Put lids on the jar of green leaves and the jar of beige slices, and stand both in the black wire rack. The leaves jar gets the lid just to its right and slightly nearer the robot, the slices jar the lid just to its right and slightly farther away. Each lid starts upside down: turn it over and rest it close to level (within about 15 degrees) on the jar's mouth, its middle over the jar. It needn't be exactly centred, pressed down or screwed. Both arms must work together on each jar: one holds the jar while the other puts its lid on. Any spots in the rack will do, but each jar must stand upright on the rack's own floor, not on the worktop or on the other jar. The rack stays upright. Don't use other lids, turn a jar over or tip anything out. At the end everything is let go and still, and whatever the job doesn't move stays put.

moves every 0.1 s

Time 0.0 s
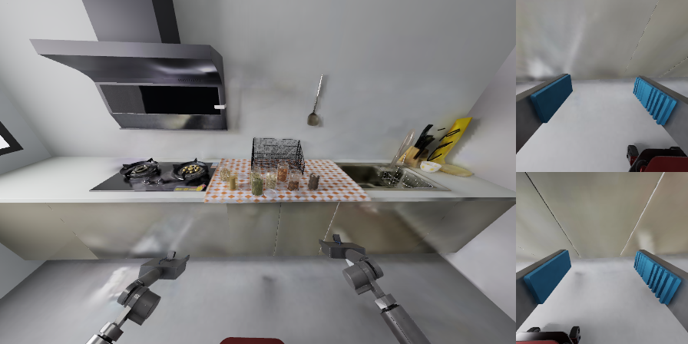C530 R594671371503567574600499496075e599632251 L404687358499568573600503498074e399635237 E500530

R500493500e500493500 L500493500e500493500
R502486500e501486500 L499486499e499486499
R502482500e501482500 L499481499e499482499
R502482500e500482500 L500482499e499482499
R502482500e500482500 L500482500e500482500
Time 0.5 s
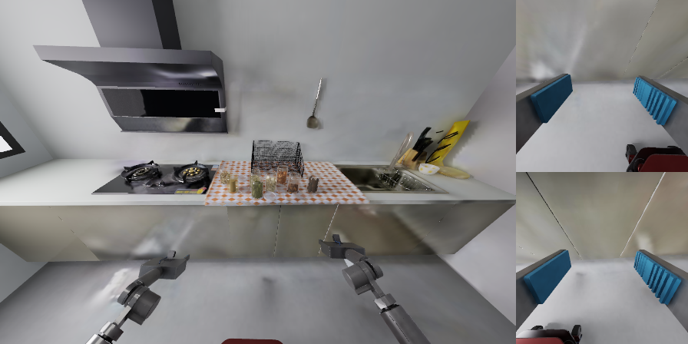C530 R597674370503567574600500497075e602635250 L407690357499568574600503499074e403638236 E500530

R501482500e501481500 L500482500e500481500
R502482500e501481500 L500481499e500481499
R502482500e500482500 L499481499e500482499
R502482500e500482500 L499482500e500482500
R502482500e501482500 L500482500e499482500
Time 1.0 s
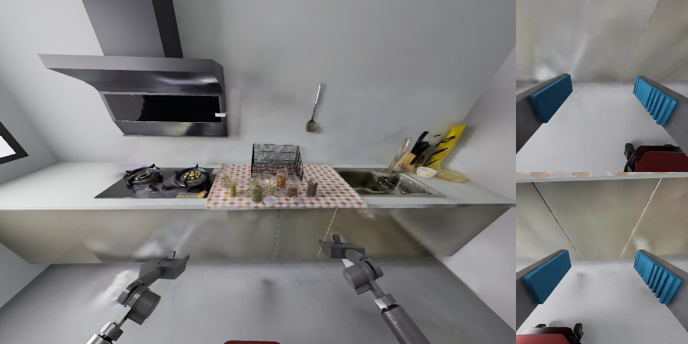C530 R593675367504567574600500495075e595637247 L403691357500568574600503497074e396640237 E500530

R501482500e501482500 L500482500e499482500
R501483500e500482500 L500482499e500482500
R502482501e500481500 L500482499e500481499
R502482500e501481500 L499482500e500481500
R501482500e501482500 L499482500e499482500
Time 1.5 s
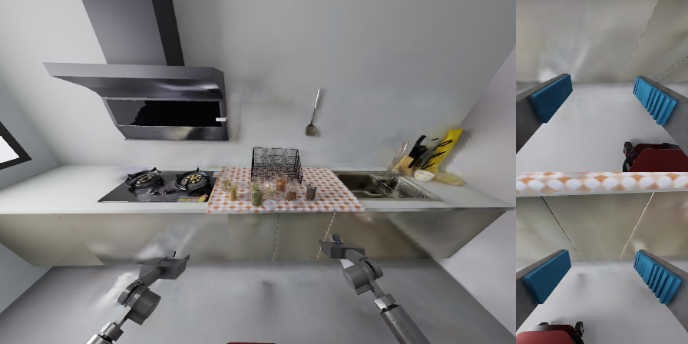C530 R593672367503567574600500496075e597634247 L403688355499568574600503498074e397636235 E500530

R502490500e500490500 L500489500e499490500
R502496500e500496500 L500496499e500496499
Re501499500 Le500499499
Re501499500 Le500499500
Re500499500 Le500499500
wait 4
R497496497499499500485 L506496499499501498460
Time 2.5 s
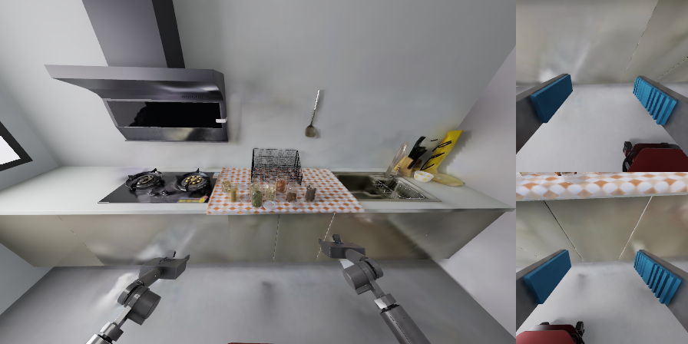C530 R595671369502567574600500497070e601632249 L406687355499568573600503499063e400635235 E500530

R495492493498498500485 L512494497498501495460
R489485486496497500494 L524489494497503490482
R485479480495496499500e522494503 L534484492496504487495
R478471472493494499500e528491507 L547479489494506482500
R476466466491492498500 L556474486493507478500
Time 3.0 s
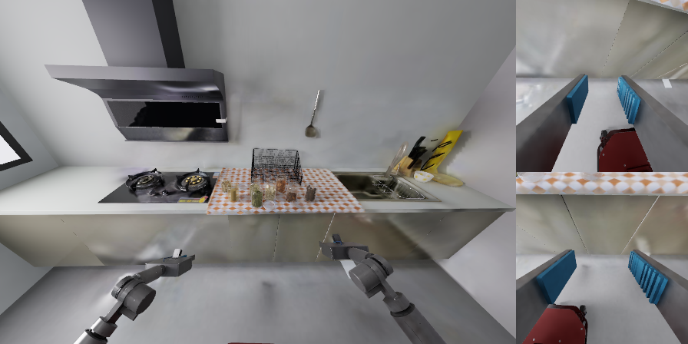C530 R587660358497574567600499505061e607630252 L424679350522571567597478492035e396635237 E500530

R472462464491491499500 L560472485493507477500
R471460463491491499500e508487528 L561472485492507476500
R471460464491491499500e507483535 L561470485492508476500
R474462465491492499500 L561470485492508476500
R477468471493494500500 L561470485492507476500
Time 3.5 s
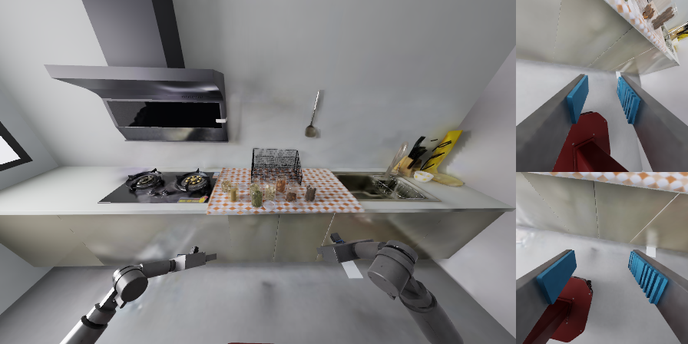C530 R572640339489584553598499521061e607624266 L456664342560562551577437486035e396634243 E500530

R480474477494494500500 L561470485493507476500
R487482485496496499500e494487522 L562469485493508475500
R492487491498498500500e499489515 L561469485492508475500
R497494496 L561469485492507476500
R499498499 L561469485492507476500
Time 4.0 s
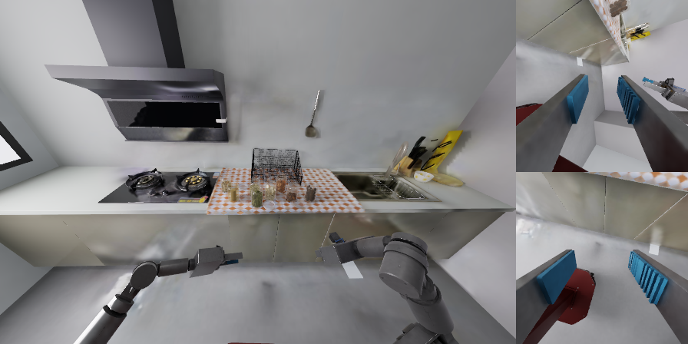C530 R567634332487587548597500526061e604620274 L488649333588534533539409490035e403634248 E500530

L560469485492507476500
L558469486493507476500
L549474488494506480500
L539478491494505484500
L527484494496503489500e507497508
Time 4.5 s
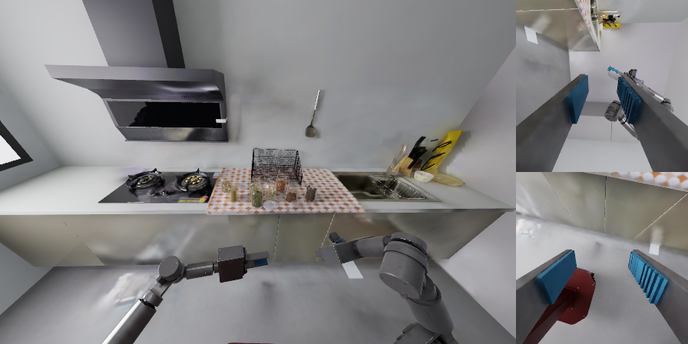C530 R567634332487587548597500526061e603620274 L514636327598504521504400499035e416634251 E500530

L517489496498502493500e499498507
L507496498499501497500
L502498499
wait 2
B505501500
B510501501
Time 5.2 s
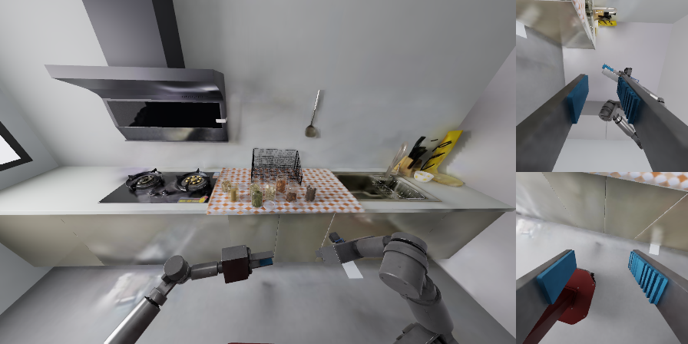C530 R567634333487587548597500526061e603620275 L516634326598500520500400501034e415633253 E500530

B515502502
B517502502
B518503502
B518503503
B518503503
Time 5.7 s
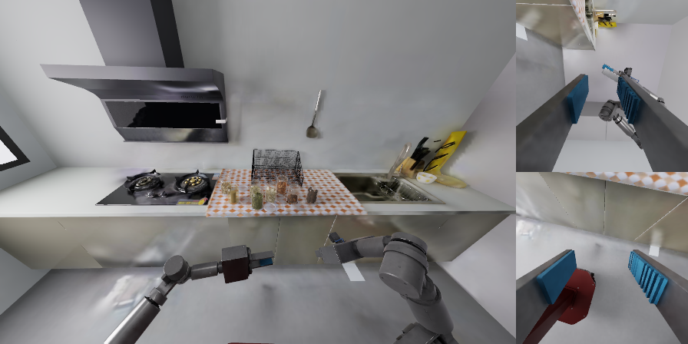C530 R569633332487587548597500525061e604619273 L518634326598500519500400501034e416633253 E500530

B518503503
B518503503
B518503503
B518503503
B518503503
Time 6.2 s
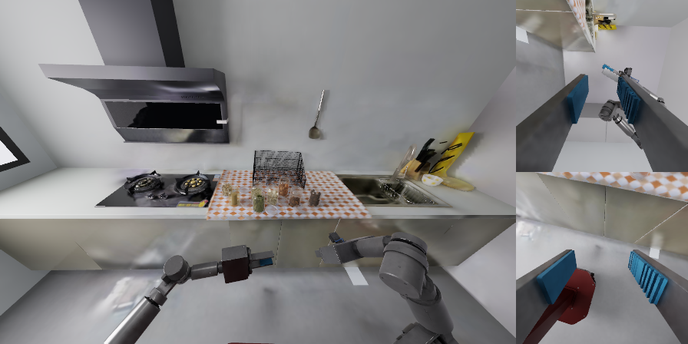C530 R568632334487587548597500525061e604618275 L517633328598500519500400501034e416632255 E500530

B518503503
B518503503
B518503503
B518503503
B518502503
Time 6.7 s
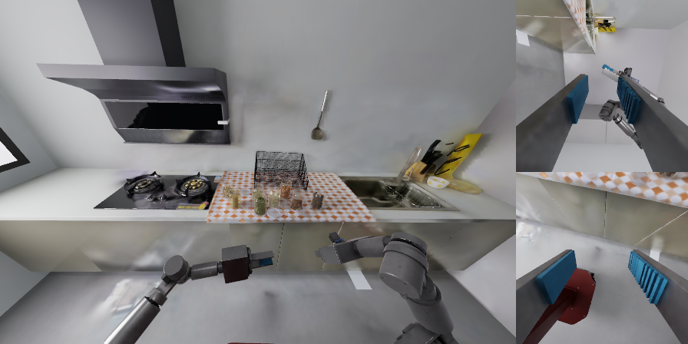C530 R567635334487587547597500526061e603622276 L516636328598500520500400501034e415635254 E500530

B518502503
B518502503
B518503503
B518503503
B518503503
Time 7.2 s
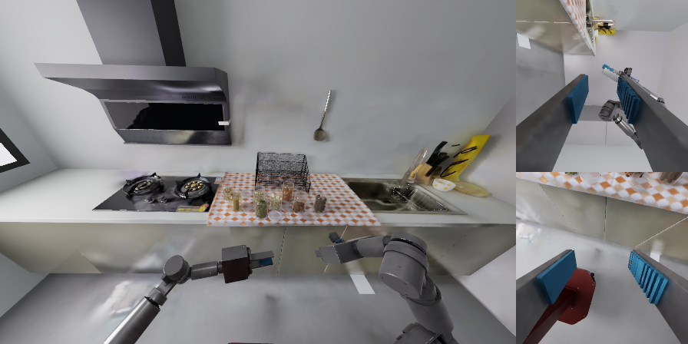C531 R568639330488587548597500524061e603626271 L517640324598500518500400501034e415639252 E500530

B518503503
B518503503
B518503503
B518503503
B518503503
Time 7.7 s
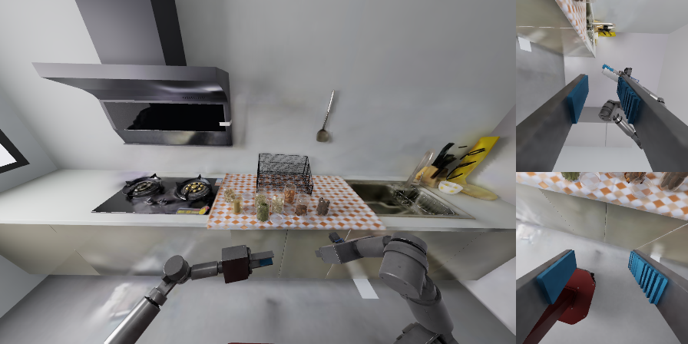C531 R568638333487587547597500526061e604624275 L517639327598500520500400501034e416638253 E500530

B518503502
B518503503
B518503503
B518503503
B518503503
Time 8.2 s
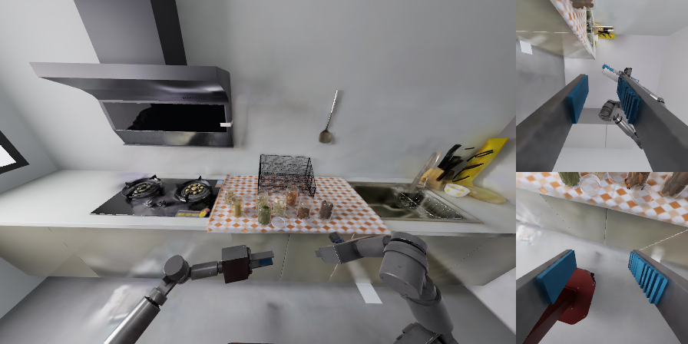C530 R567635333487587547597500526061e604621275 L516636327598500520500400501034e416635253 E500530

B518503503
B518502503
B518502503
B518502503
B518503503
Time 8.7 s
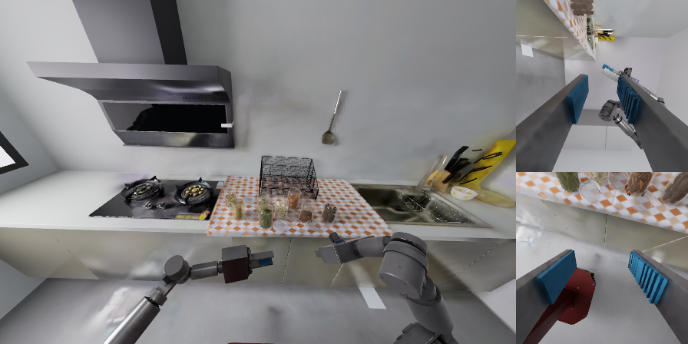C530 R566631335487587548597500526061e602617277 L515631329598500519500400501034e414631256 E500530

B518503503
B518503503
B518503503
B518503503
B518503503
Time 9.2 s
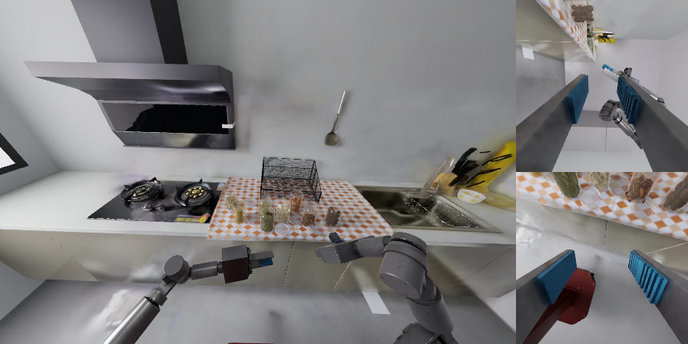C530 R567634331487587548597500525061e603620273 L516635325598500519500400501034e415634252 E500530

B518503503
B518503503
B518503503
B518503503
B519503503
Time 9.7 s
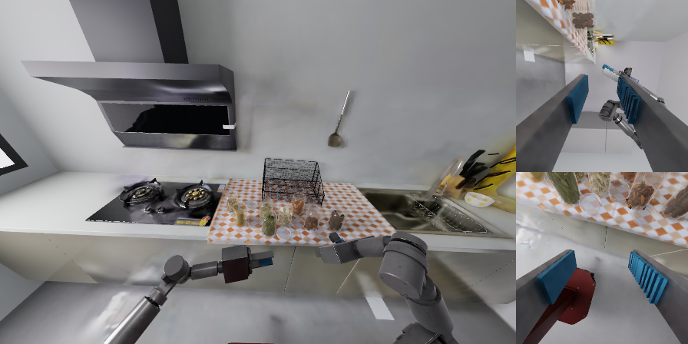C530 R567633334487587548597500525061e603620275 L516634328598500519500400501034e415633255 E500530

B519503503
B519502502
B518502503
B518502503
B518503503
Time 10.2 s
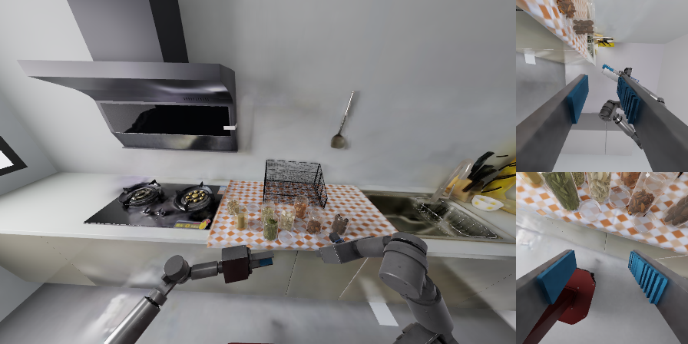C530 R568633334487587548597500525061e604620275 L517634328598500519500400501034e416633256 E500530

B518503503
B518503503
B518503503
B518503503
B518503503
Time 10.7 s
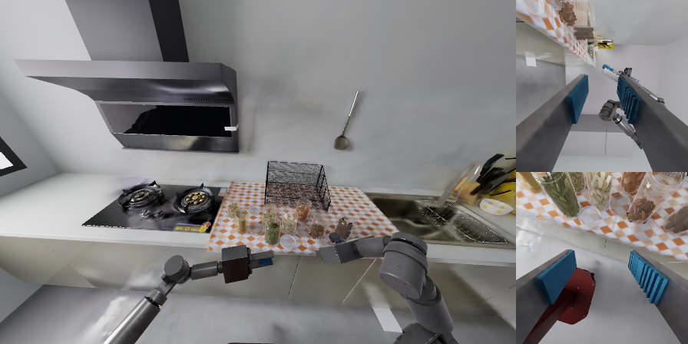C530 R567635333487587547597500526061e603622275 L516636327598500520500400501034e415635254 E500530

B518503503
B518503503
B518503503
B518503503
B518503503
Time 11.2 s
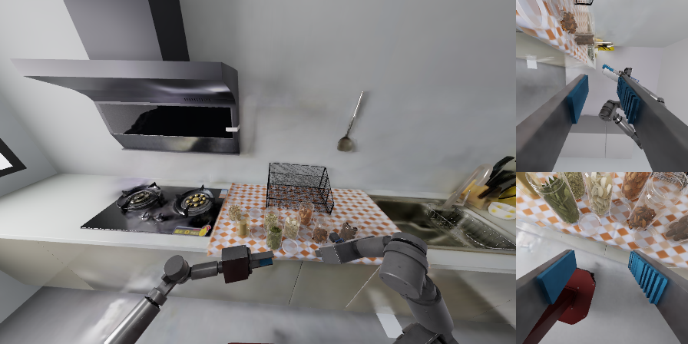C530 R569634332487587548597500526061e605621273 L518635326598500519500400501034e417634253 E500530

B518502503
B518502503
B518502503
B518503503
B518503503
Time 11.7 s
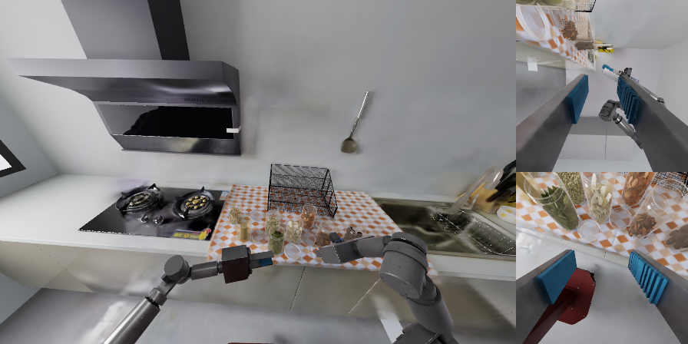C530 R570634332487587548597500526061e607621273 L520635326598500519500400501034e418634252 E500530

B518503503
B518503503
B518503503
B518503503
B518503503
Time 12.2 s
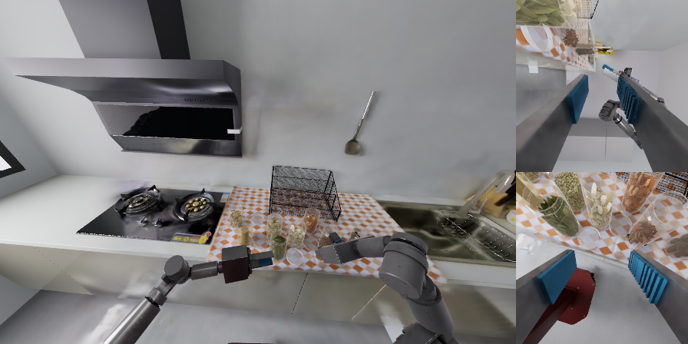C530 R566632332487587548597500525061e602618273 L516633326598500519500400501034e414632253 E500530

B518503503
B518503503
B518503503
B518502503
B518502502
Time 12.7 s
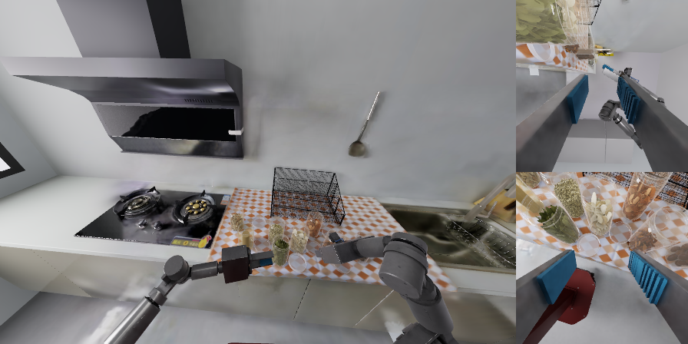C530 R568635333488587548597500525061e604621274 L518636327598500518500400501034e416635255 E500530

B518502503
B518503503
B518503503
B519503503
B519503503
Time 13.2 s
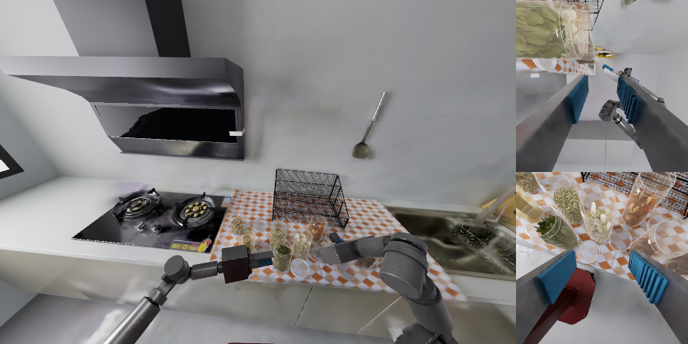C531 R566636330488587548597500525061e602623271 L516637325598500518500400501034e414636252 E500530

B519503503
B518503503
B518503503
B518503503
B518503503
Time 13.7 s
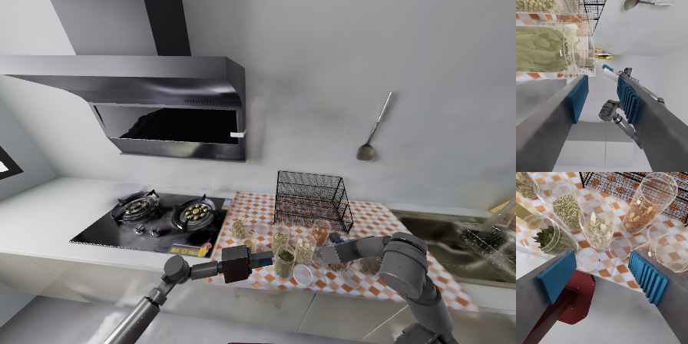C530 R566635328487587547597500526061e602621269 L515636321598500520500400501034e414635248 E500530

B513502502
B508501501
hold
hold
hold
hold
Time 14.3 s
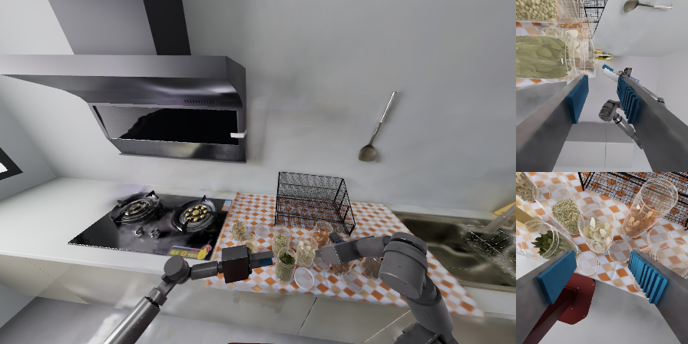C530 R568635332487587548597500526061e604622272 L517636325598500519500400501034e415635252 E500530

R498506501500499499460
R495512501500499499460
R492527501499500500480
R491539501499500500493
R495550500
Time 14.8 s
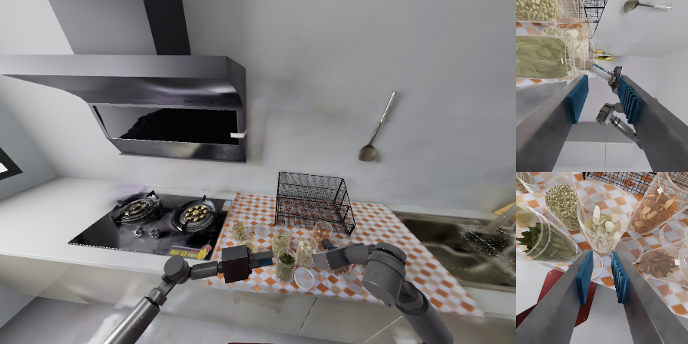C530 R564648332487587547597500526021e605626265 L517636325598500519500400501034e415635252 E500530

R499557499
R501554498e519507468
R501547498e517503476
R502533499
R501521499
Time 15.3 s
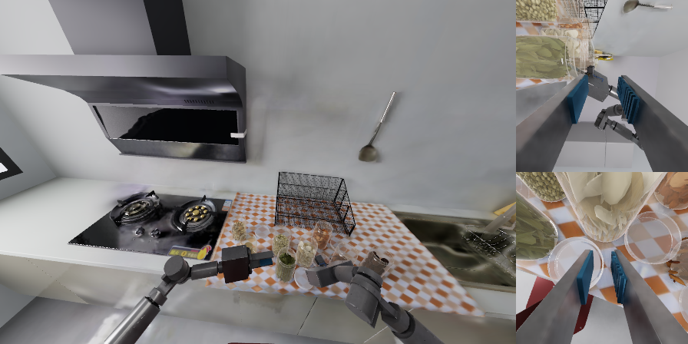C530 R564671332487588547596500526020e611629252 L517636325598500519500400501034e415635252 E500530

R500509500
hold
hold
hold
R501504500
R501510499
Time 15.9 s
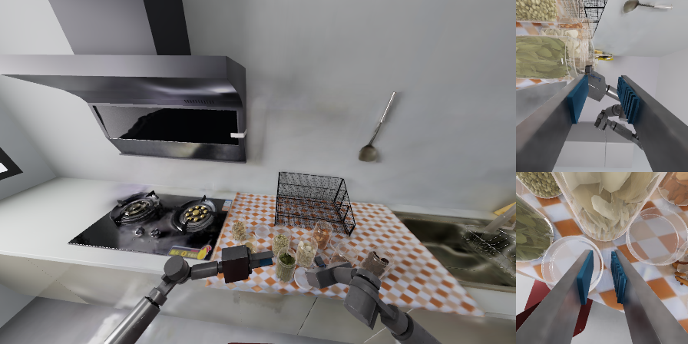C530 R564674332487587547596500526020e612630250 L517636325598500519500400501034e415635252 E500530

R502512499
R502512499
R501506499
Re506497501
Re505497502
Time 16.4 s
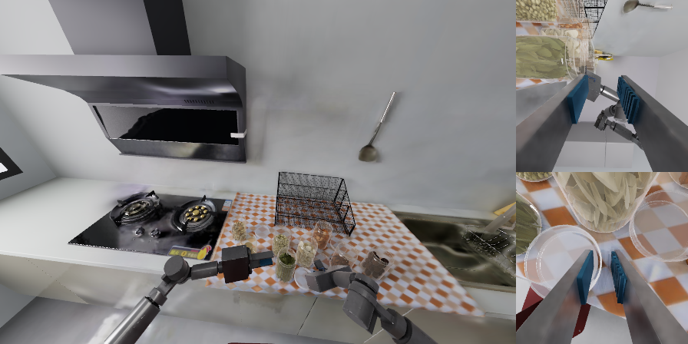C530 R564678332487588546597500526020e613630249 L517636325598500519500400501034e415635252 E500530

hold
hold
hold
R500500500500500500480
R500500500500500500480
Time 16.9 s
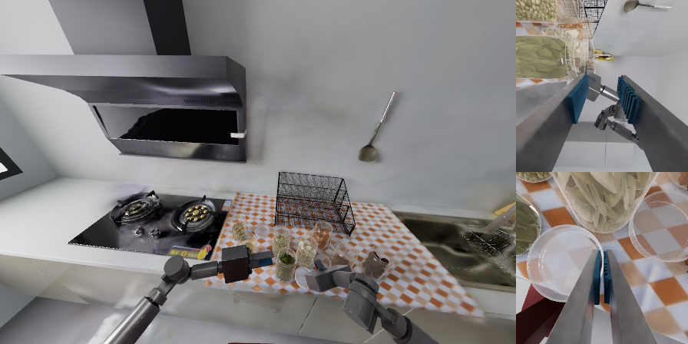C530 R564678332487588547597500526003e613629249 L517636325598500519500400501034e415635252 E500530

hold
hold
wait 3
R501493498
R502487497
R503474495
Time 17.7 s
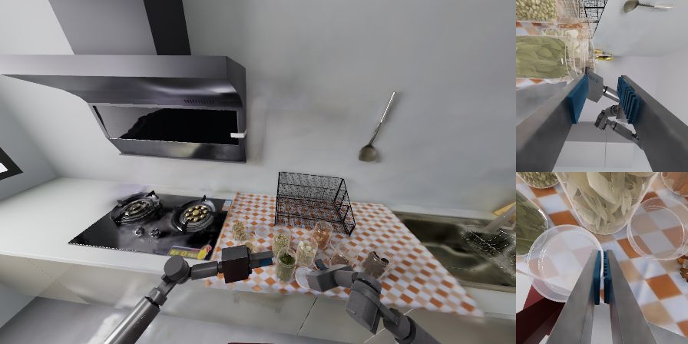C530 R564674331487588547596500527003e613629250 L517636325598500519500400501034e415635253 E500530

R503462494 Le491499504
R503452494 Le489499505
R503445495
R502444496
R500444496
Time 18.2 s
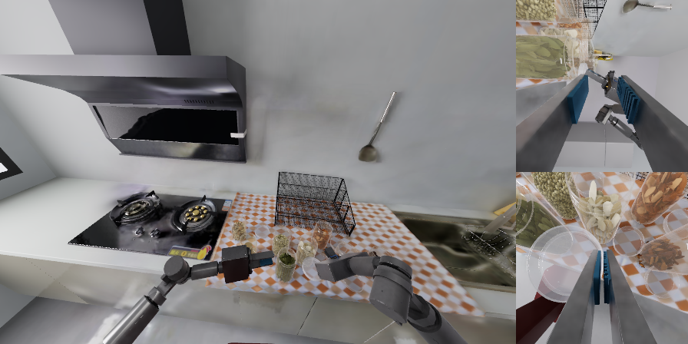C530 R567648327488588546596500526003e610625262 L517635325598500519499400501034e413635253 E500530

R489455499501498500498 L496499501
R479465502501496500498 L493499501
R463480507500495500498 L492500500e487499502
R451491511500494500498 L491499500e487499502
R452496510500493501498e466494513 L495499500
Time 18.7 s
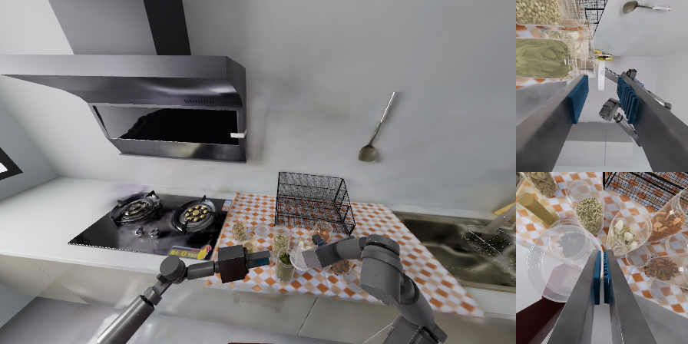C530 R550636330484588545594500534003e597619277 L514635326598500519500400501034e410635254 E500530

R457498509500494501498e470495508
R469499507500496500498
R481499504
R491499502
R497499500
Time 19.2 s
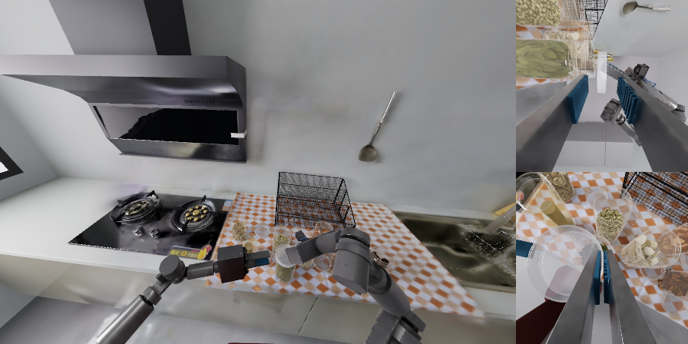C530 R539636333482588545592500539003e589617280 L513635326598500519500400501034e409634254 E500530

hold
hold
L504500501
L508500501
L514499501
L518499502
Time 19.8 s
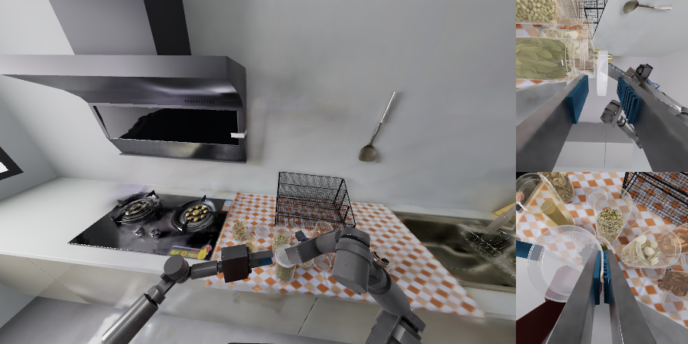C530 R539636333482588545592500539003e589617280 L517635326598500519500400501034e411634255 E500530

L516499502
L512499501
L506499500
Le496499504
Le495499503
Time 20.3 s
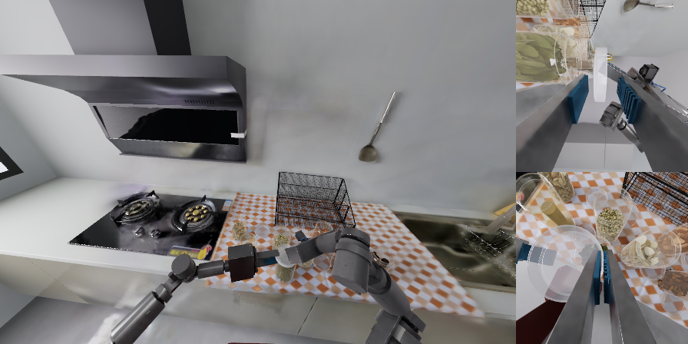C530 R538636333482588545592500539003e589617280 L522635326598499519499400501034e414634257 E500530

hold
hold
hold
L500501500501500499495
L500502500501500499495
L500500501499500500493
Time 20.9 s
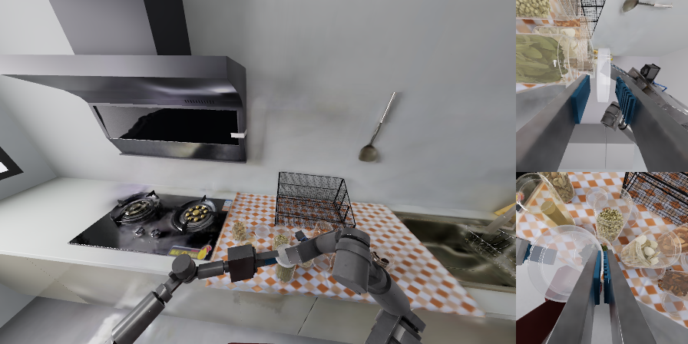C530 R538636333482588545592500539003e589617280 L521636327598499519499400500029e414634257 E500530

L500499500500500500493
L500500500500500500493
L500500500500500500493
L500499500500500500493
L500499500500500500493
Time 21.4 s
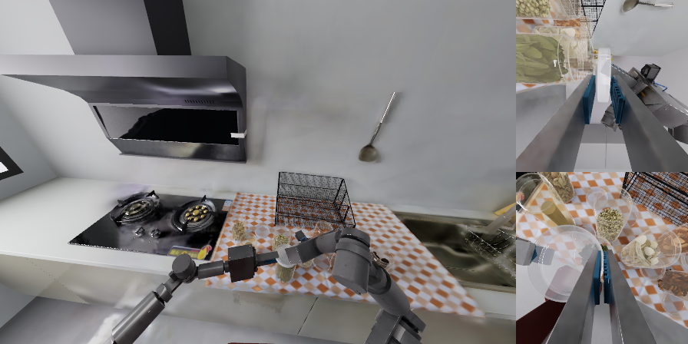C530 R538636333482588545592500539003e589617280 L522636327598499519499400500016e414634257 E500530

L500500500500500500493
L500500500500500500494
L500499500500500500494
L500499500500500500495
R500499500500500500540 L500500500500500500495
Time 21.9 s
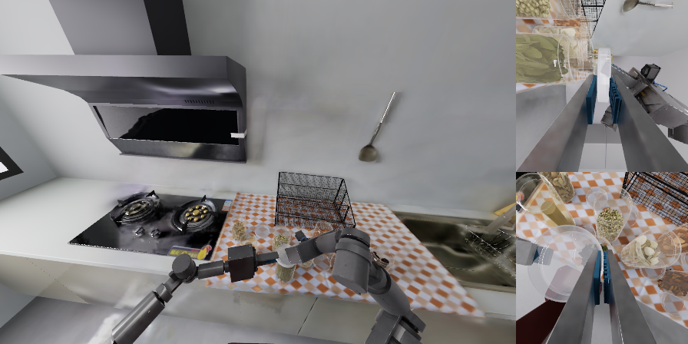C530 R538636333482588545592500539012e589617280 L522636327598499519499400500014e414634257 E500530

R500499500500500500540 L500500500500500500506
R500500501500500500540
R500500500500499500532
R500499500500500500519
hold
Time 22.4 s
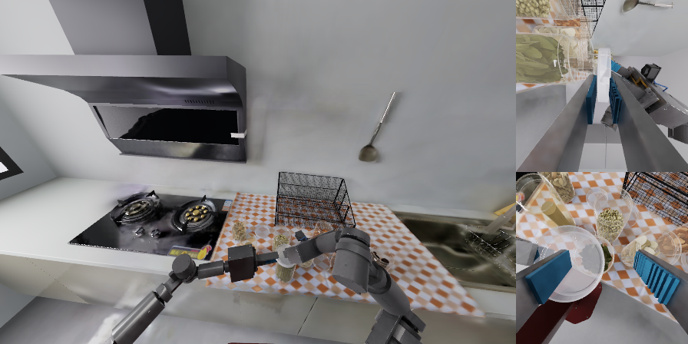C530 R538635333481588545592500539073e588617280 L522636327598499519499400500014e414634257 E500530

hold
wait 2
R500494500
R501488500
R500481500 L493499499
R499476500 L487499497
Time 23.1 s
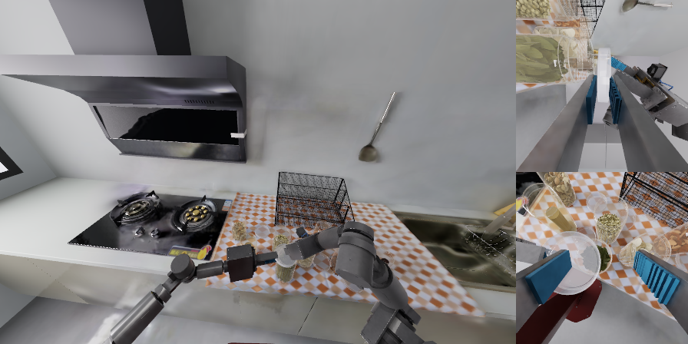C530 R539630333482588545592500539073e587615282 L520635326598499519499400499014e412634256 E500530

R502484496501499500500 L475500495
R505493492501498501500 L465500493502500501500e471502489
R505507493502491502500 L471500493518498506500
R503517496504485503500 L481499494532496510500
R503523497505482504500 L492499494542495513500
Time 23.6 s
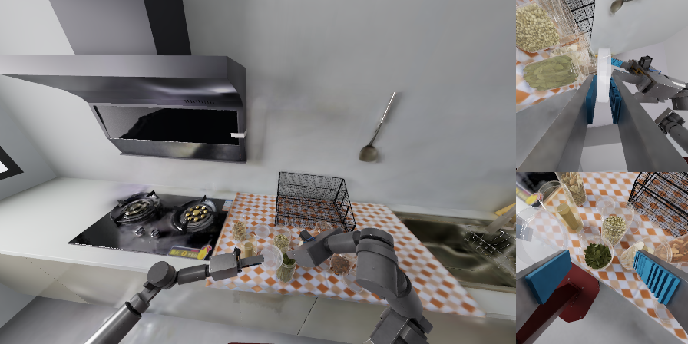C530 R540631330471584545584500554073e595617279 L507635323597502523510406466014e403635249 E500530

R503524497505480505500e554512473 L498499495548495516500
R503524496505481505500e557505473 L501498495549495516500
R504525496505481504500 L501499496550495516500
R503519497503486503500 L501499496549495517500
R504513498502491502500 L501499497548495519500e501501484
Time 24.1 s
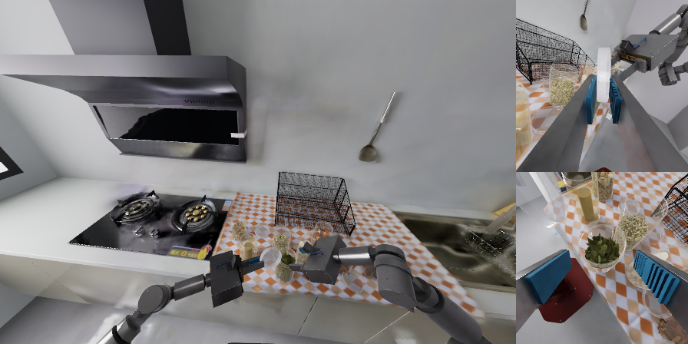C530 R540643328451578539562501578073e622617268 L507634322593503536536479409014e402637240 E500530

R502505500501496501500e533474504 L502500497548496521500
R503501501 L502500497547496521500
L502501498547496523500
Re510487505 L503501498546496524500
Re513483507 L503501498546496525500
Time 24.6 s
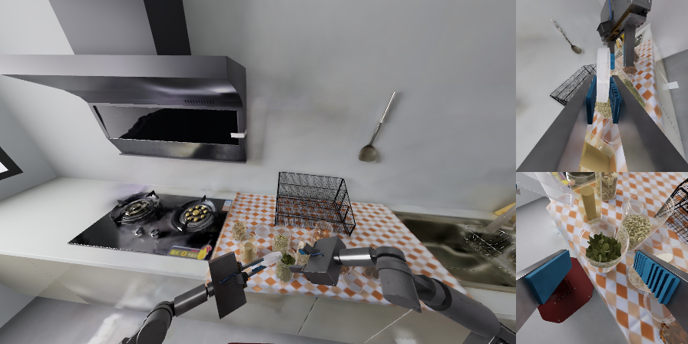C530 R541644328449577538561501579073e631609270 L508635321588505547530571437014e401637234 E500530

R502499501 L503501498546495526500
L503501498540496523500
L503501498535496520500
Re512481508 L502500499525497514500
Re513479508 L502500499515499509500
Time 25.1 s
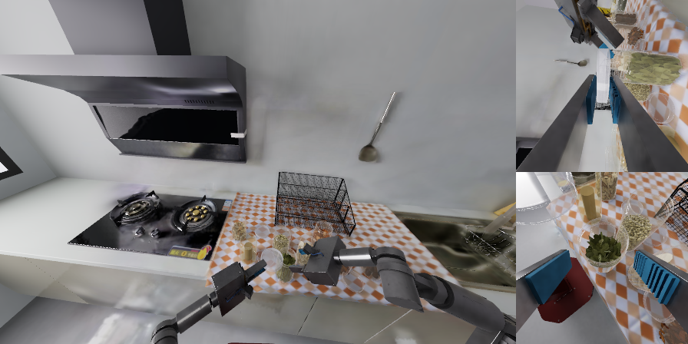C530 R541644328449577538561501579073e633605272 L509636320583503556501600494014e403637229 E500530

L501500500507499504500
hold
Le497499503
Le496499504
hold
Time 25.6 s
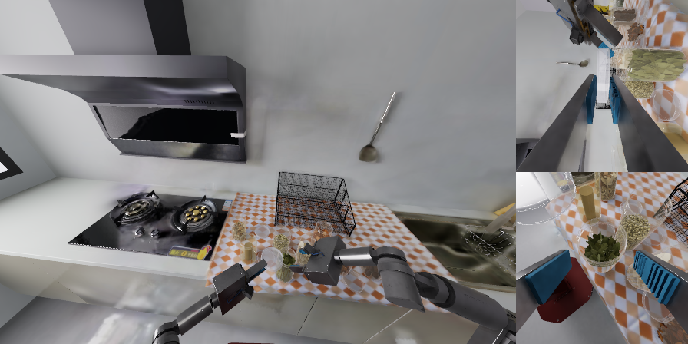C530 R541644328450577538561500579073e634603272 L510636320583502556499600498014e403637229 E500530

hold
hold
hold
hold
hold
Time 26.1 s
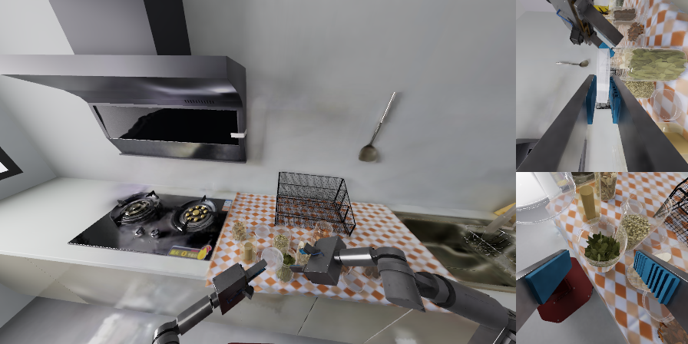C530 R541644328450577538561501579073e635603272 L510636320582502557499600499014e403637229 E500530

hold
hold
R499504500
R499508500
R500516501
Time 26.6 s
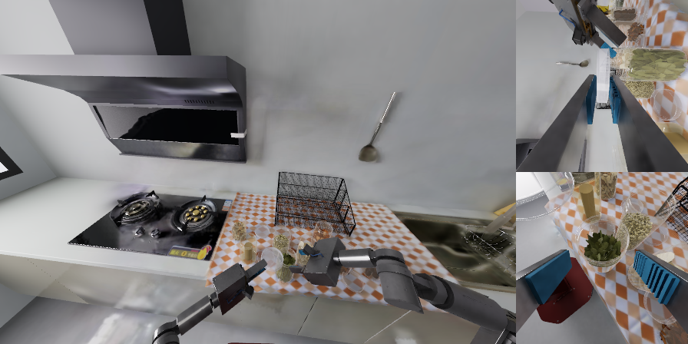C530 R541646329449577538561501579073e635604272 L510636320582502557499600499014e403637229 E500530

R500522501e505497497
R499523500e505495499
R500521502
R498514502
R497508502
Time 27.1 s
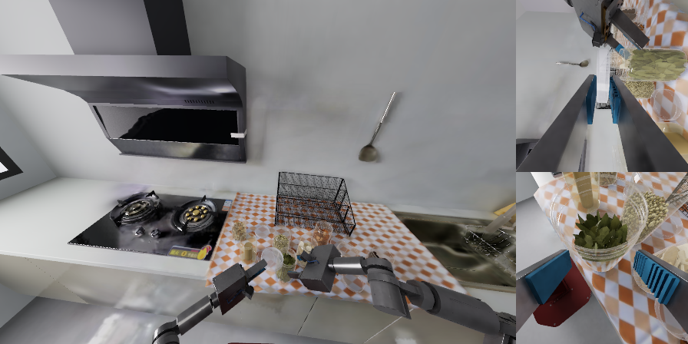C530 R540656329450577538561501579073e635604271 L510636320582502557499600499014e403637229 E500530

R495503503e500490509
R495501504e500488512
R496499506
R494499505
R496500502
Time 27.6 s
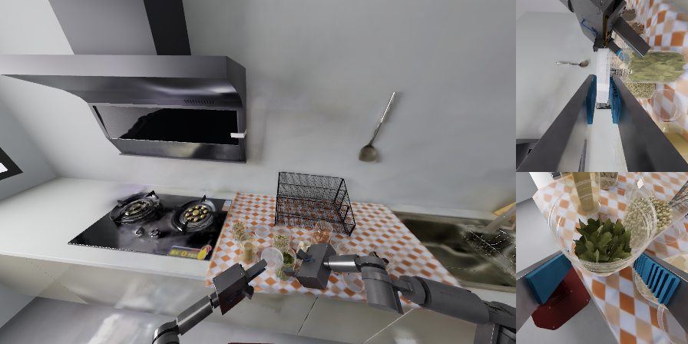C530 R537657331449577538561501579073e634602274 L510636320582502557499600499014e403637229 E500530

hold
hold
hold
R500499500500500500483
R499499501500500500483
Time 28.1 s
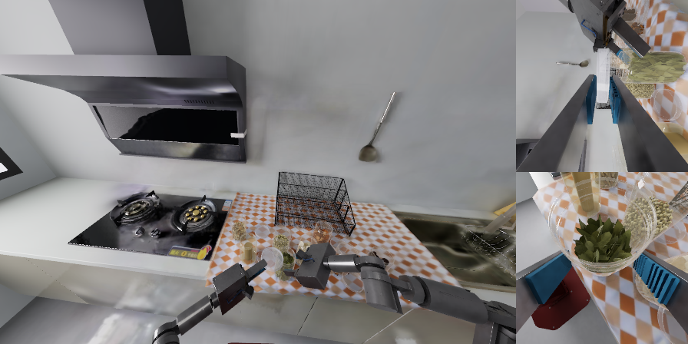C530 R537657331449577538561501579073e634602274 L510636320582502557499600499014e403637229 E500530

R499500500500500500484
R500499500501500500484
R500499500501500500484
Re501496503
Re501495503
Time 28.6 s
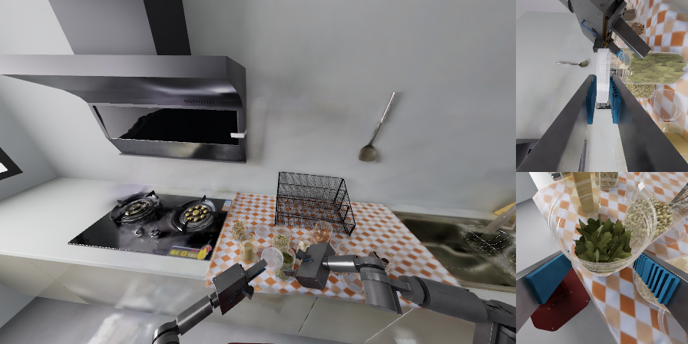C530 R537657331449577539561500579073e634601275 L510636320582502557499600499014e403637229 E500530

hold
hold
hold
L504501503
L508503506
L516507510
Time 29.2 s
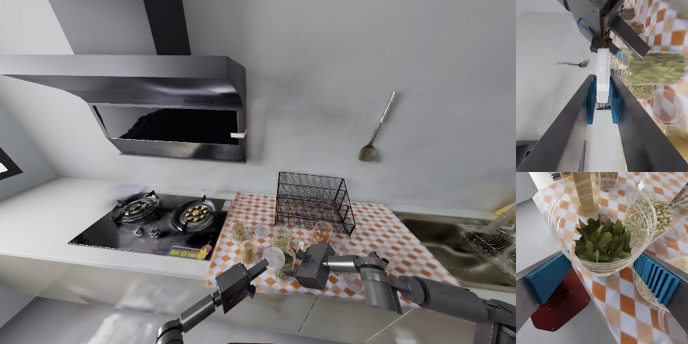C530 R537657331449577539561500579073e634601275 L512638322583502556498600498014e405638231 E500530

L523510514
L522509513
L518508512
L513507509
L509505507
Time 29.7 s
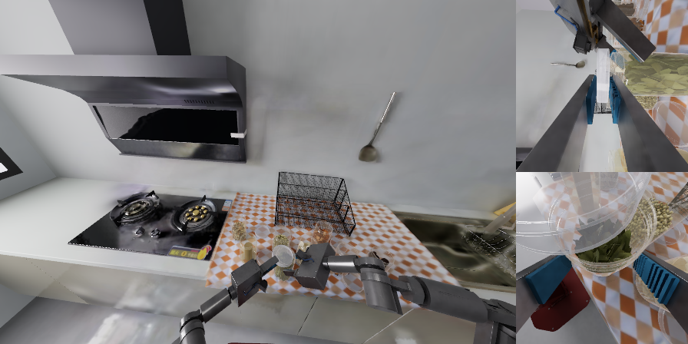C530 R537657331449577539561500579073e634601275 L521643327583502556498600498014e413638237 E500530

L505503503
hold
hold
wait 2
L501501501
L503502502
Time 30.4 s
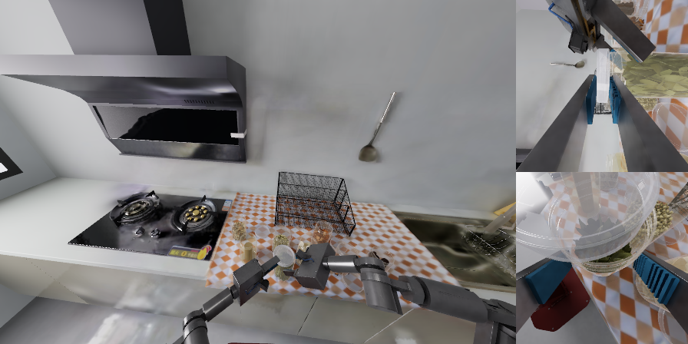C530 R537657331449577539561500579073e634601275 L523644328582502556499600498014e414638239 E500530

L504502502
L504501502
L502500501
hold
hold
hold
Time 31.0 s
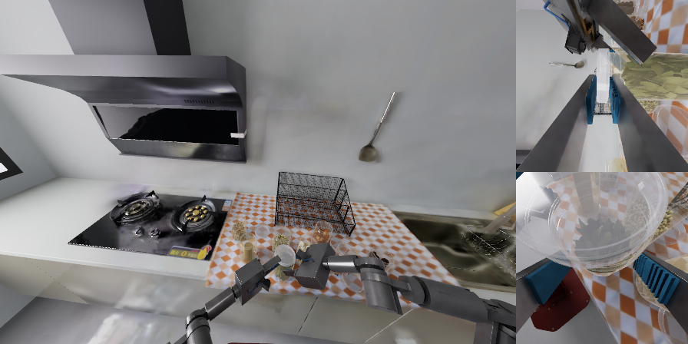C530 R537657331449577539561500579073e634601275 L524644329582502556499600498014e415637240 E500530

L501500500500500500540
L501500500500501500540
L500499500500501500523
hold
hold
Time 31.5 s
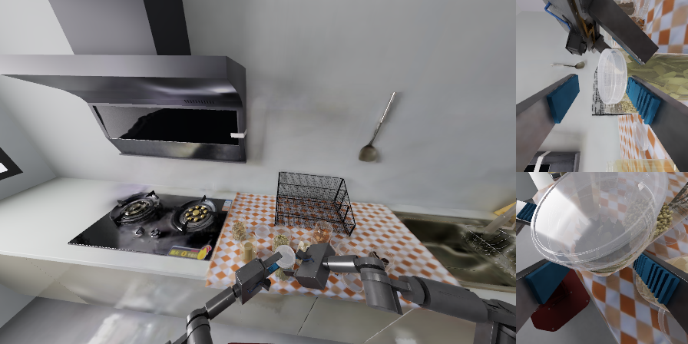C530 R537657331449577539561500579073e634601275 L524644329583502556499600499057e415637240 E500530

hold
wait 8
L497500498
L494499495
L494496495
L495494495
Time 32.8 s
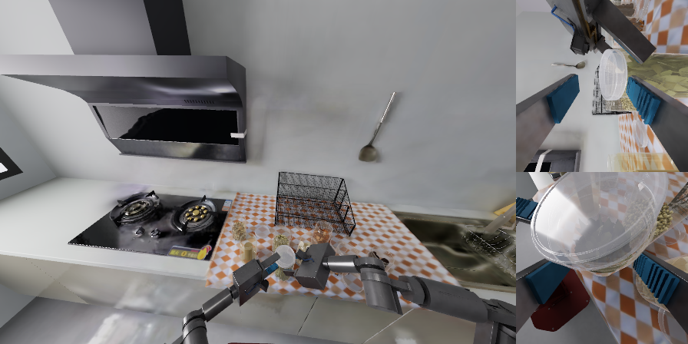C530 R537657331449577539561500579073e634601275 L522643327583502556499600499057e413638239 E500530

L497490497
L499488499
L502491502
L504495504
L505497505
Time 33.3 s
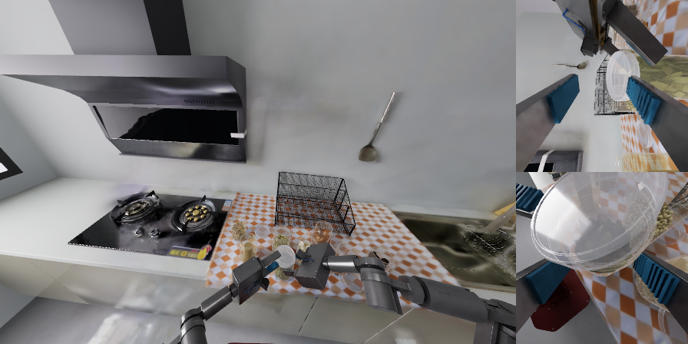C530 R537657331449577539561500579073e634601275 L523639327583502556499600499057e414638238 E500530

L505498506
L505498505
L504496503
L502497502
hold
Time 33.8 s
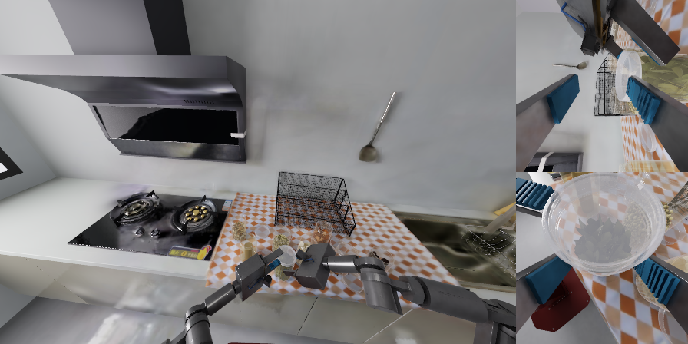C530 R537657331449577539561500579073e634601275 L525638329583502556499600499057e416637239 E500530

L497499498
L494499496
L493500496
L494500496
L497500497
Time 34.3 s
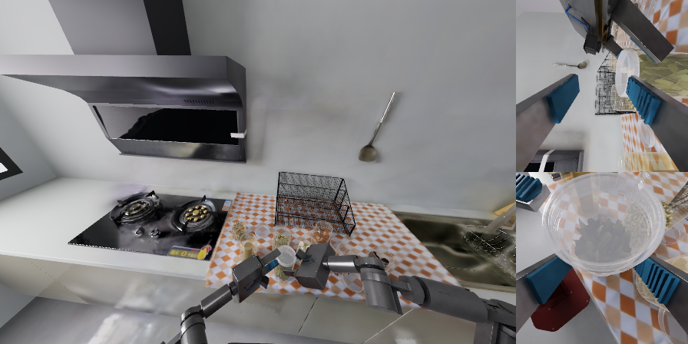C530 R537657331449577539561500579073e634601275 L522638328583502556499600499057e414638238 E500530

hold
hold
hold
L496498498
L492497495
R500494500 L485496489
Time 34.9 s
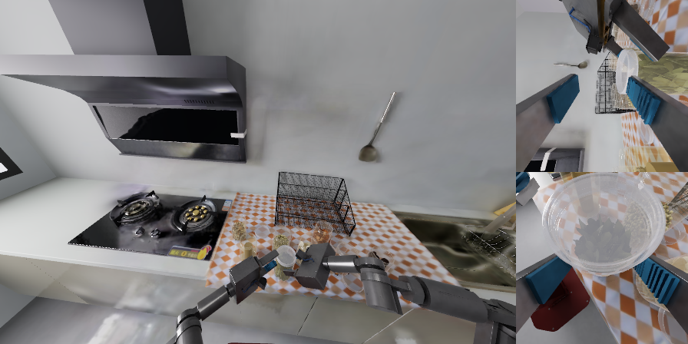C530 R537657331450577539561500579073e634600275 L519637326583502556499600499057e411638237 E500530

R500488500 L479495485
R500477501 L479493489
R500467501 L481491494500502500500
R500457501 L491490506501503499500
R500450501 L500490515501504499500
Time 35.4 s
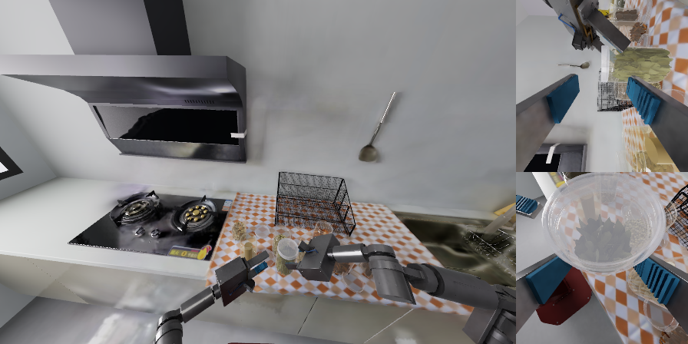C530 R537641331450578538561500579073e634594280 L511633324585501553499600499057e401637237 E500530

R499446501e491490514 L502490515501503499500
R499446501e486495515 L502494512501502499500
R505458508499504500490 L502497506
R513468517500508500490 L501498501
R523483529501513500490e493505502
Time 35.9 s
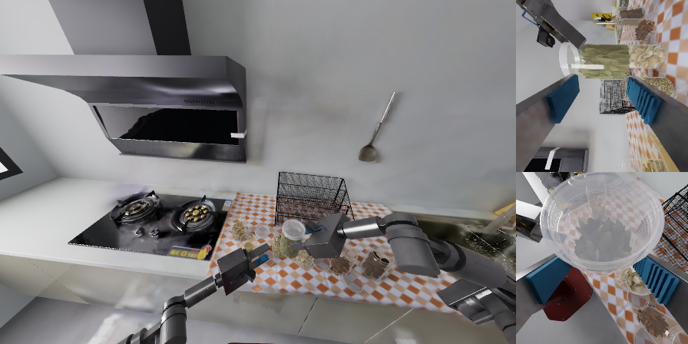C530 R542620337454578543568500574073e631588286 L512631328586499551501600500057e400636245 E500530

R530495539500518500490e491516498
R532501540499520500490
R532499540500519500490
R533499541501519500490e489511502
R533499541501520500490e483514503
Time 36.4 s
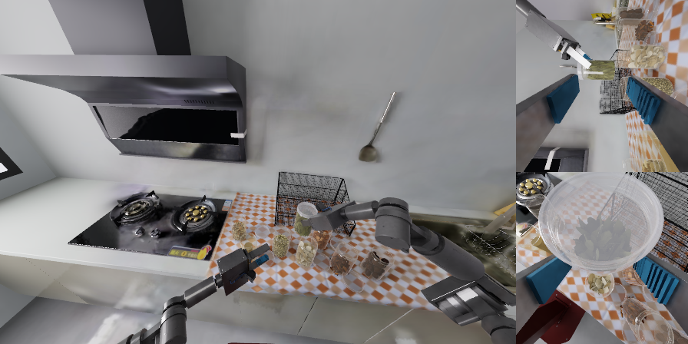C530 R559619358472578557589499545072e627593287 L512631328586499551501600500057e400636245 E500530

R531501539500520501490
R532499540500519501490
R533499541500519500490e481502509
R533499540500519500490e475504511
R530499539500519500490
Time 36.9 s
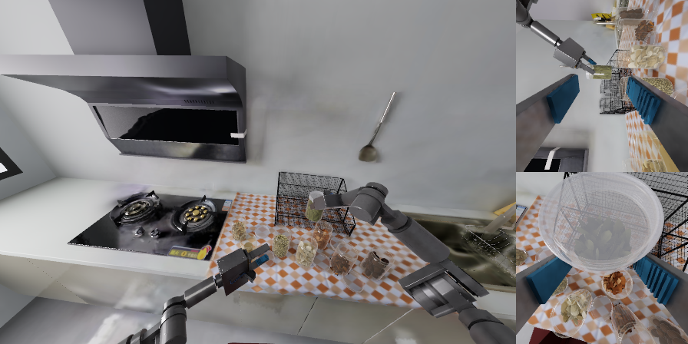C530 R577620380494578563599499510072e618595291 L512631328586499551501600500057e400636245 E500530

R531499539500519500490
R527498534501516500490
R523498529501514500490e476495510
R515498520501510500490e477499508
R507499512500506500490
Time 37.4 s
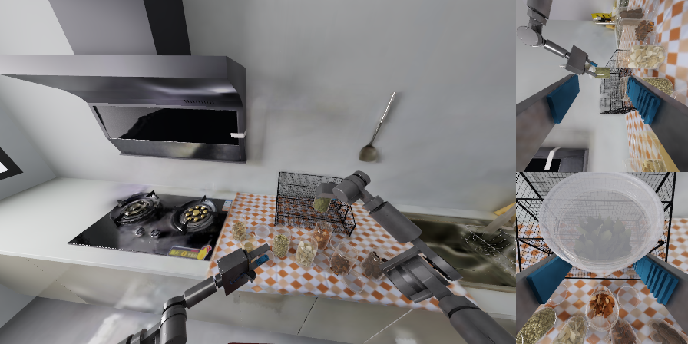C530 R590620394510577563599499485072e609591297 L512631328586499551501600500057e400636245 E500530

R503499506
R500498502
hold
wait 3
R500504500
R499509500
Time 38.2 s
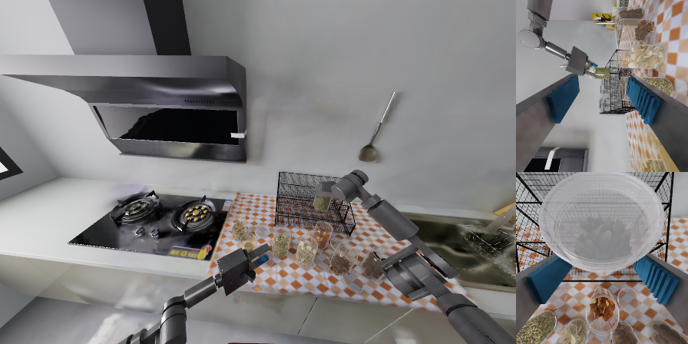C530 R590621395511577563599499483072e607591297 L512631328586499551501600500057e400636245 E500530

R499519500
R500526500
R500533499e492523490
R500537500e490525488
R499539499
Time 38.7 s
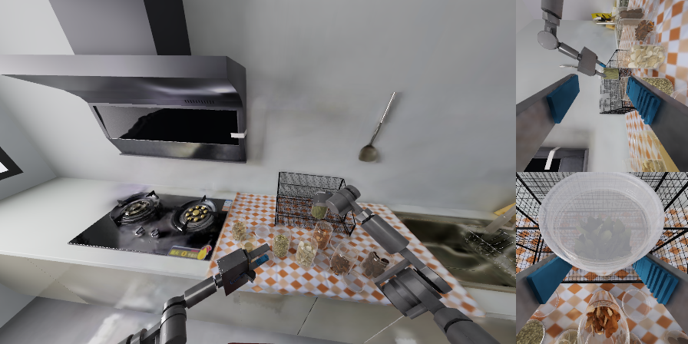C530 R590637395511577562599499483072e605600293 L512631328586499551501600500057e400636245 E500530

R500539499
R500533500
R500528500
R500519500
R500512499
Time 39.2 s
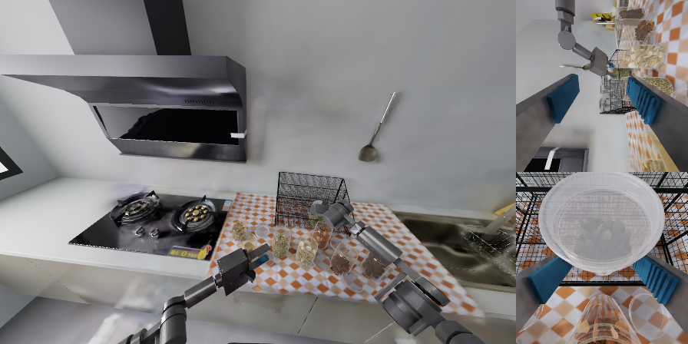C530 R590651395511577562599499483072e604606289 L512631328586499551501600500057e400636245 E500530

R500507500
R500506500e494505497
R499503500e495504498
hold
hold
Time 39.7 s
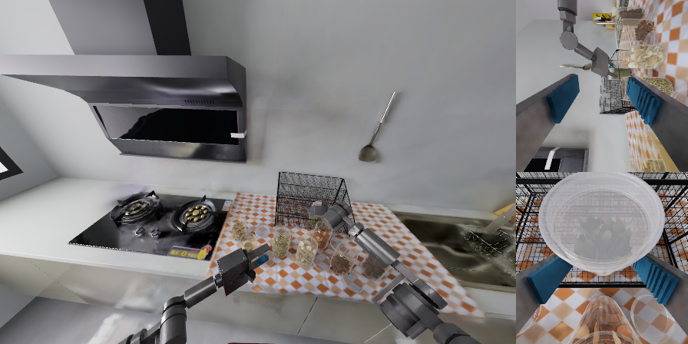C530 R590653396511577563599499483072e602607288 L512631328586499551501600500057e400636245 E500530

hold
hold
R500500500500500500514 L500500500500500500476
L500499501500500500476
L500499500500500500491
hold
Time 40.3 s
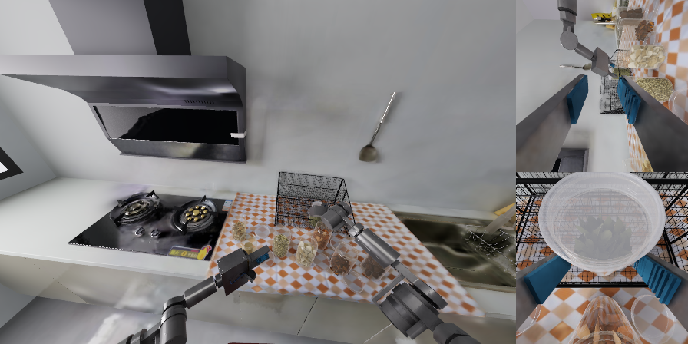C530 R590653396511577563599500483075e603607288 L512631328586499551501600500035e400636245 E500530

hold
hold
R500494496
R499490492
R497480484
R497472477
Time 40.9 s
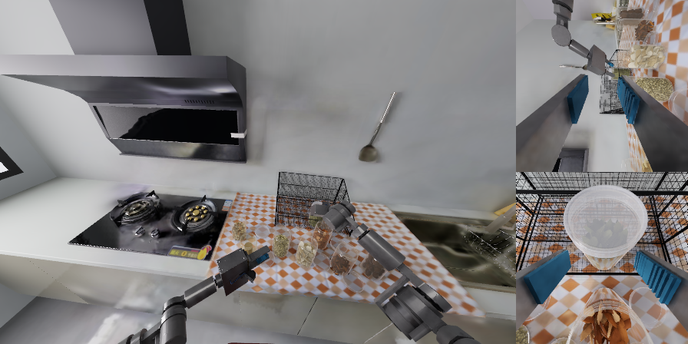C530 R588646391511577563599500484075e604608288 L512631328586499551501600500035e400636245 E500530

R490471471496497500500
R482472467493495500500
R468480466487491501500
R460489466481487501500e475483518
R460491471483487501500e472482518
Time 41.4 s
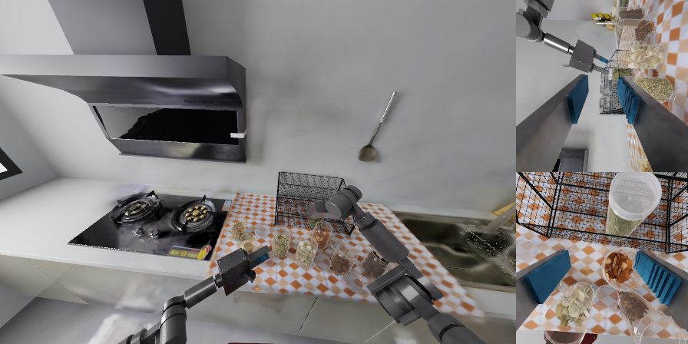C530 R574637373502589545600499499075e600603292 L512631328586499551501600500034e400636245 E500530

R464492474485489501500
R476494482489492500500
R484495489494495500500
R493498495497498500500
R498499499
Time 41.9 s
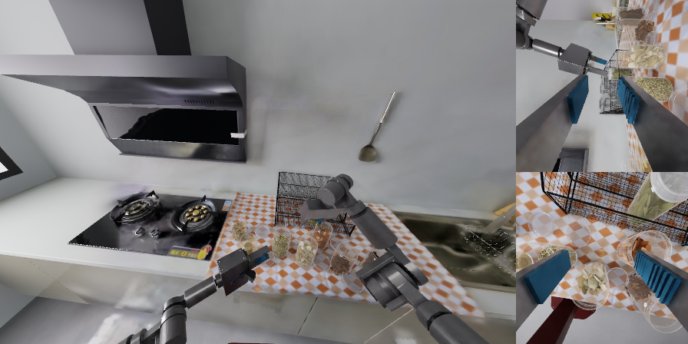C530 R565635366497595532599500510075e593598297 L512631328586499551501600500034e399636245 E500530

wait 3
B503504503
B506508507
B509512509
B510514511
B511515511
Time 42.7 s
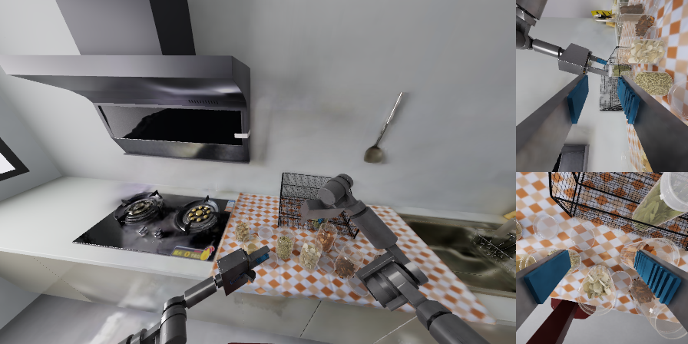C530 R565635367497595532599500510075e594597297 L513631329586499551501600500034e400636245 E500530

B511515511
B511515512
B511515512
B510514512
B510514511
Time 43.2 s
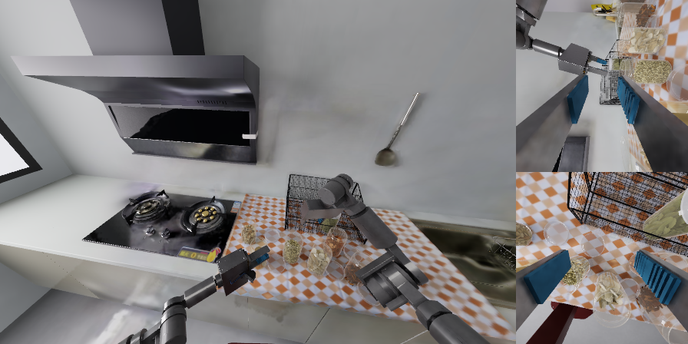C530 R562636368497595532600500510075e591599298 L510632330586499551501600500034e397638247 E500530

B510514511
B511514511
B511515511
B511515512
B511515512
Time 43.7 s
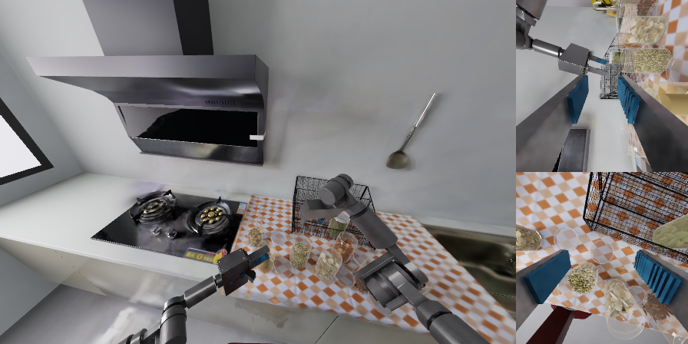C530 R565634366497595532599500511075e594597296 L513630327586499552501600500034e401636243 E500530

B510514512
B510514511
B510514511
B511514511
B511515511
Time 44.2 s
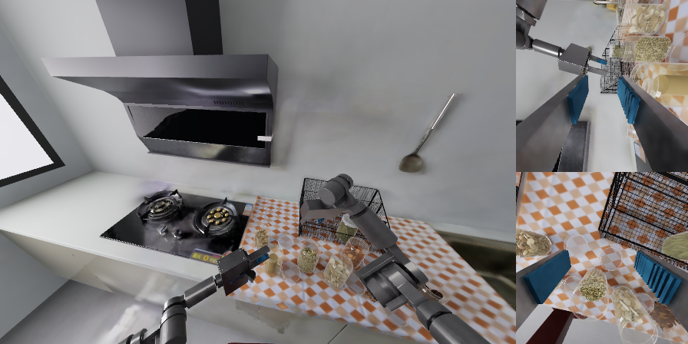C531 R565634366497595532600500509075e593597296 L512630328586499551501600500034e399636245 E500530

B511515512
B511515512
B511514512
B511514511
B508510508
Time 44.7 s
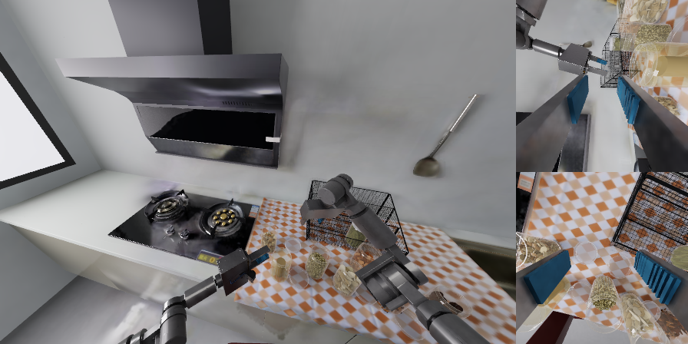C531 R562636368497595532600500510075e591599297 L510632330586499551501600500034e397637247 E500530

B505506504
hold
hold
hold
hold
R498507500500500500460
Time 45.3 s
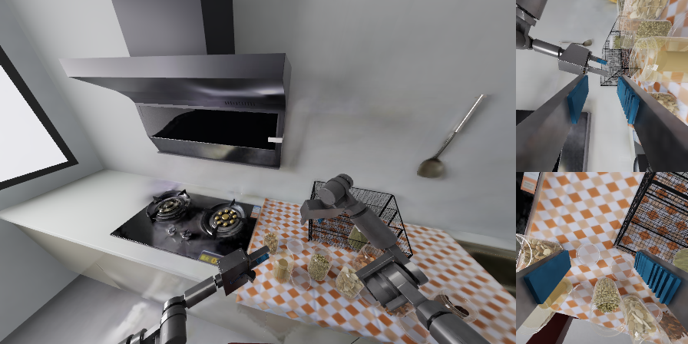C530 R564630366498595532600500509064e592593295 L512626329587499550501600500034e398631247 E500530

R497514500500500501460
R496528499500500501466
R495540499501500500479
R497552499500500500491
R499558499
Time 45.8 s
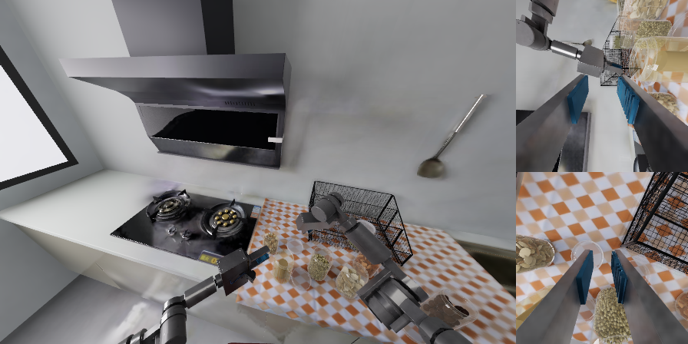C530 R562650366496594533600501509020e592601290 L512626329587499550501600500034e398631247 E500530

R500554499
R500548499
R500533499
R500521499
R500509500
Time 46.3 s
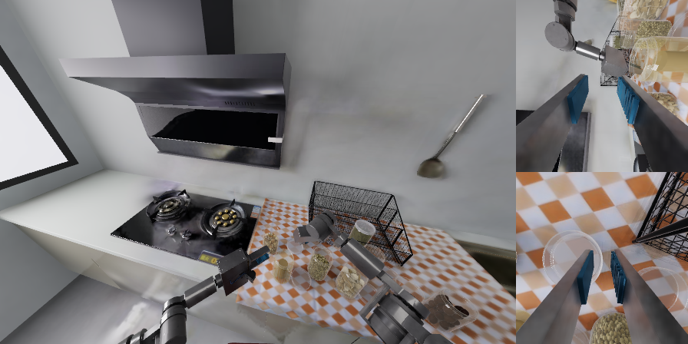C530 R562668366497595532600501508020e591608284 L512626329587499550501600500034e398631247 E500530

R500502500
R500500500
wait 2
R499504500
R499510501
R499512501
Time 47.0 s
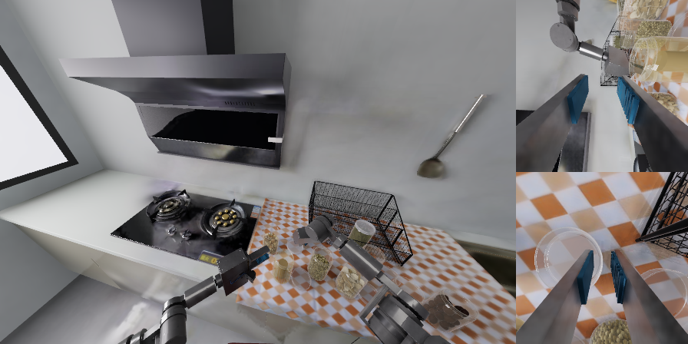C530 R562671366497595532600501508020e591608284 L512626329587499550501600500034e398631247 E500530

R499511501
R499506500
hold
hold
hold
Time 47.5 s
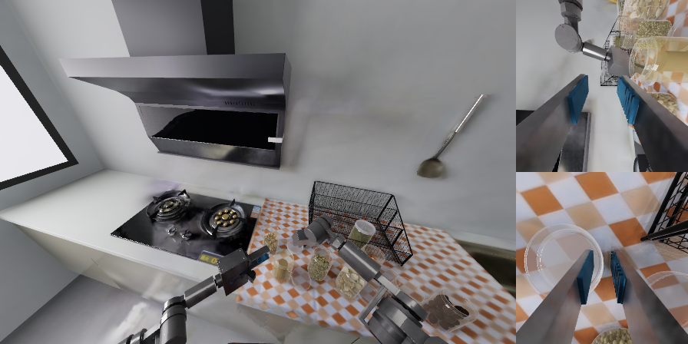C530 R562674366497595532600501508020e590608284 L512626329587499550501600500034e398631247 E500530

R501500500500500500480
R501500500500500500480
hold
hold
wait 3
R499494500
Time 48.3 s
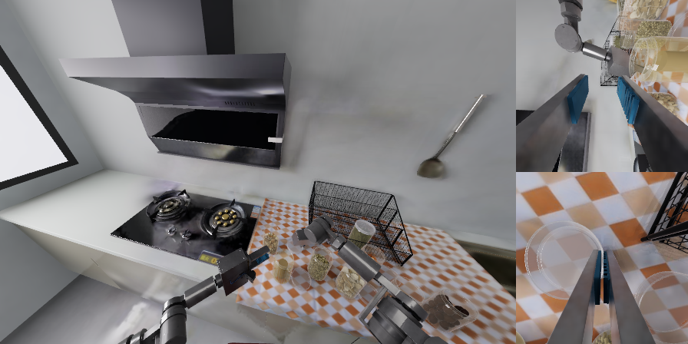C530 R562673366497595532600501509002e590608284 L512626329587499550501600500034e398631247 E500530

R500487500
R500474500
R500464500
R500454501
R501447501
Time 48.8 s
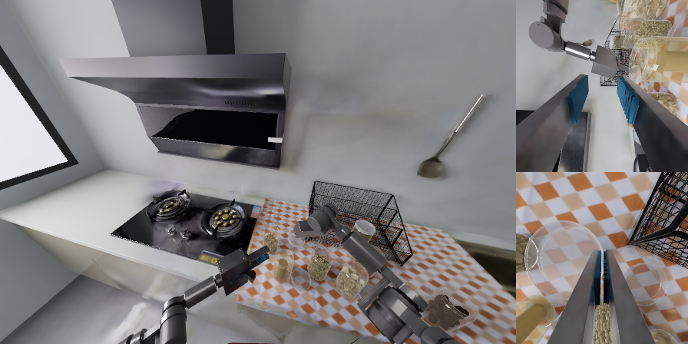C530 R562656366497595532600500509002e591604288 L512626329587499550501600500034e398631247 E500530

R501444501
R500445500
R497449497501498500498 L506500504
R494453494501496500498 L512500508
R486468482500491500498 L523500515
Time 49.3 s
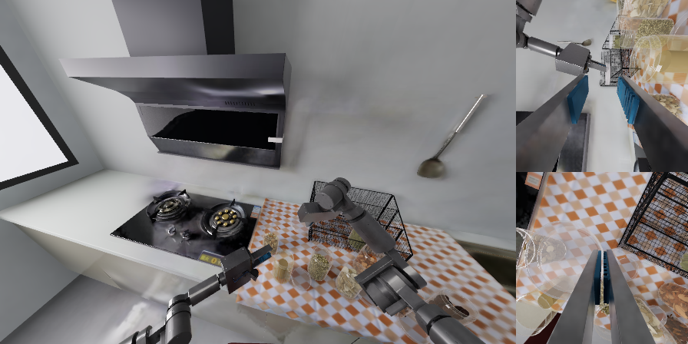C530 R560630364495594533599500514002e591595294 L515627331587500550500600500034e401631249 E500530

R478480472500487500498 L531500520
R476492469500485500498 L526498516
R476498469500485500498 L518497511
R483501477500489500498 L508498505
R489500486500493500498 L502499502
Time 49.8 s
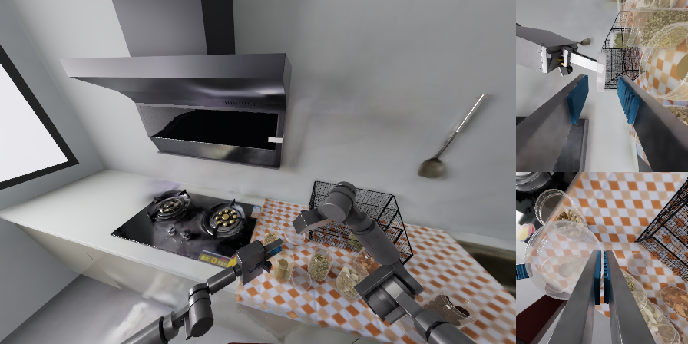C530 R549627350488594531593500536003e590598293 L525626337587499550501600499034e411630255 E500530

R495500493499497500498
R499500498e504497501
Re505497501
hold
hold
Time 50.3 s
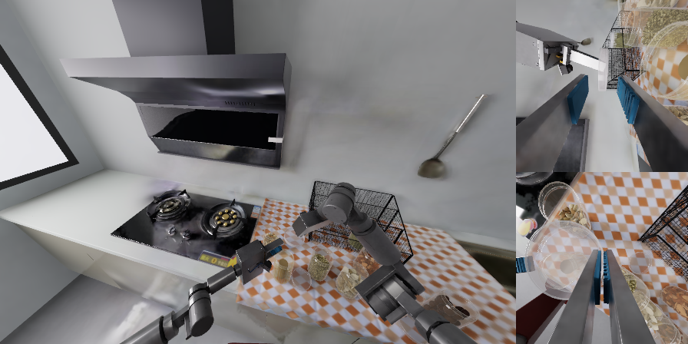C530 R548627349488595529592500538002e590598293 L525626337587499550501600499034e411630255 E500530

hold
L504499502
L507500504
L512499507
L516500509
L514499507
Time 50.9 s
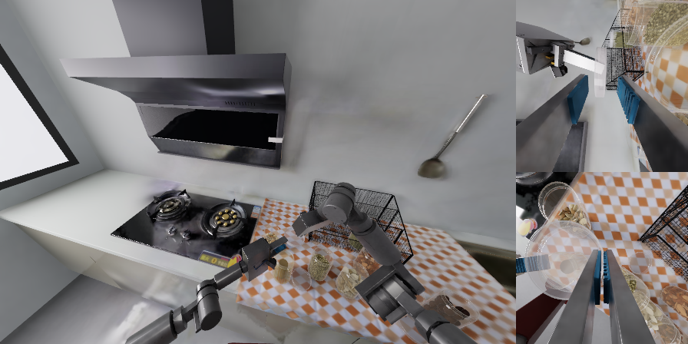C530 R548627349487595529592500538002e590598293 L530627340587500550501600499034e416629258 E500530

L510498506
L505499503
L502499501
hold
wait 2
L500498500500500501495
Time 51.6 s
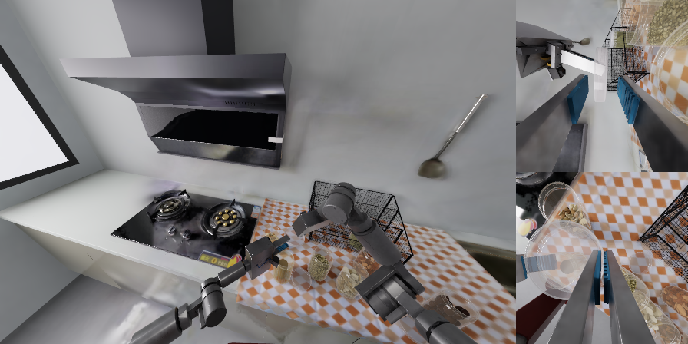C530 R548627349487595530592500538002e590598293 L533627340587500550500600499033e418628259 E500530

L500497500500500501495
L500498500500500500493
L500499500500500500493
L500499500500500500493
L500499500500500500493
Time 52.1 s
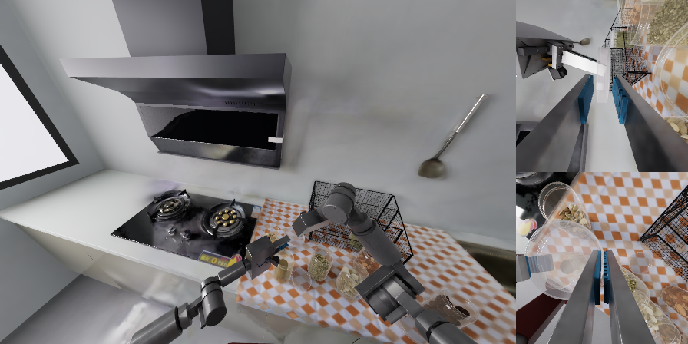C530 R548627349487595530592500538002e590598293 L533626341587500550500600500021e418628259 E500530

L500500500500500500493
L500500500500500500493
L500499500500500500493
L500499500500500500494
L500500500500500500494
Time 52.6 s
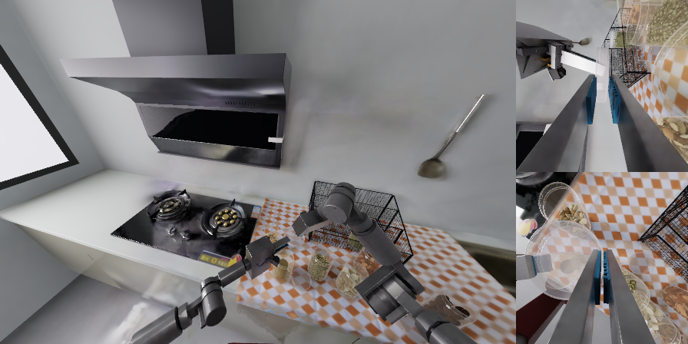C530 R548627349487595530592500538002e590597293 L533626341587500550500600500014e418628259 E500530

L500500500500500500495
R500499500500500500540 L500499500500500500495
R500499500500500500540 L500499500500500500506
R500500500500500500540
R500500500500500500533
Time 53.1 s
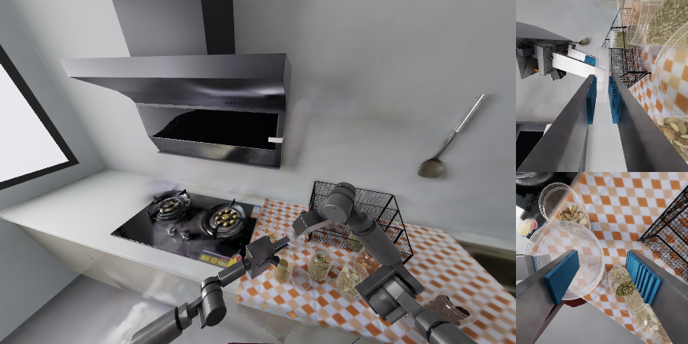C530 R548627349487595530592500538062e590597293 L533626341587500550500600500014e418628259 E500530

R500499500500500500520
R500499500500500500505
hold
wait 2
R500493500
R500486500
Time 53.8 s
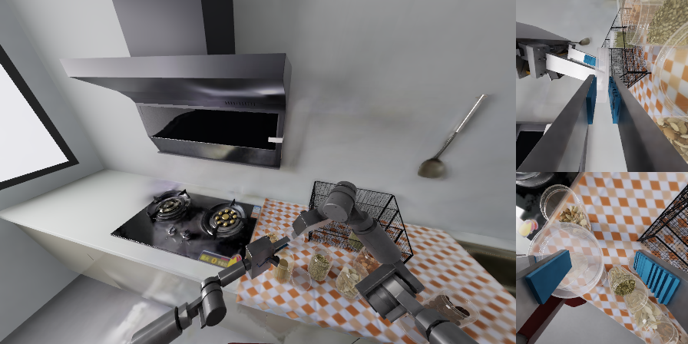C530 R549625349488595530592500538073e590596293 L533626341587500550500600500014e417628259 E500530

R499479500 L494500496
R499476500 L489500493
R496482501 L477501487499500500500
R494489502 L468500482498500499500
R491495502 L468502489484501492500
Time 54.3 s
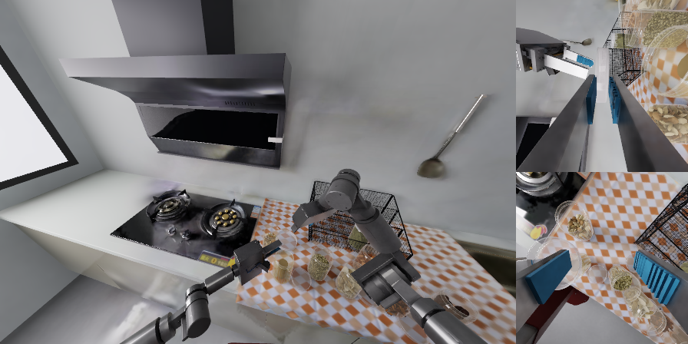C530 R547617349487595530592500538073e588591297 L522626335587500550504600494014e408630254 E500530

R490497502 L470502498470501484500
R489498502 L473501508461501479500
R489499503 L476501513455502476500
R489500503 L478500515454502475500
R489500503501499500500 L478499515454502475500e461477537
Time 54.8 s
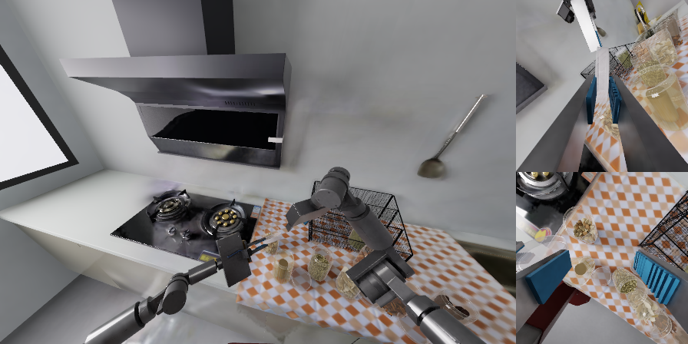C530 R541617351487595530592500538073e584589298 L509626340589502546537557426014e394626262 E500530

R489501503 L479501515454502475500e456467546
R490502502501500501500 L480502516454501476500
R490505502502499501500 L481501513447503473500e502500498
R489508503503498501500 L478505517450502477500e521523471
R488515504505498503500e507513491 L482506516442502474500e529528465
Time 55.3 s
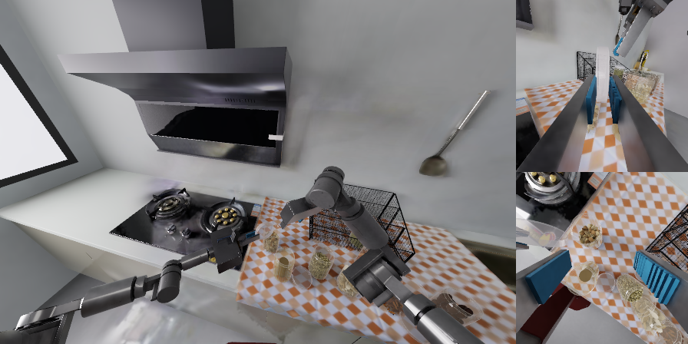C531 R538624356484593534591500541073e585596301 L504633350590501543542482411014e383620281 E500530

R487519504507497504500e512515485 L479503519432502470500e529515471
R489519503507497503500e511516482 L480504520424502467500e530512476
R489519502507497503500 L481513519417504464500e531518481
R490520502507496504500 L482519516418505465500e531524483
R490520502507496504500e512522487 L483521514418505465500e531528486
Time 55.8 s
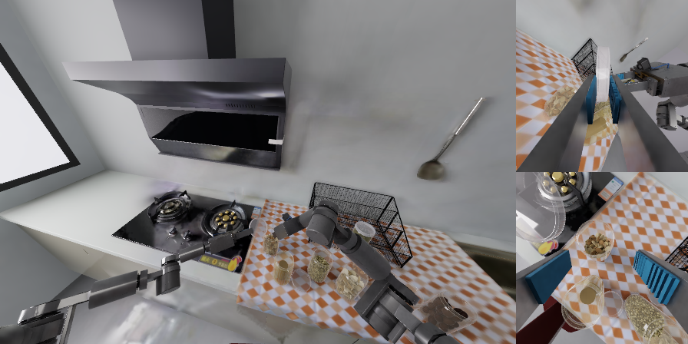C529 R530634356475586545588501547073e589606290 L497631356591501542525420446014e382614281 E500530

R490521503507497504500e512522489 L486522510429506471500e530531486
R490522503507497504500 L489520507441505476500e528530487
R492519502506497503500 L493517502456505484500e525526487
R493516502505497502500 L495517499470503491500e519519490
R496509501503498501500e509505498 L497514498483502497500e511511495
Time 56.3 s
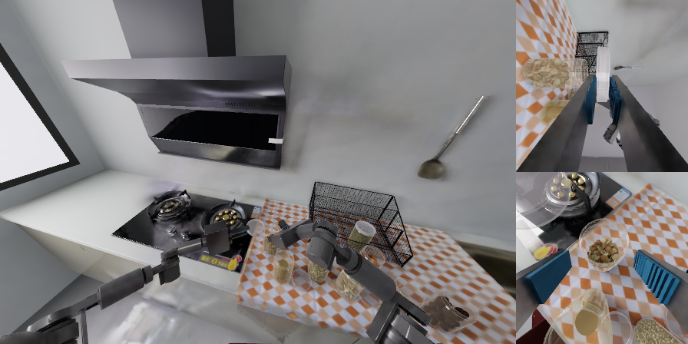C530 R524640356469579552586501551073e592610282 L492632357593502535502400500014e386616277 E500530

R499503500e507501503 L499505499497501500500
L500500500
hold
hold
hold
R500505500
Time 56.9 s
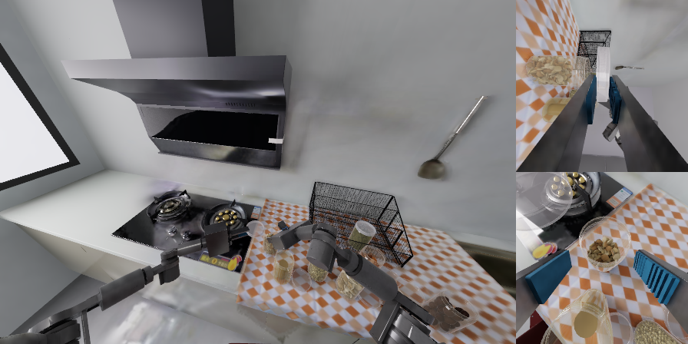C530 R524640356468579553586500551073e593610281 L492632356594502535502400501014e387617277 E500530

R501509500
R501517501
R501523502
R501524502e510501498
R501523502e510499499
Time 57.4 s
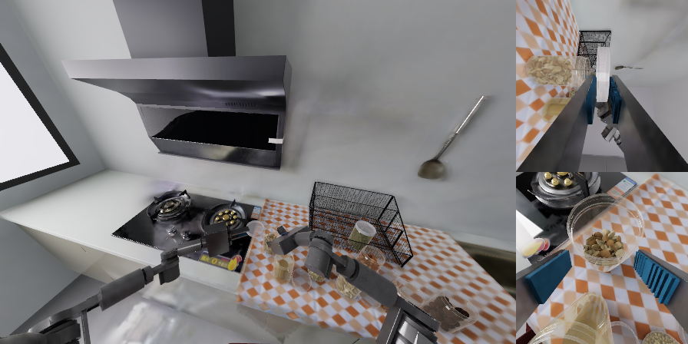C530 R524649356468579553586500552073e595612279 L492632356594502535502400501014e387617277 E500530

R501515504
R498508504
R497503504
R497502505
R496501506e501493508
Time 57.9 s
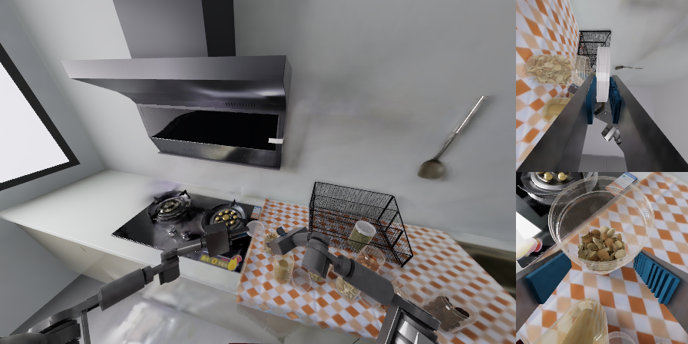C530 R523653359468579553586500551073e595611280 L492632356594502535502400501014e387617277 E500530

R496500506e502492509
R499500504
hold
hold
hold
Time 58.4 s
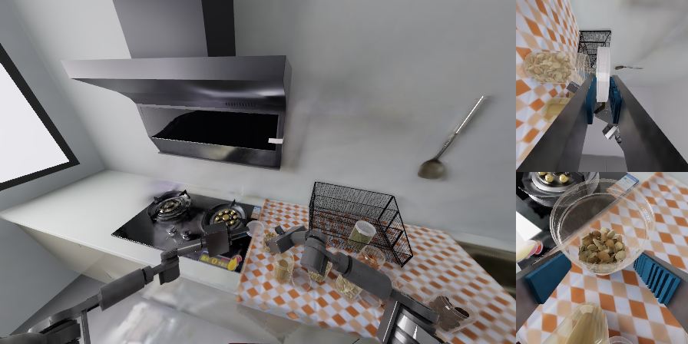C530 R522653360468579553586500552073e596609282 L492632356594502535502400501014e387617277 E500530

R500501501500501500482
R499500501500501500482
R500500501500500500484
R500501500500500500484
R500501500500500500484
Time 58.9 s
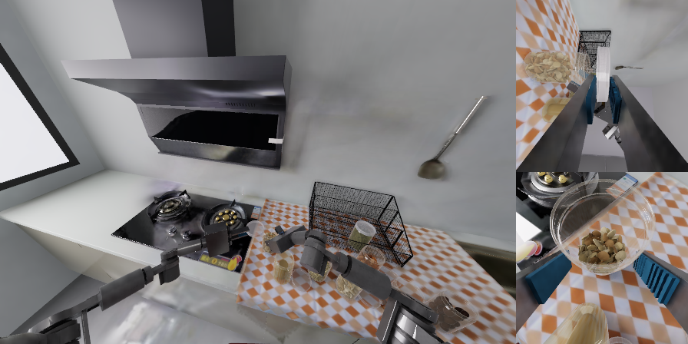C530 R522653360468579553586500551073e596609282 L492632356594502535502400501014e387617277 E500530

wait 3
L504502501
L508503502
L516504503
L522506504
L526506505
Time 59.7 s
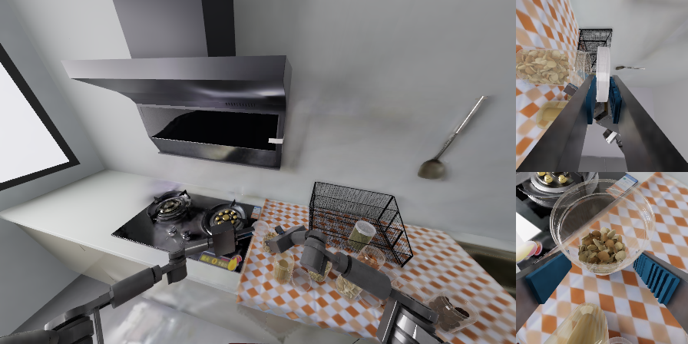C530 R522653360468579553586500551073e596609282 L500634358594502535502400501014e394617279 E500530

L527506506
L522506505
L517506504
L511506503
L508505503
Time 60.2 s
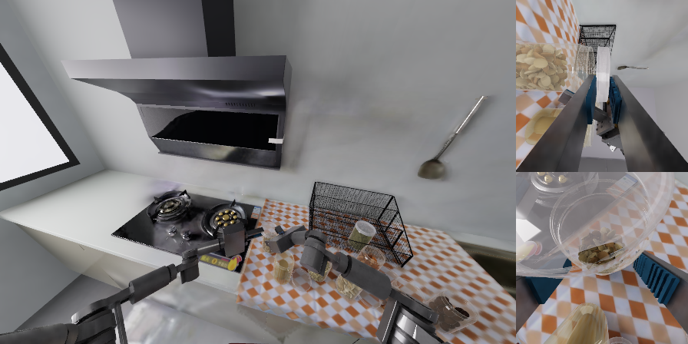C530 R522653360468579553586500551073e596609282 L509638360594502535502400501014e404617282 E500530

L504504502
hold
hold
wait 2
L500502501
L500504502
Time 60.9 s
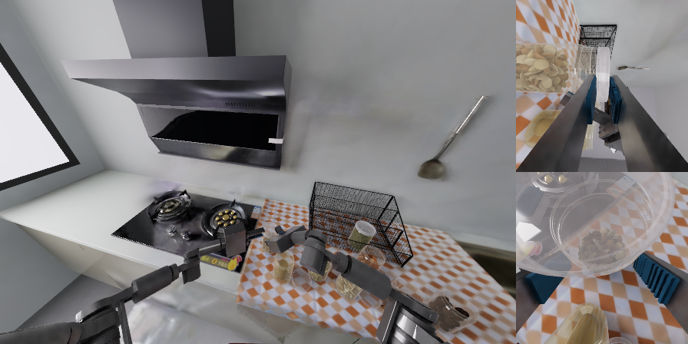C530 R522653360468579553586500551073e596609282 L510639360594502535502400501014e406616282 E500530

L500505502
L500506502
L500503502
hold
hold
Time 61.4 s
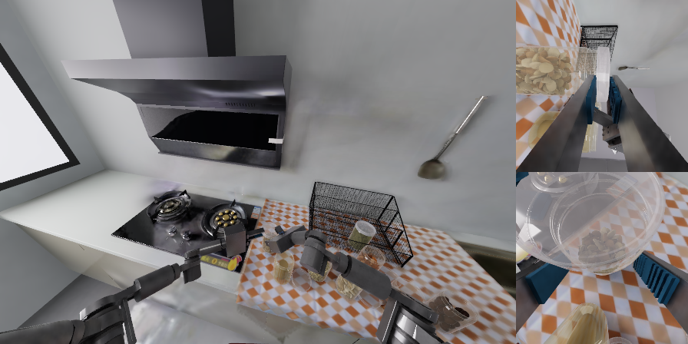C530 R522653360468579553586500551073e596609282 L510640361594502535502400501014e407616283 E500530

hold
hold
L500502500
L500503500
hold
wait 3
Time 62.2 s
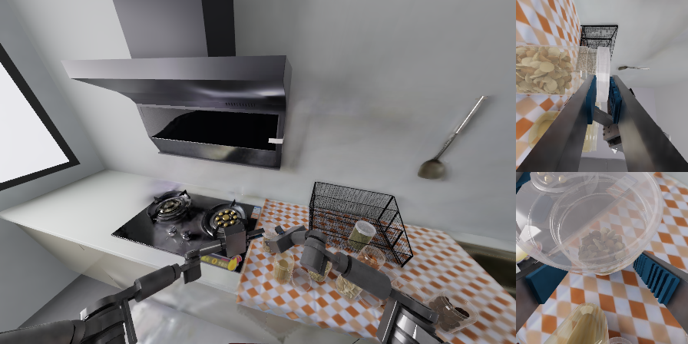C530 R522653360468579553586500551073e596609282 L510641361594502535502400501014e408616283 E500530

L500501500500500500540
L500501500500500500540
L500501500500500500523
hold
hold
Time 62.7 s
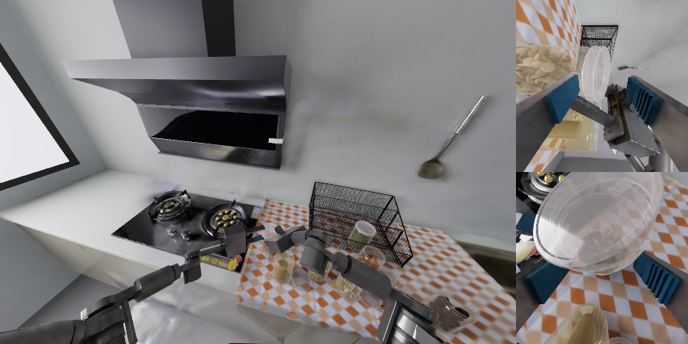C530 R522653360468579553586500551073e596609282 L510641361594502535502400501057e407616283 E500530

hold
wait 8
L496500499
L492500498
L491498497
L492496497
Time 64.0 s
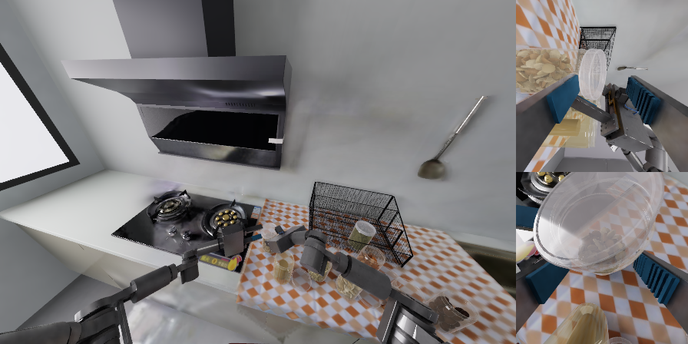C530 R522653360468579553586500551073e596609282 L507639361594501535501400501057e405616282 E500530

L495493498
L499490499
L502492501
L504496502
L507499503
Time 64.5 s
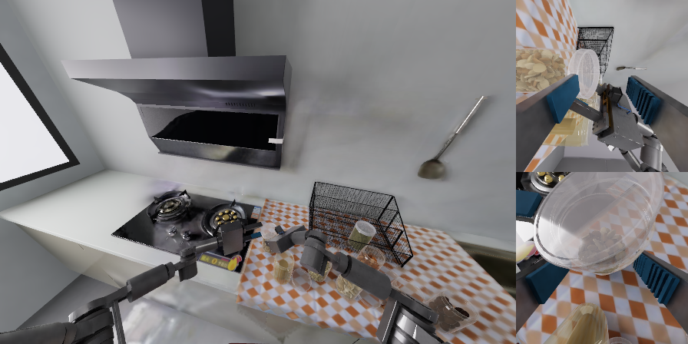C530 R522653360468579553586500551073e596609282 L507636361594502535502400501057e402616282 E500530

L508500503
L507498503
L505497502
L503499501
hold
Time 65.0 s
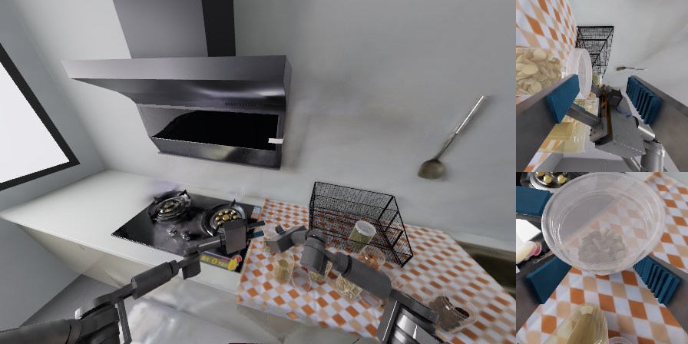C530 R523653360469579553586500551073e596609282 L510635362594502535502400501057e404615283 E500530

L497500499
L494500497
L493501497
L493502497
L496502498
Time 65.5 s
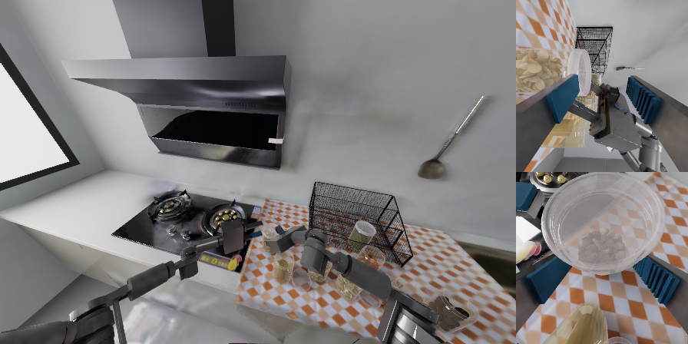C530 R523653360469579553586500551073e596609282 L507634361594502535501400501057e402616282 E500530

L499501499
hold
hold
hold
L496500498
L492499497
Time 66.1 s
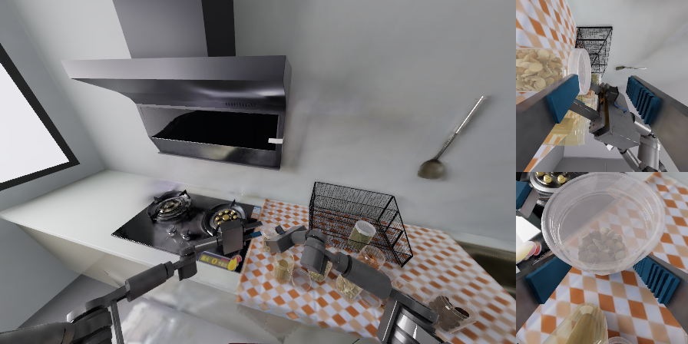C530 R523653360469579553586500551073e596609282 L506634361594501535501400501057e400616282 E500530

R500495500 L484498494
R500489500 L478496491
R500476500 L475497491
R500466501 L476496491
R499455501 L482498493
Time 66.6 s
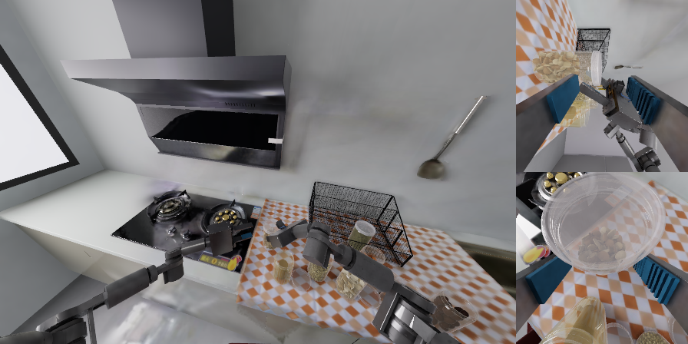C530 R523642360469580552586500551073e595605286 L495632356594502535501400501057e389617278 E500530

R500449500 L488499495
R500446501 L495500498
R499446501
R513459503501505500490
R526472506501509500490e497498502
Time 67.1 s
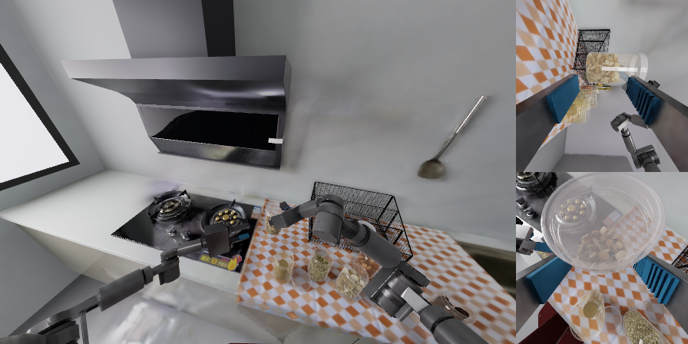C530 R526617361472579554588500547073e594594294 L493631356594502535502400501057e386617277 E500530

R542488509500513500490e501509495
R550498510500517501490
R554502509500518500490
R554501510500517500490
R554501510500518500490e508509493
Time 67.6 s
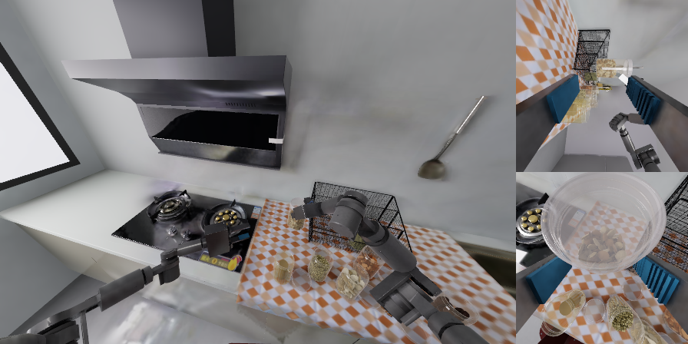C530 R553615365489579560598500518073e600597291 L493631356594502535502400501057e386617277 E500530

R554501510500518500490e505510493
R553502509500517500490
R554501510500518500490
R554500510500518500490
R553500509500517500490
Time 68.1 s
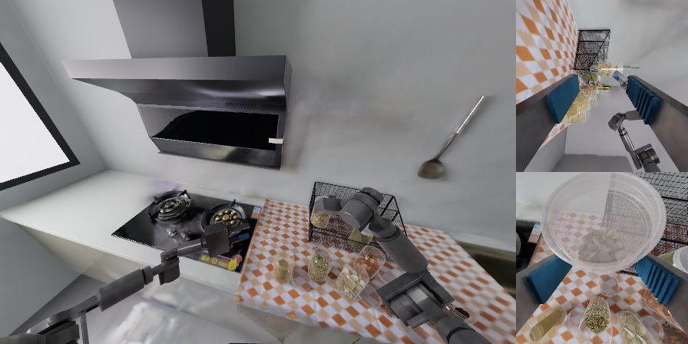C530 R581616369509579560599500486072e605599289 L493631356594502535502400501057e386617277 E500530

R546500508500515500490e504502498 Le496498502
R540500507500513500490e500503499 Le496498502
R527501505500509500490
R517501503500506500490
R508500501
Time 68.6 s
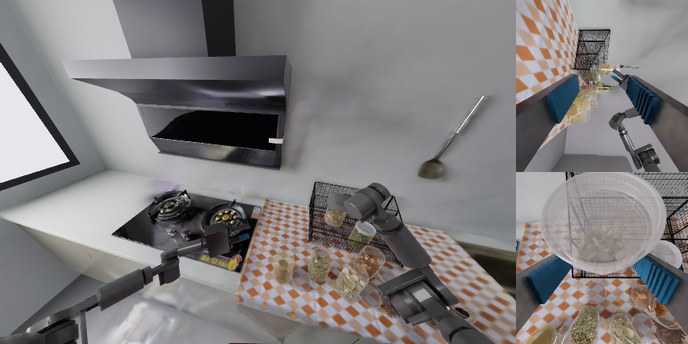C530 R597616372519580557595500468072e606599289 L493631356594502535501400501057e386616277 E500530

R502500501
hold
hold
hold
hold
R500505500
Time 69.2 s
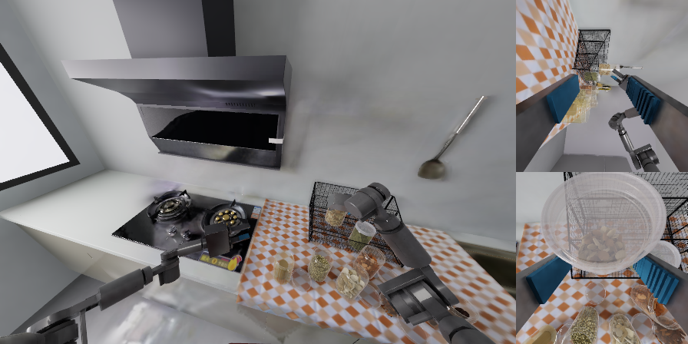C530 R597616372519579558595500468072e606600288 L493631356594502535501400501057e386616277 E500530

R499509501
R499519501
R500527500
R500534499
R500538500
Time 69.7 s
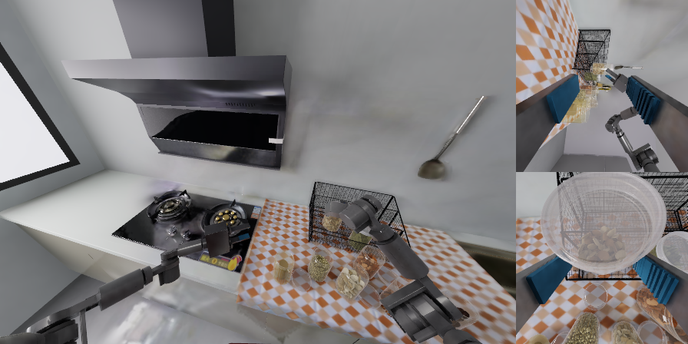C530 R596628373519579558595501468072e607605283 L493631356594502535501400501057e386616277 E500530

R501539500
R501539499e497519482
R500534499e496516484
R499529500
R500519500
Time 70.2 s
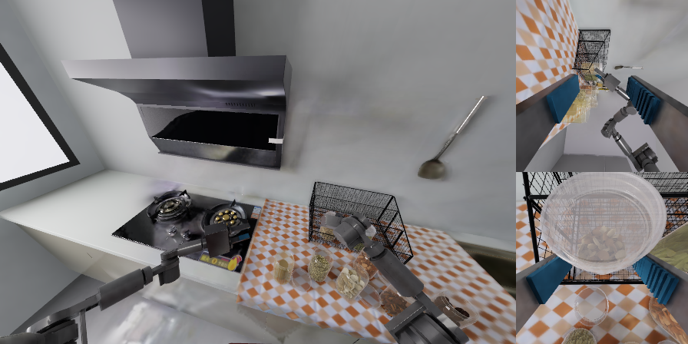C530 R597646372519579558595500467072e606612276 L493631356594502535501400501057e386616277 E500530

R500512500
R500509500
R500508500
R500504500
hold
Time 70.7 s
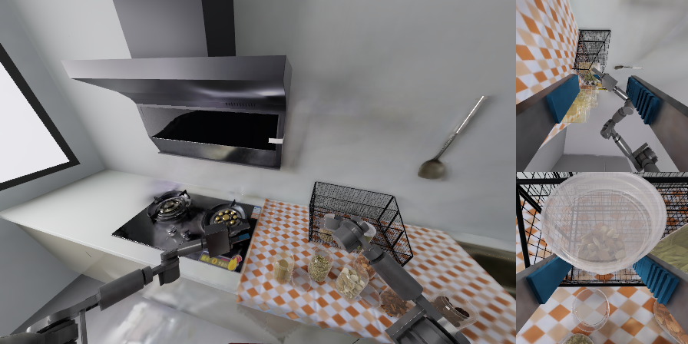C530 R597648373519579558595501468072e606613275 L493631356594502535501400501057e386616277 E500530

hold
hold
R500501500500500500514
hold
hold
hold
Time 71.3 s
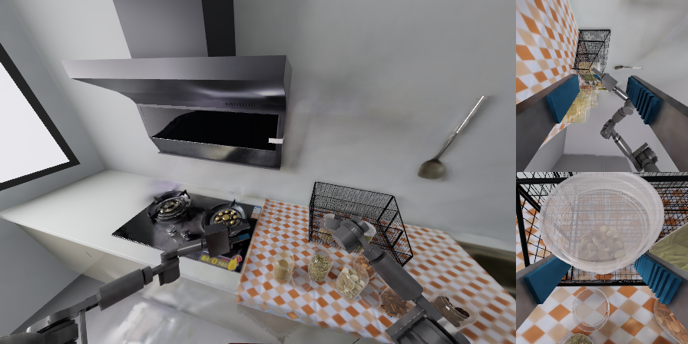C530 R597649373519579558595501468075e606613275 L493631356594502535501400501057e386616277 E500530

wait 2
R499495495
R497489491
R495477483
R493467475
R491464472
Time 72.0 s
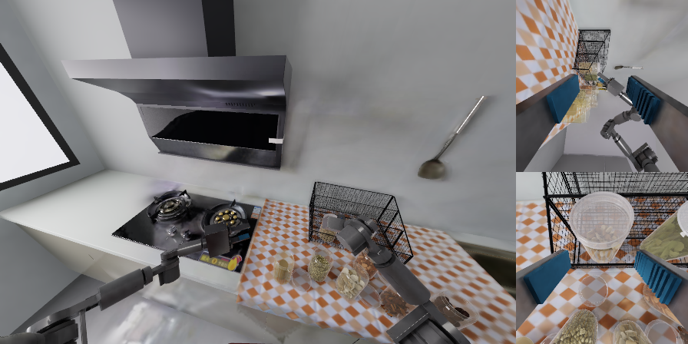C530 R594638364519579558595500468075e606613275 L493631356594502535501400501057e386616277 E500530

R491464473
R494474481
R496483488
R498492494
R499498499
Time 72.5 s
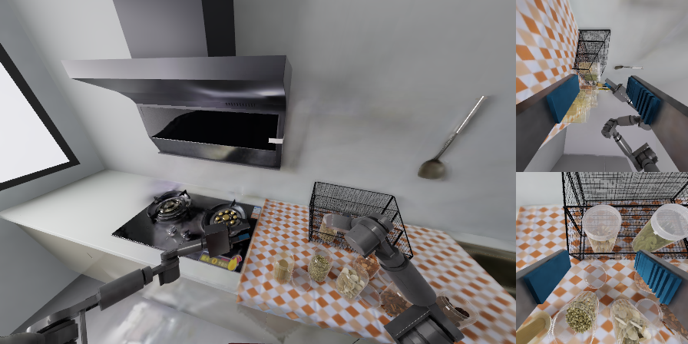C530 R591627357519579558595501468075e604612277 L493631356594502535501400501057e386616277 E500530

hold
hold
hold
hold
hold
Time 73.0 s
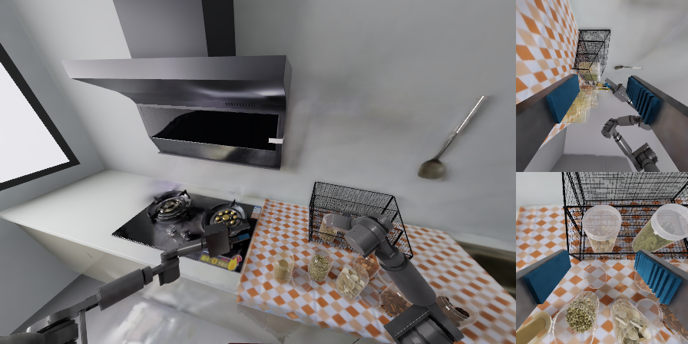C530 R591627357519579558595501468075e604612277 L493631356594502535501400501057e386616277 E500530

hold
hold
hold
hold
hold
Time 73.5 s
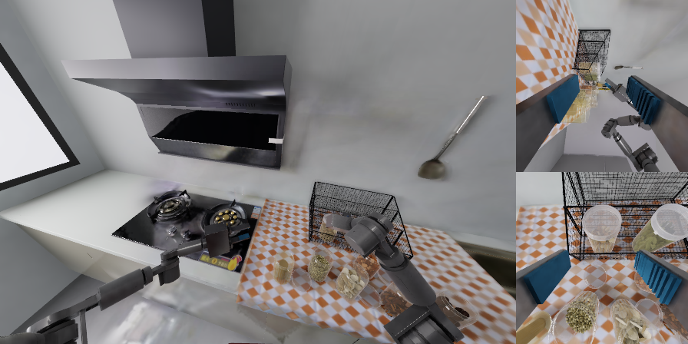C530 R591627357519579558595501468075e604612277 L493631356594502535501400501057e386616277 E500530

hold
hold
hold
hold
hold
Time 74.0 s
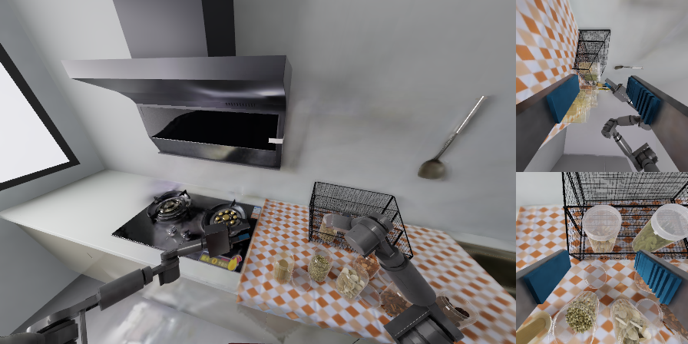C530 R591627357519579558595501468075e604612277 L493631356594502535501400501057e386616277 E500530

done
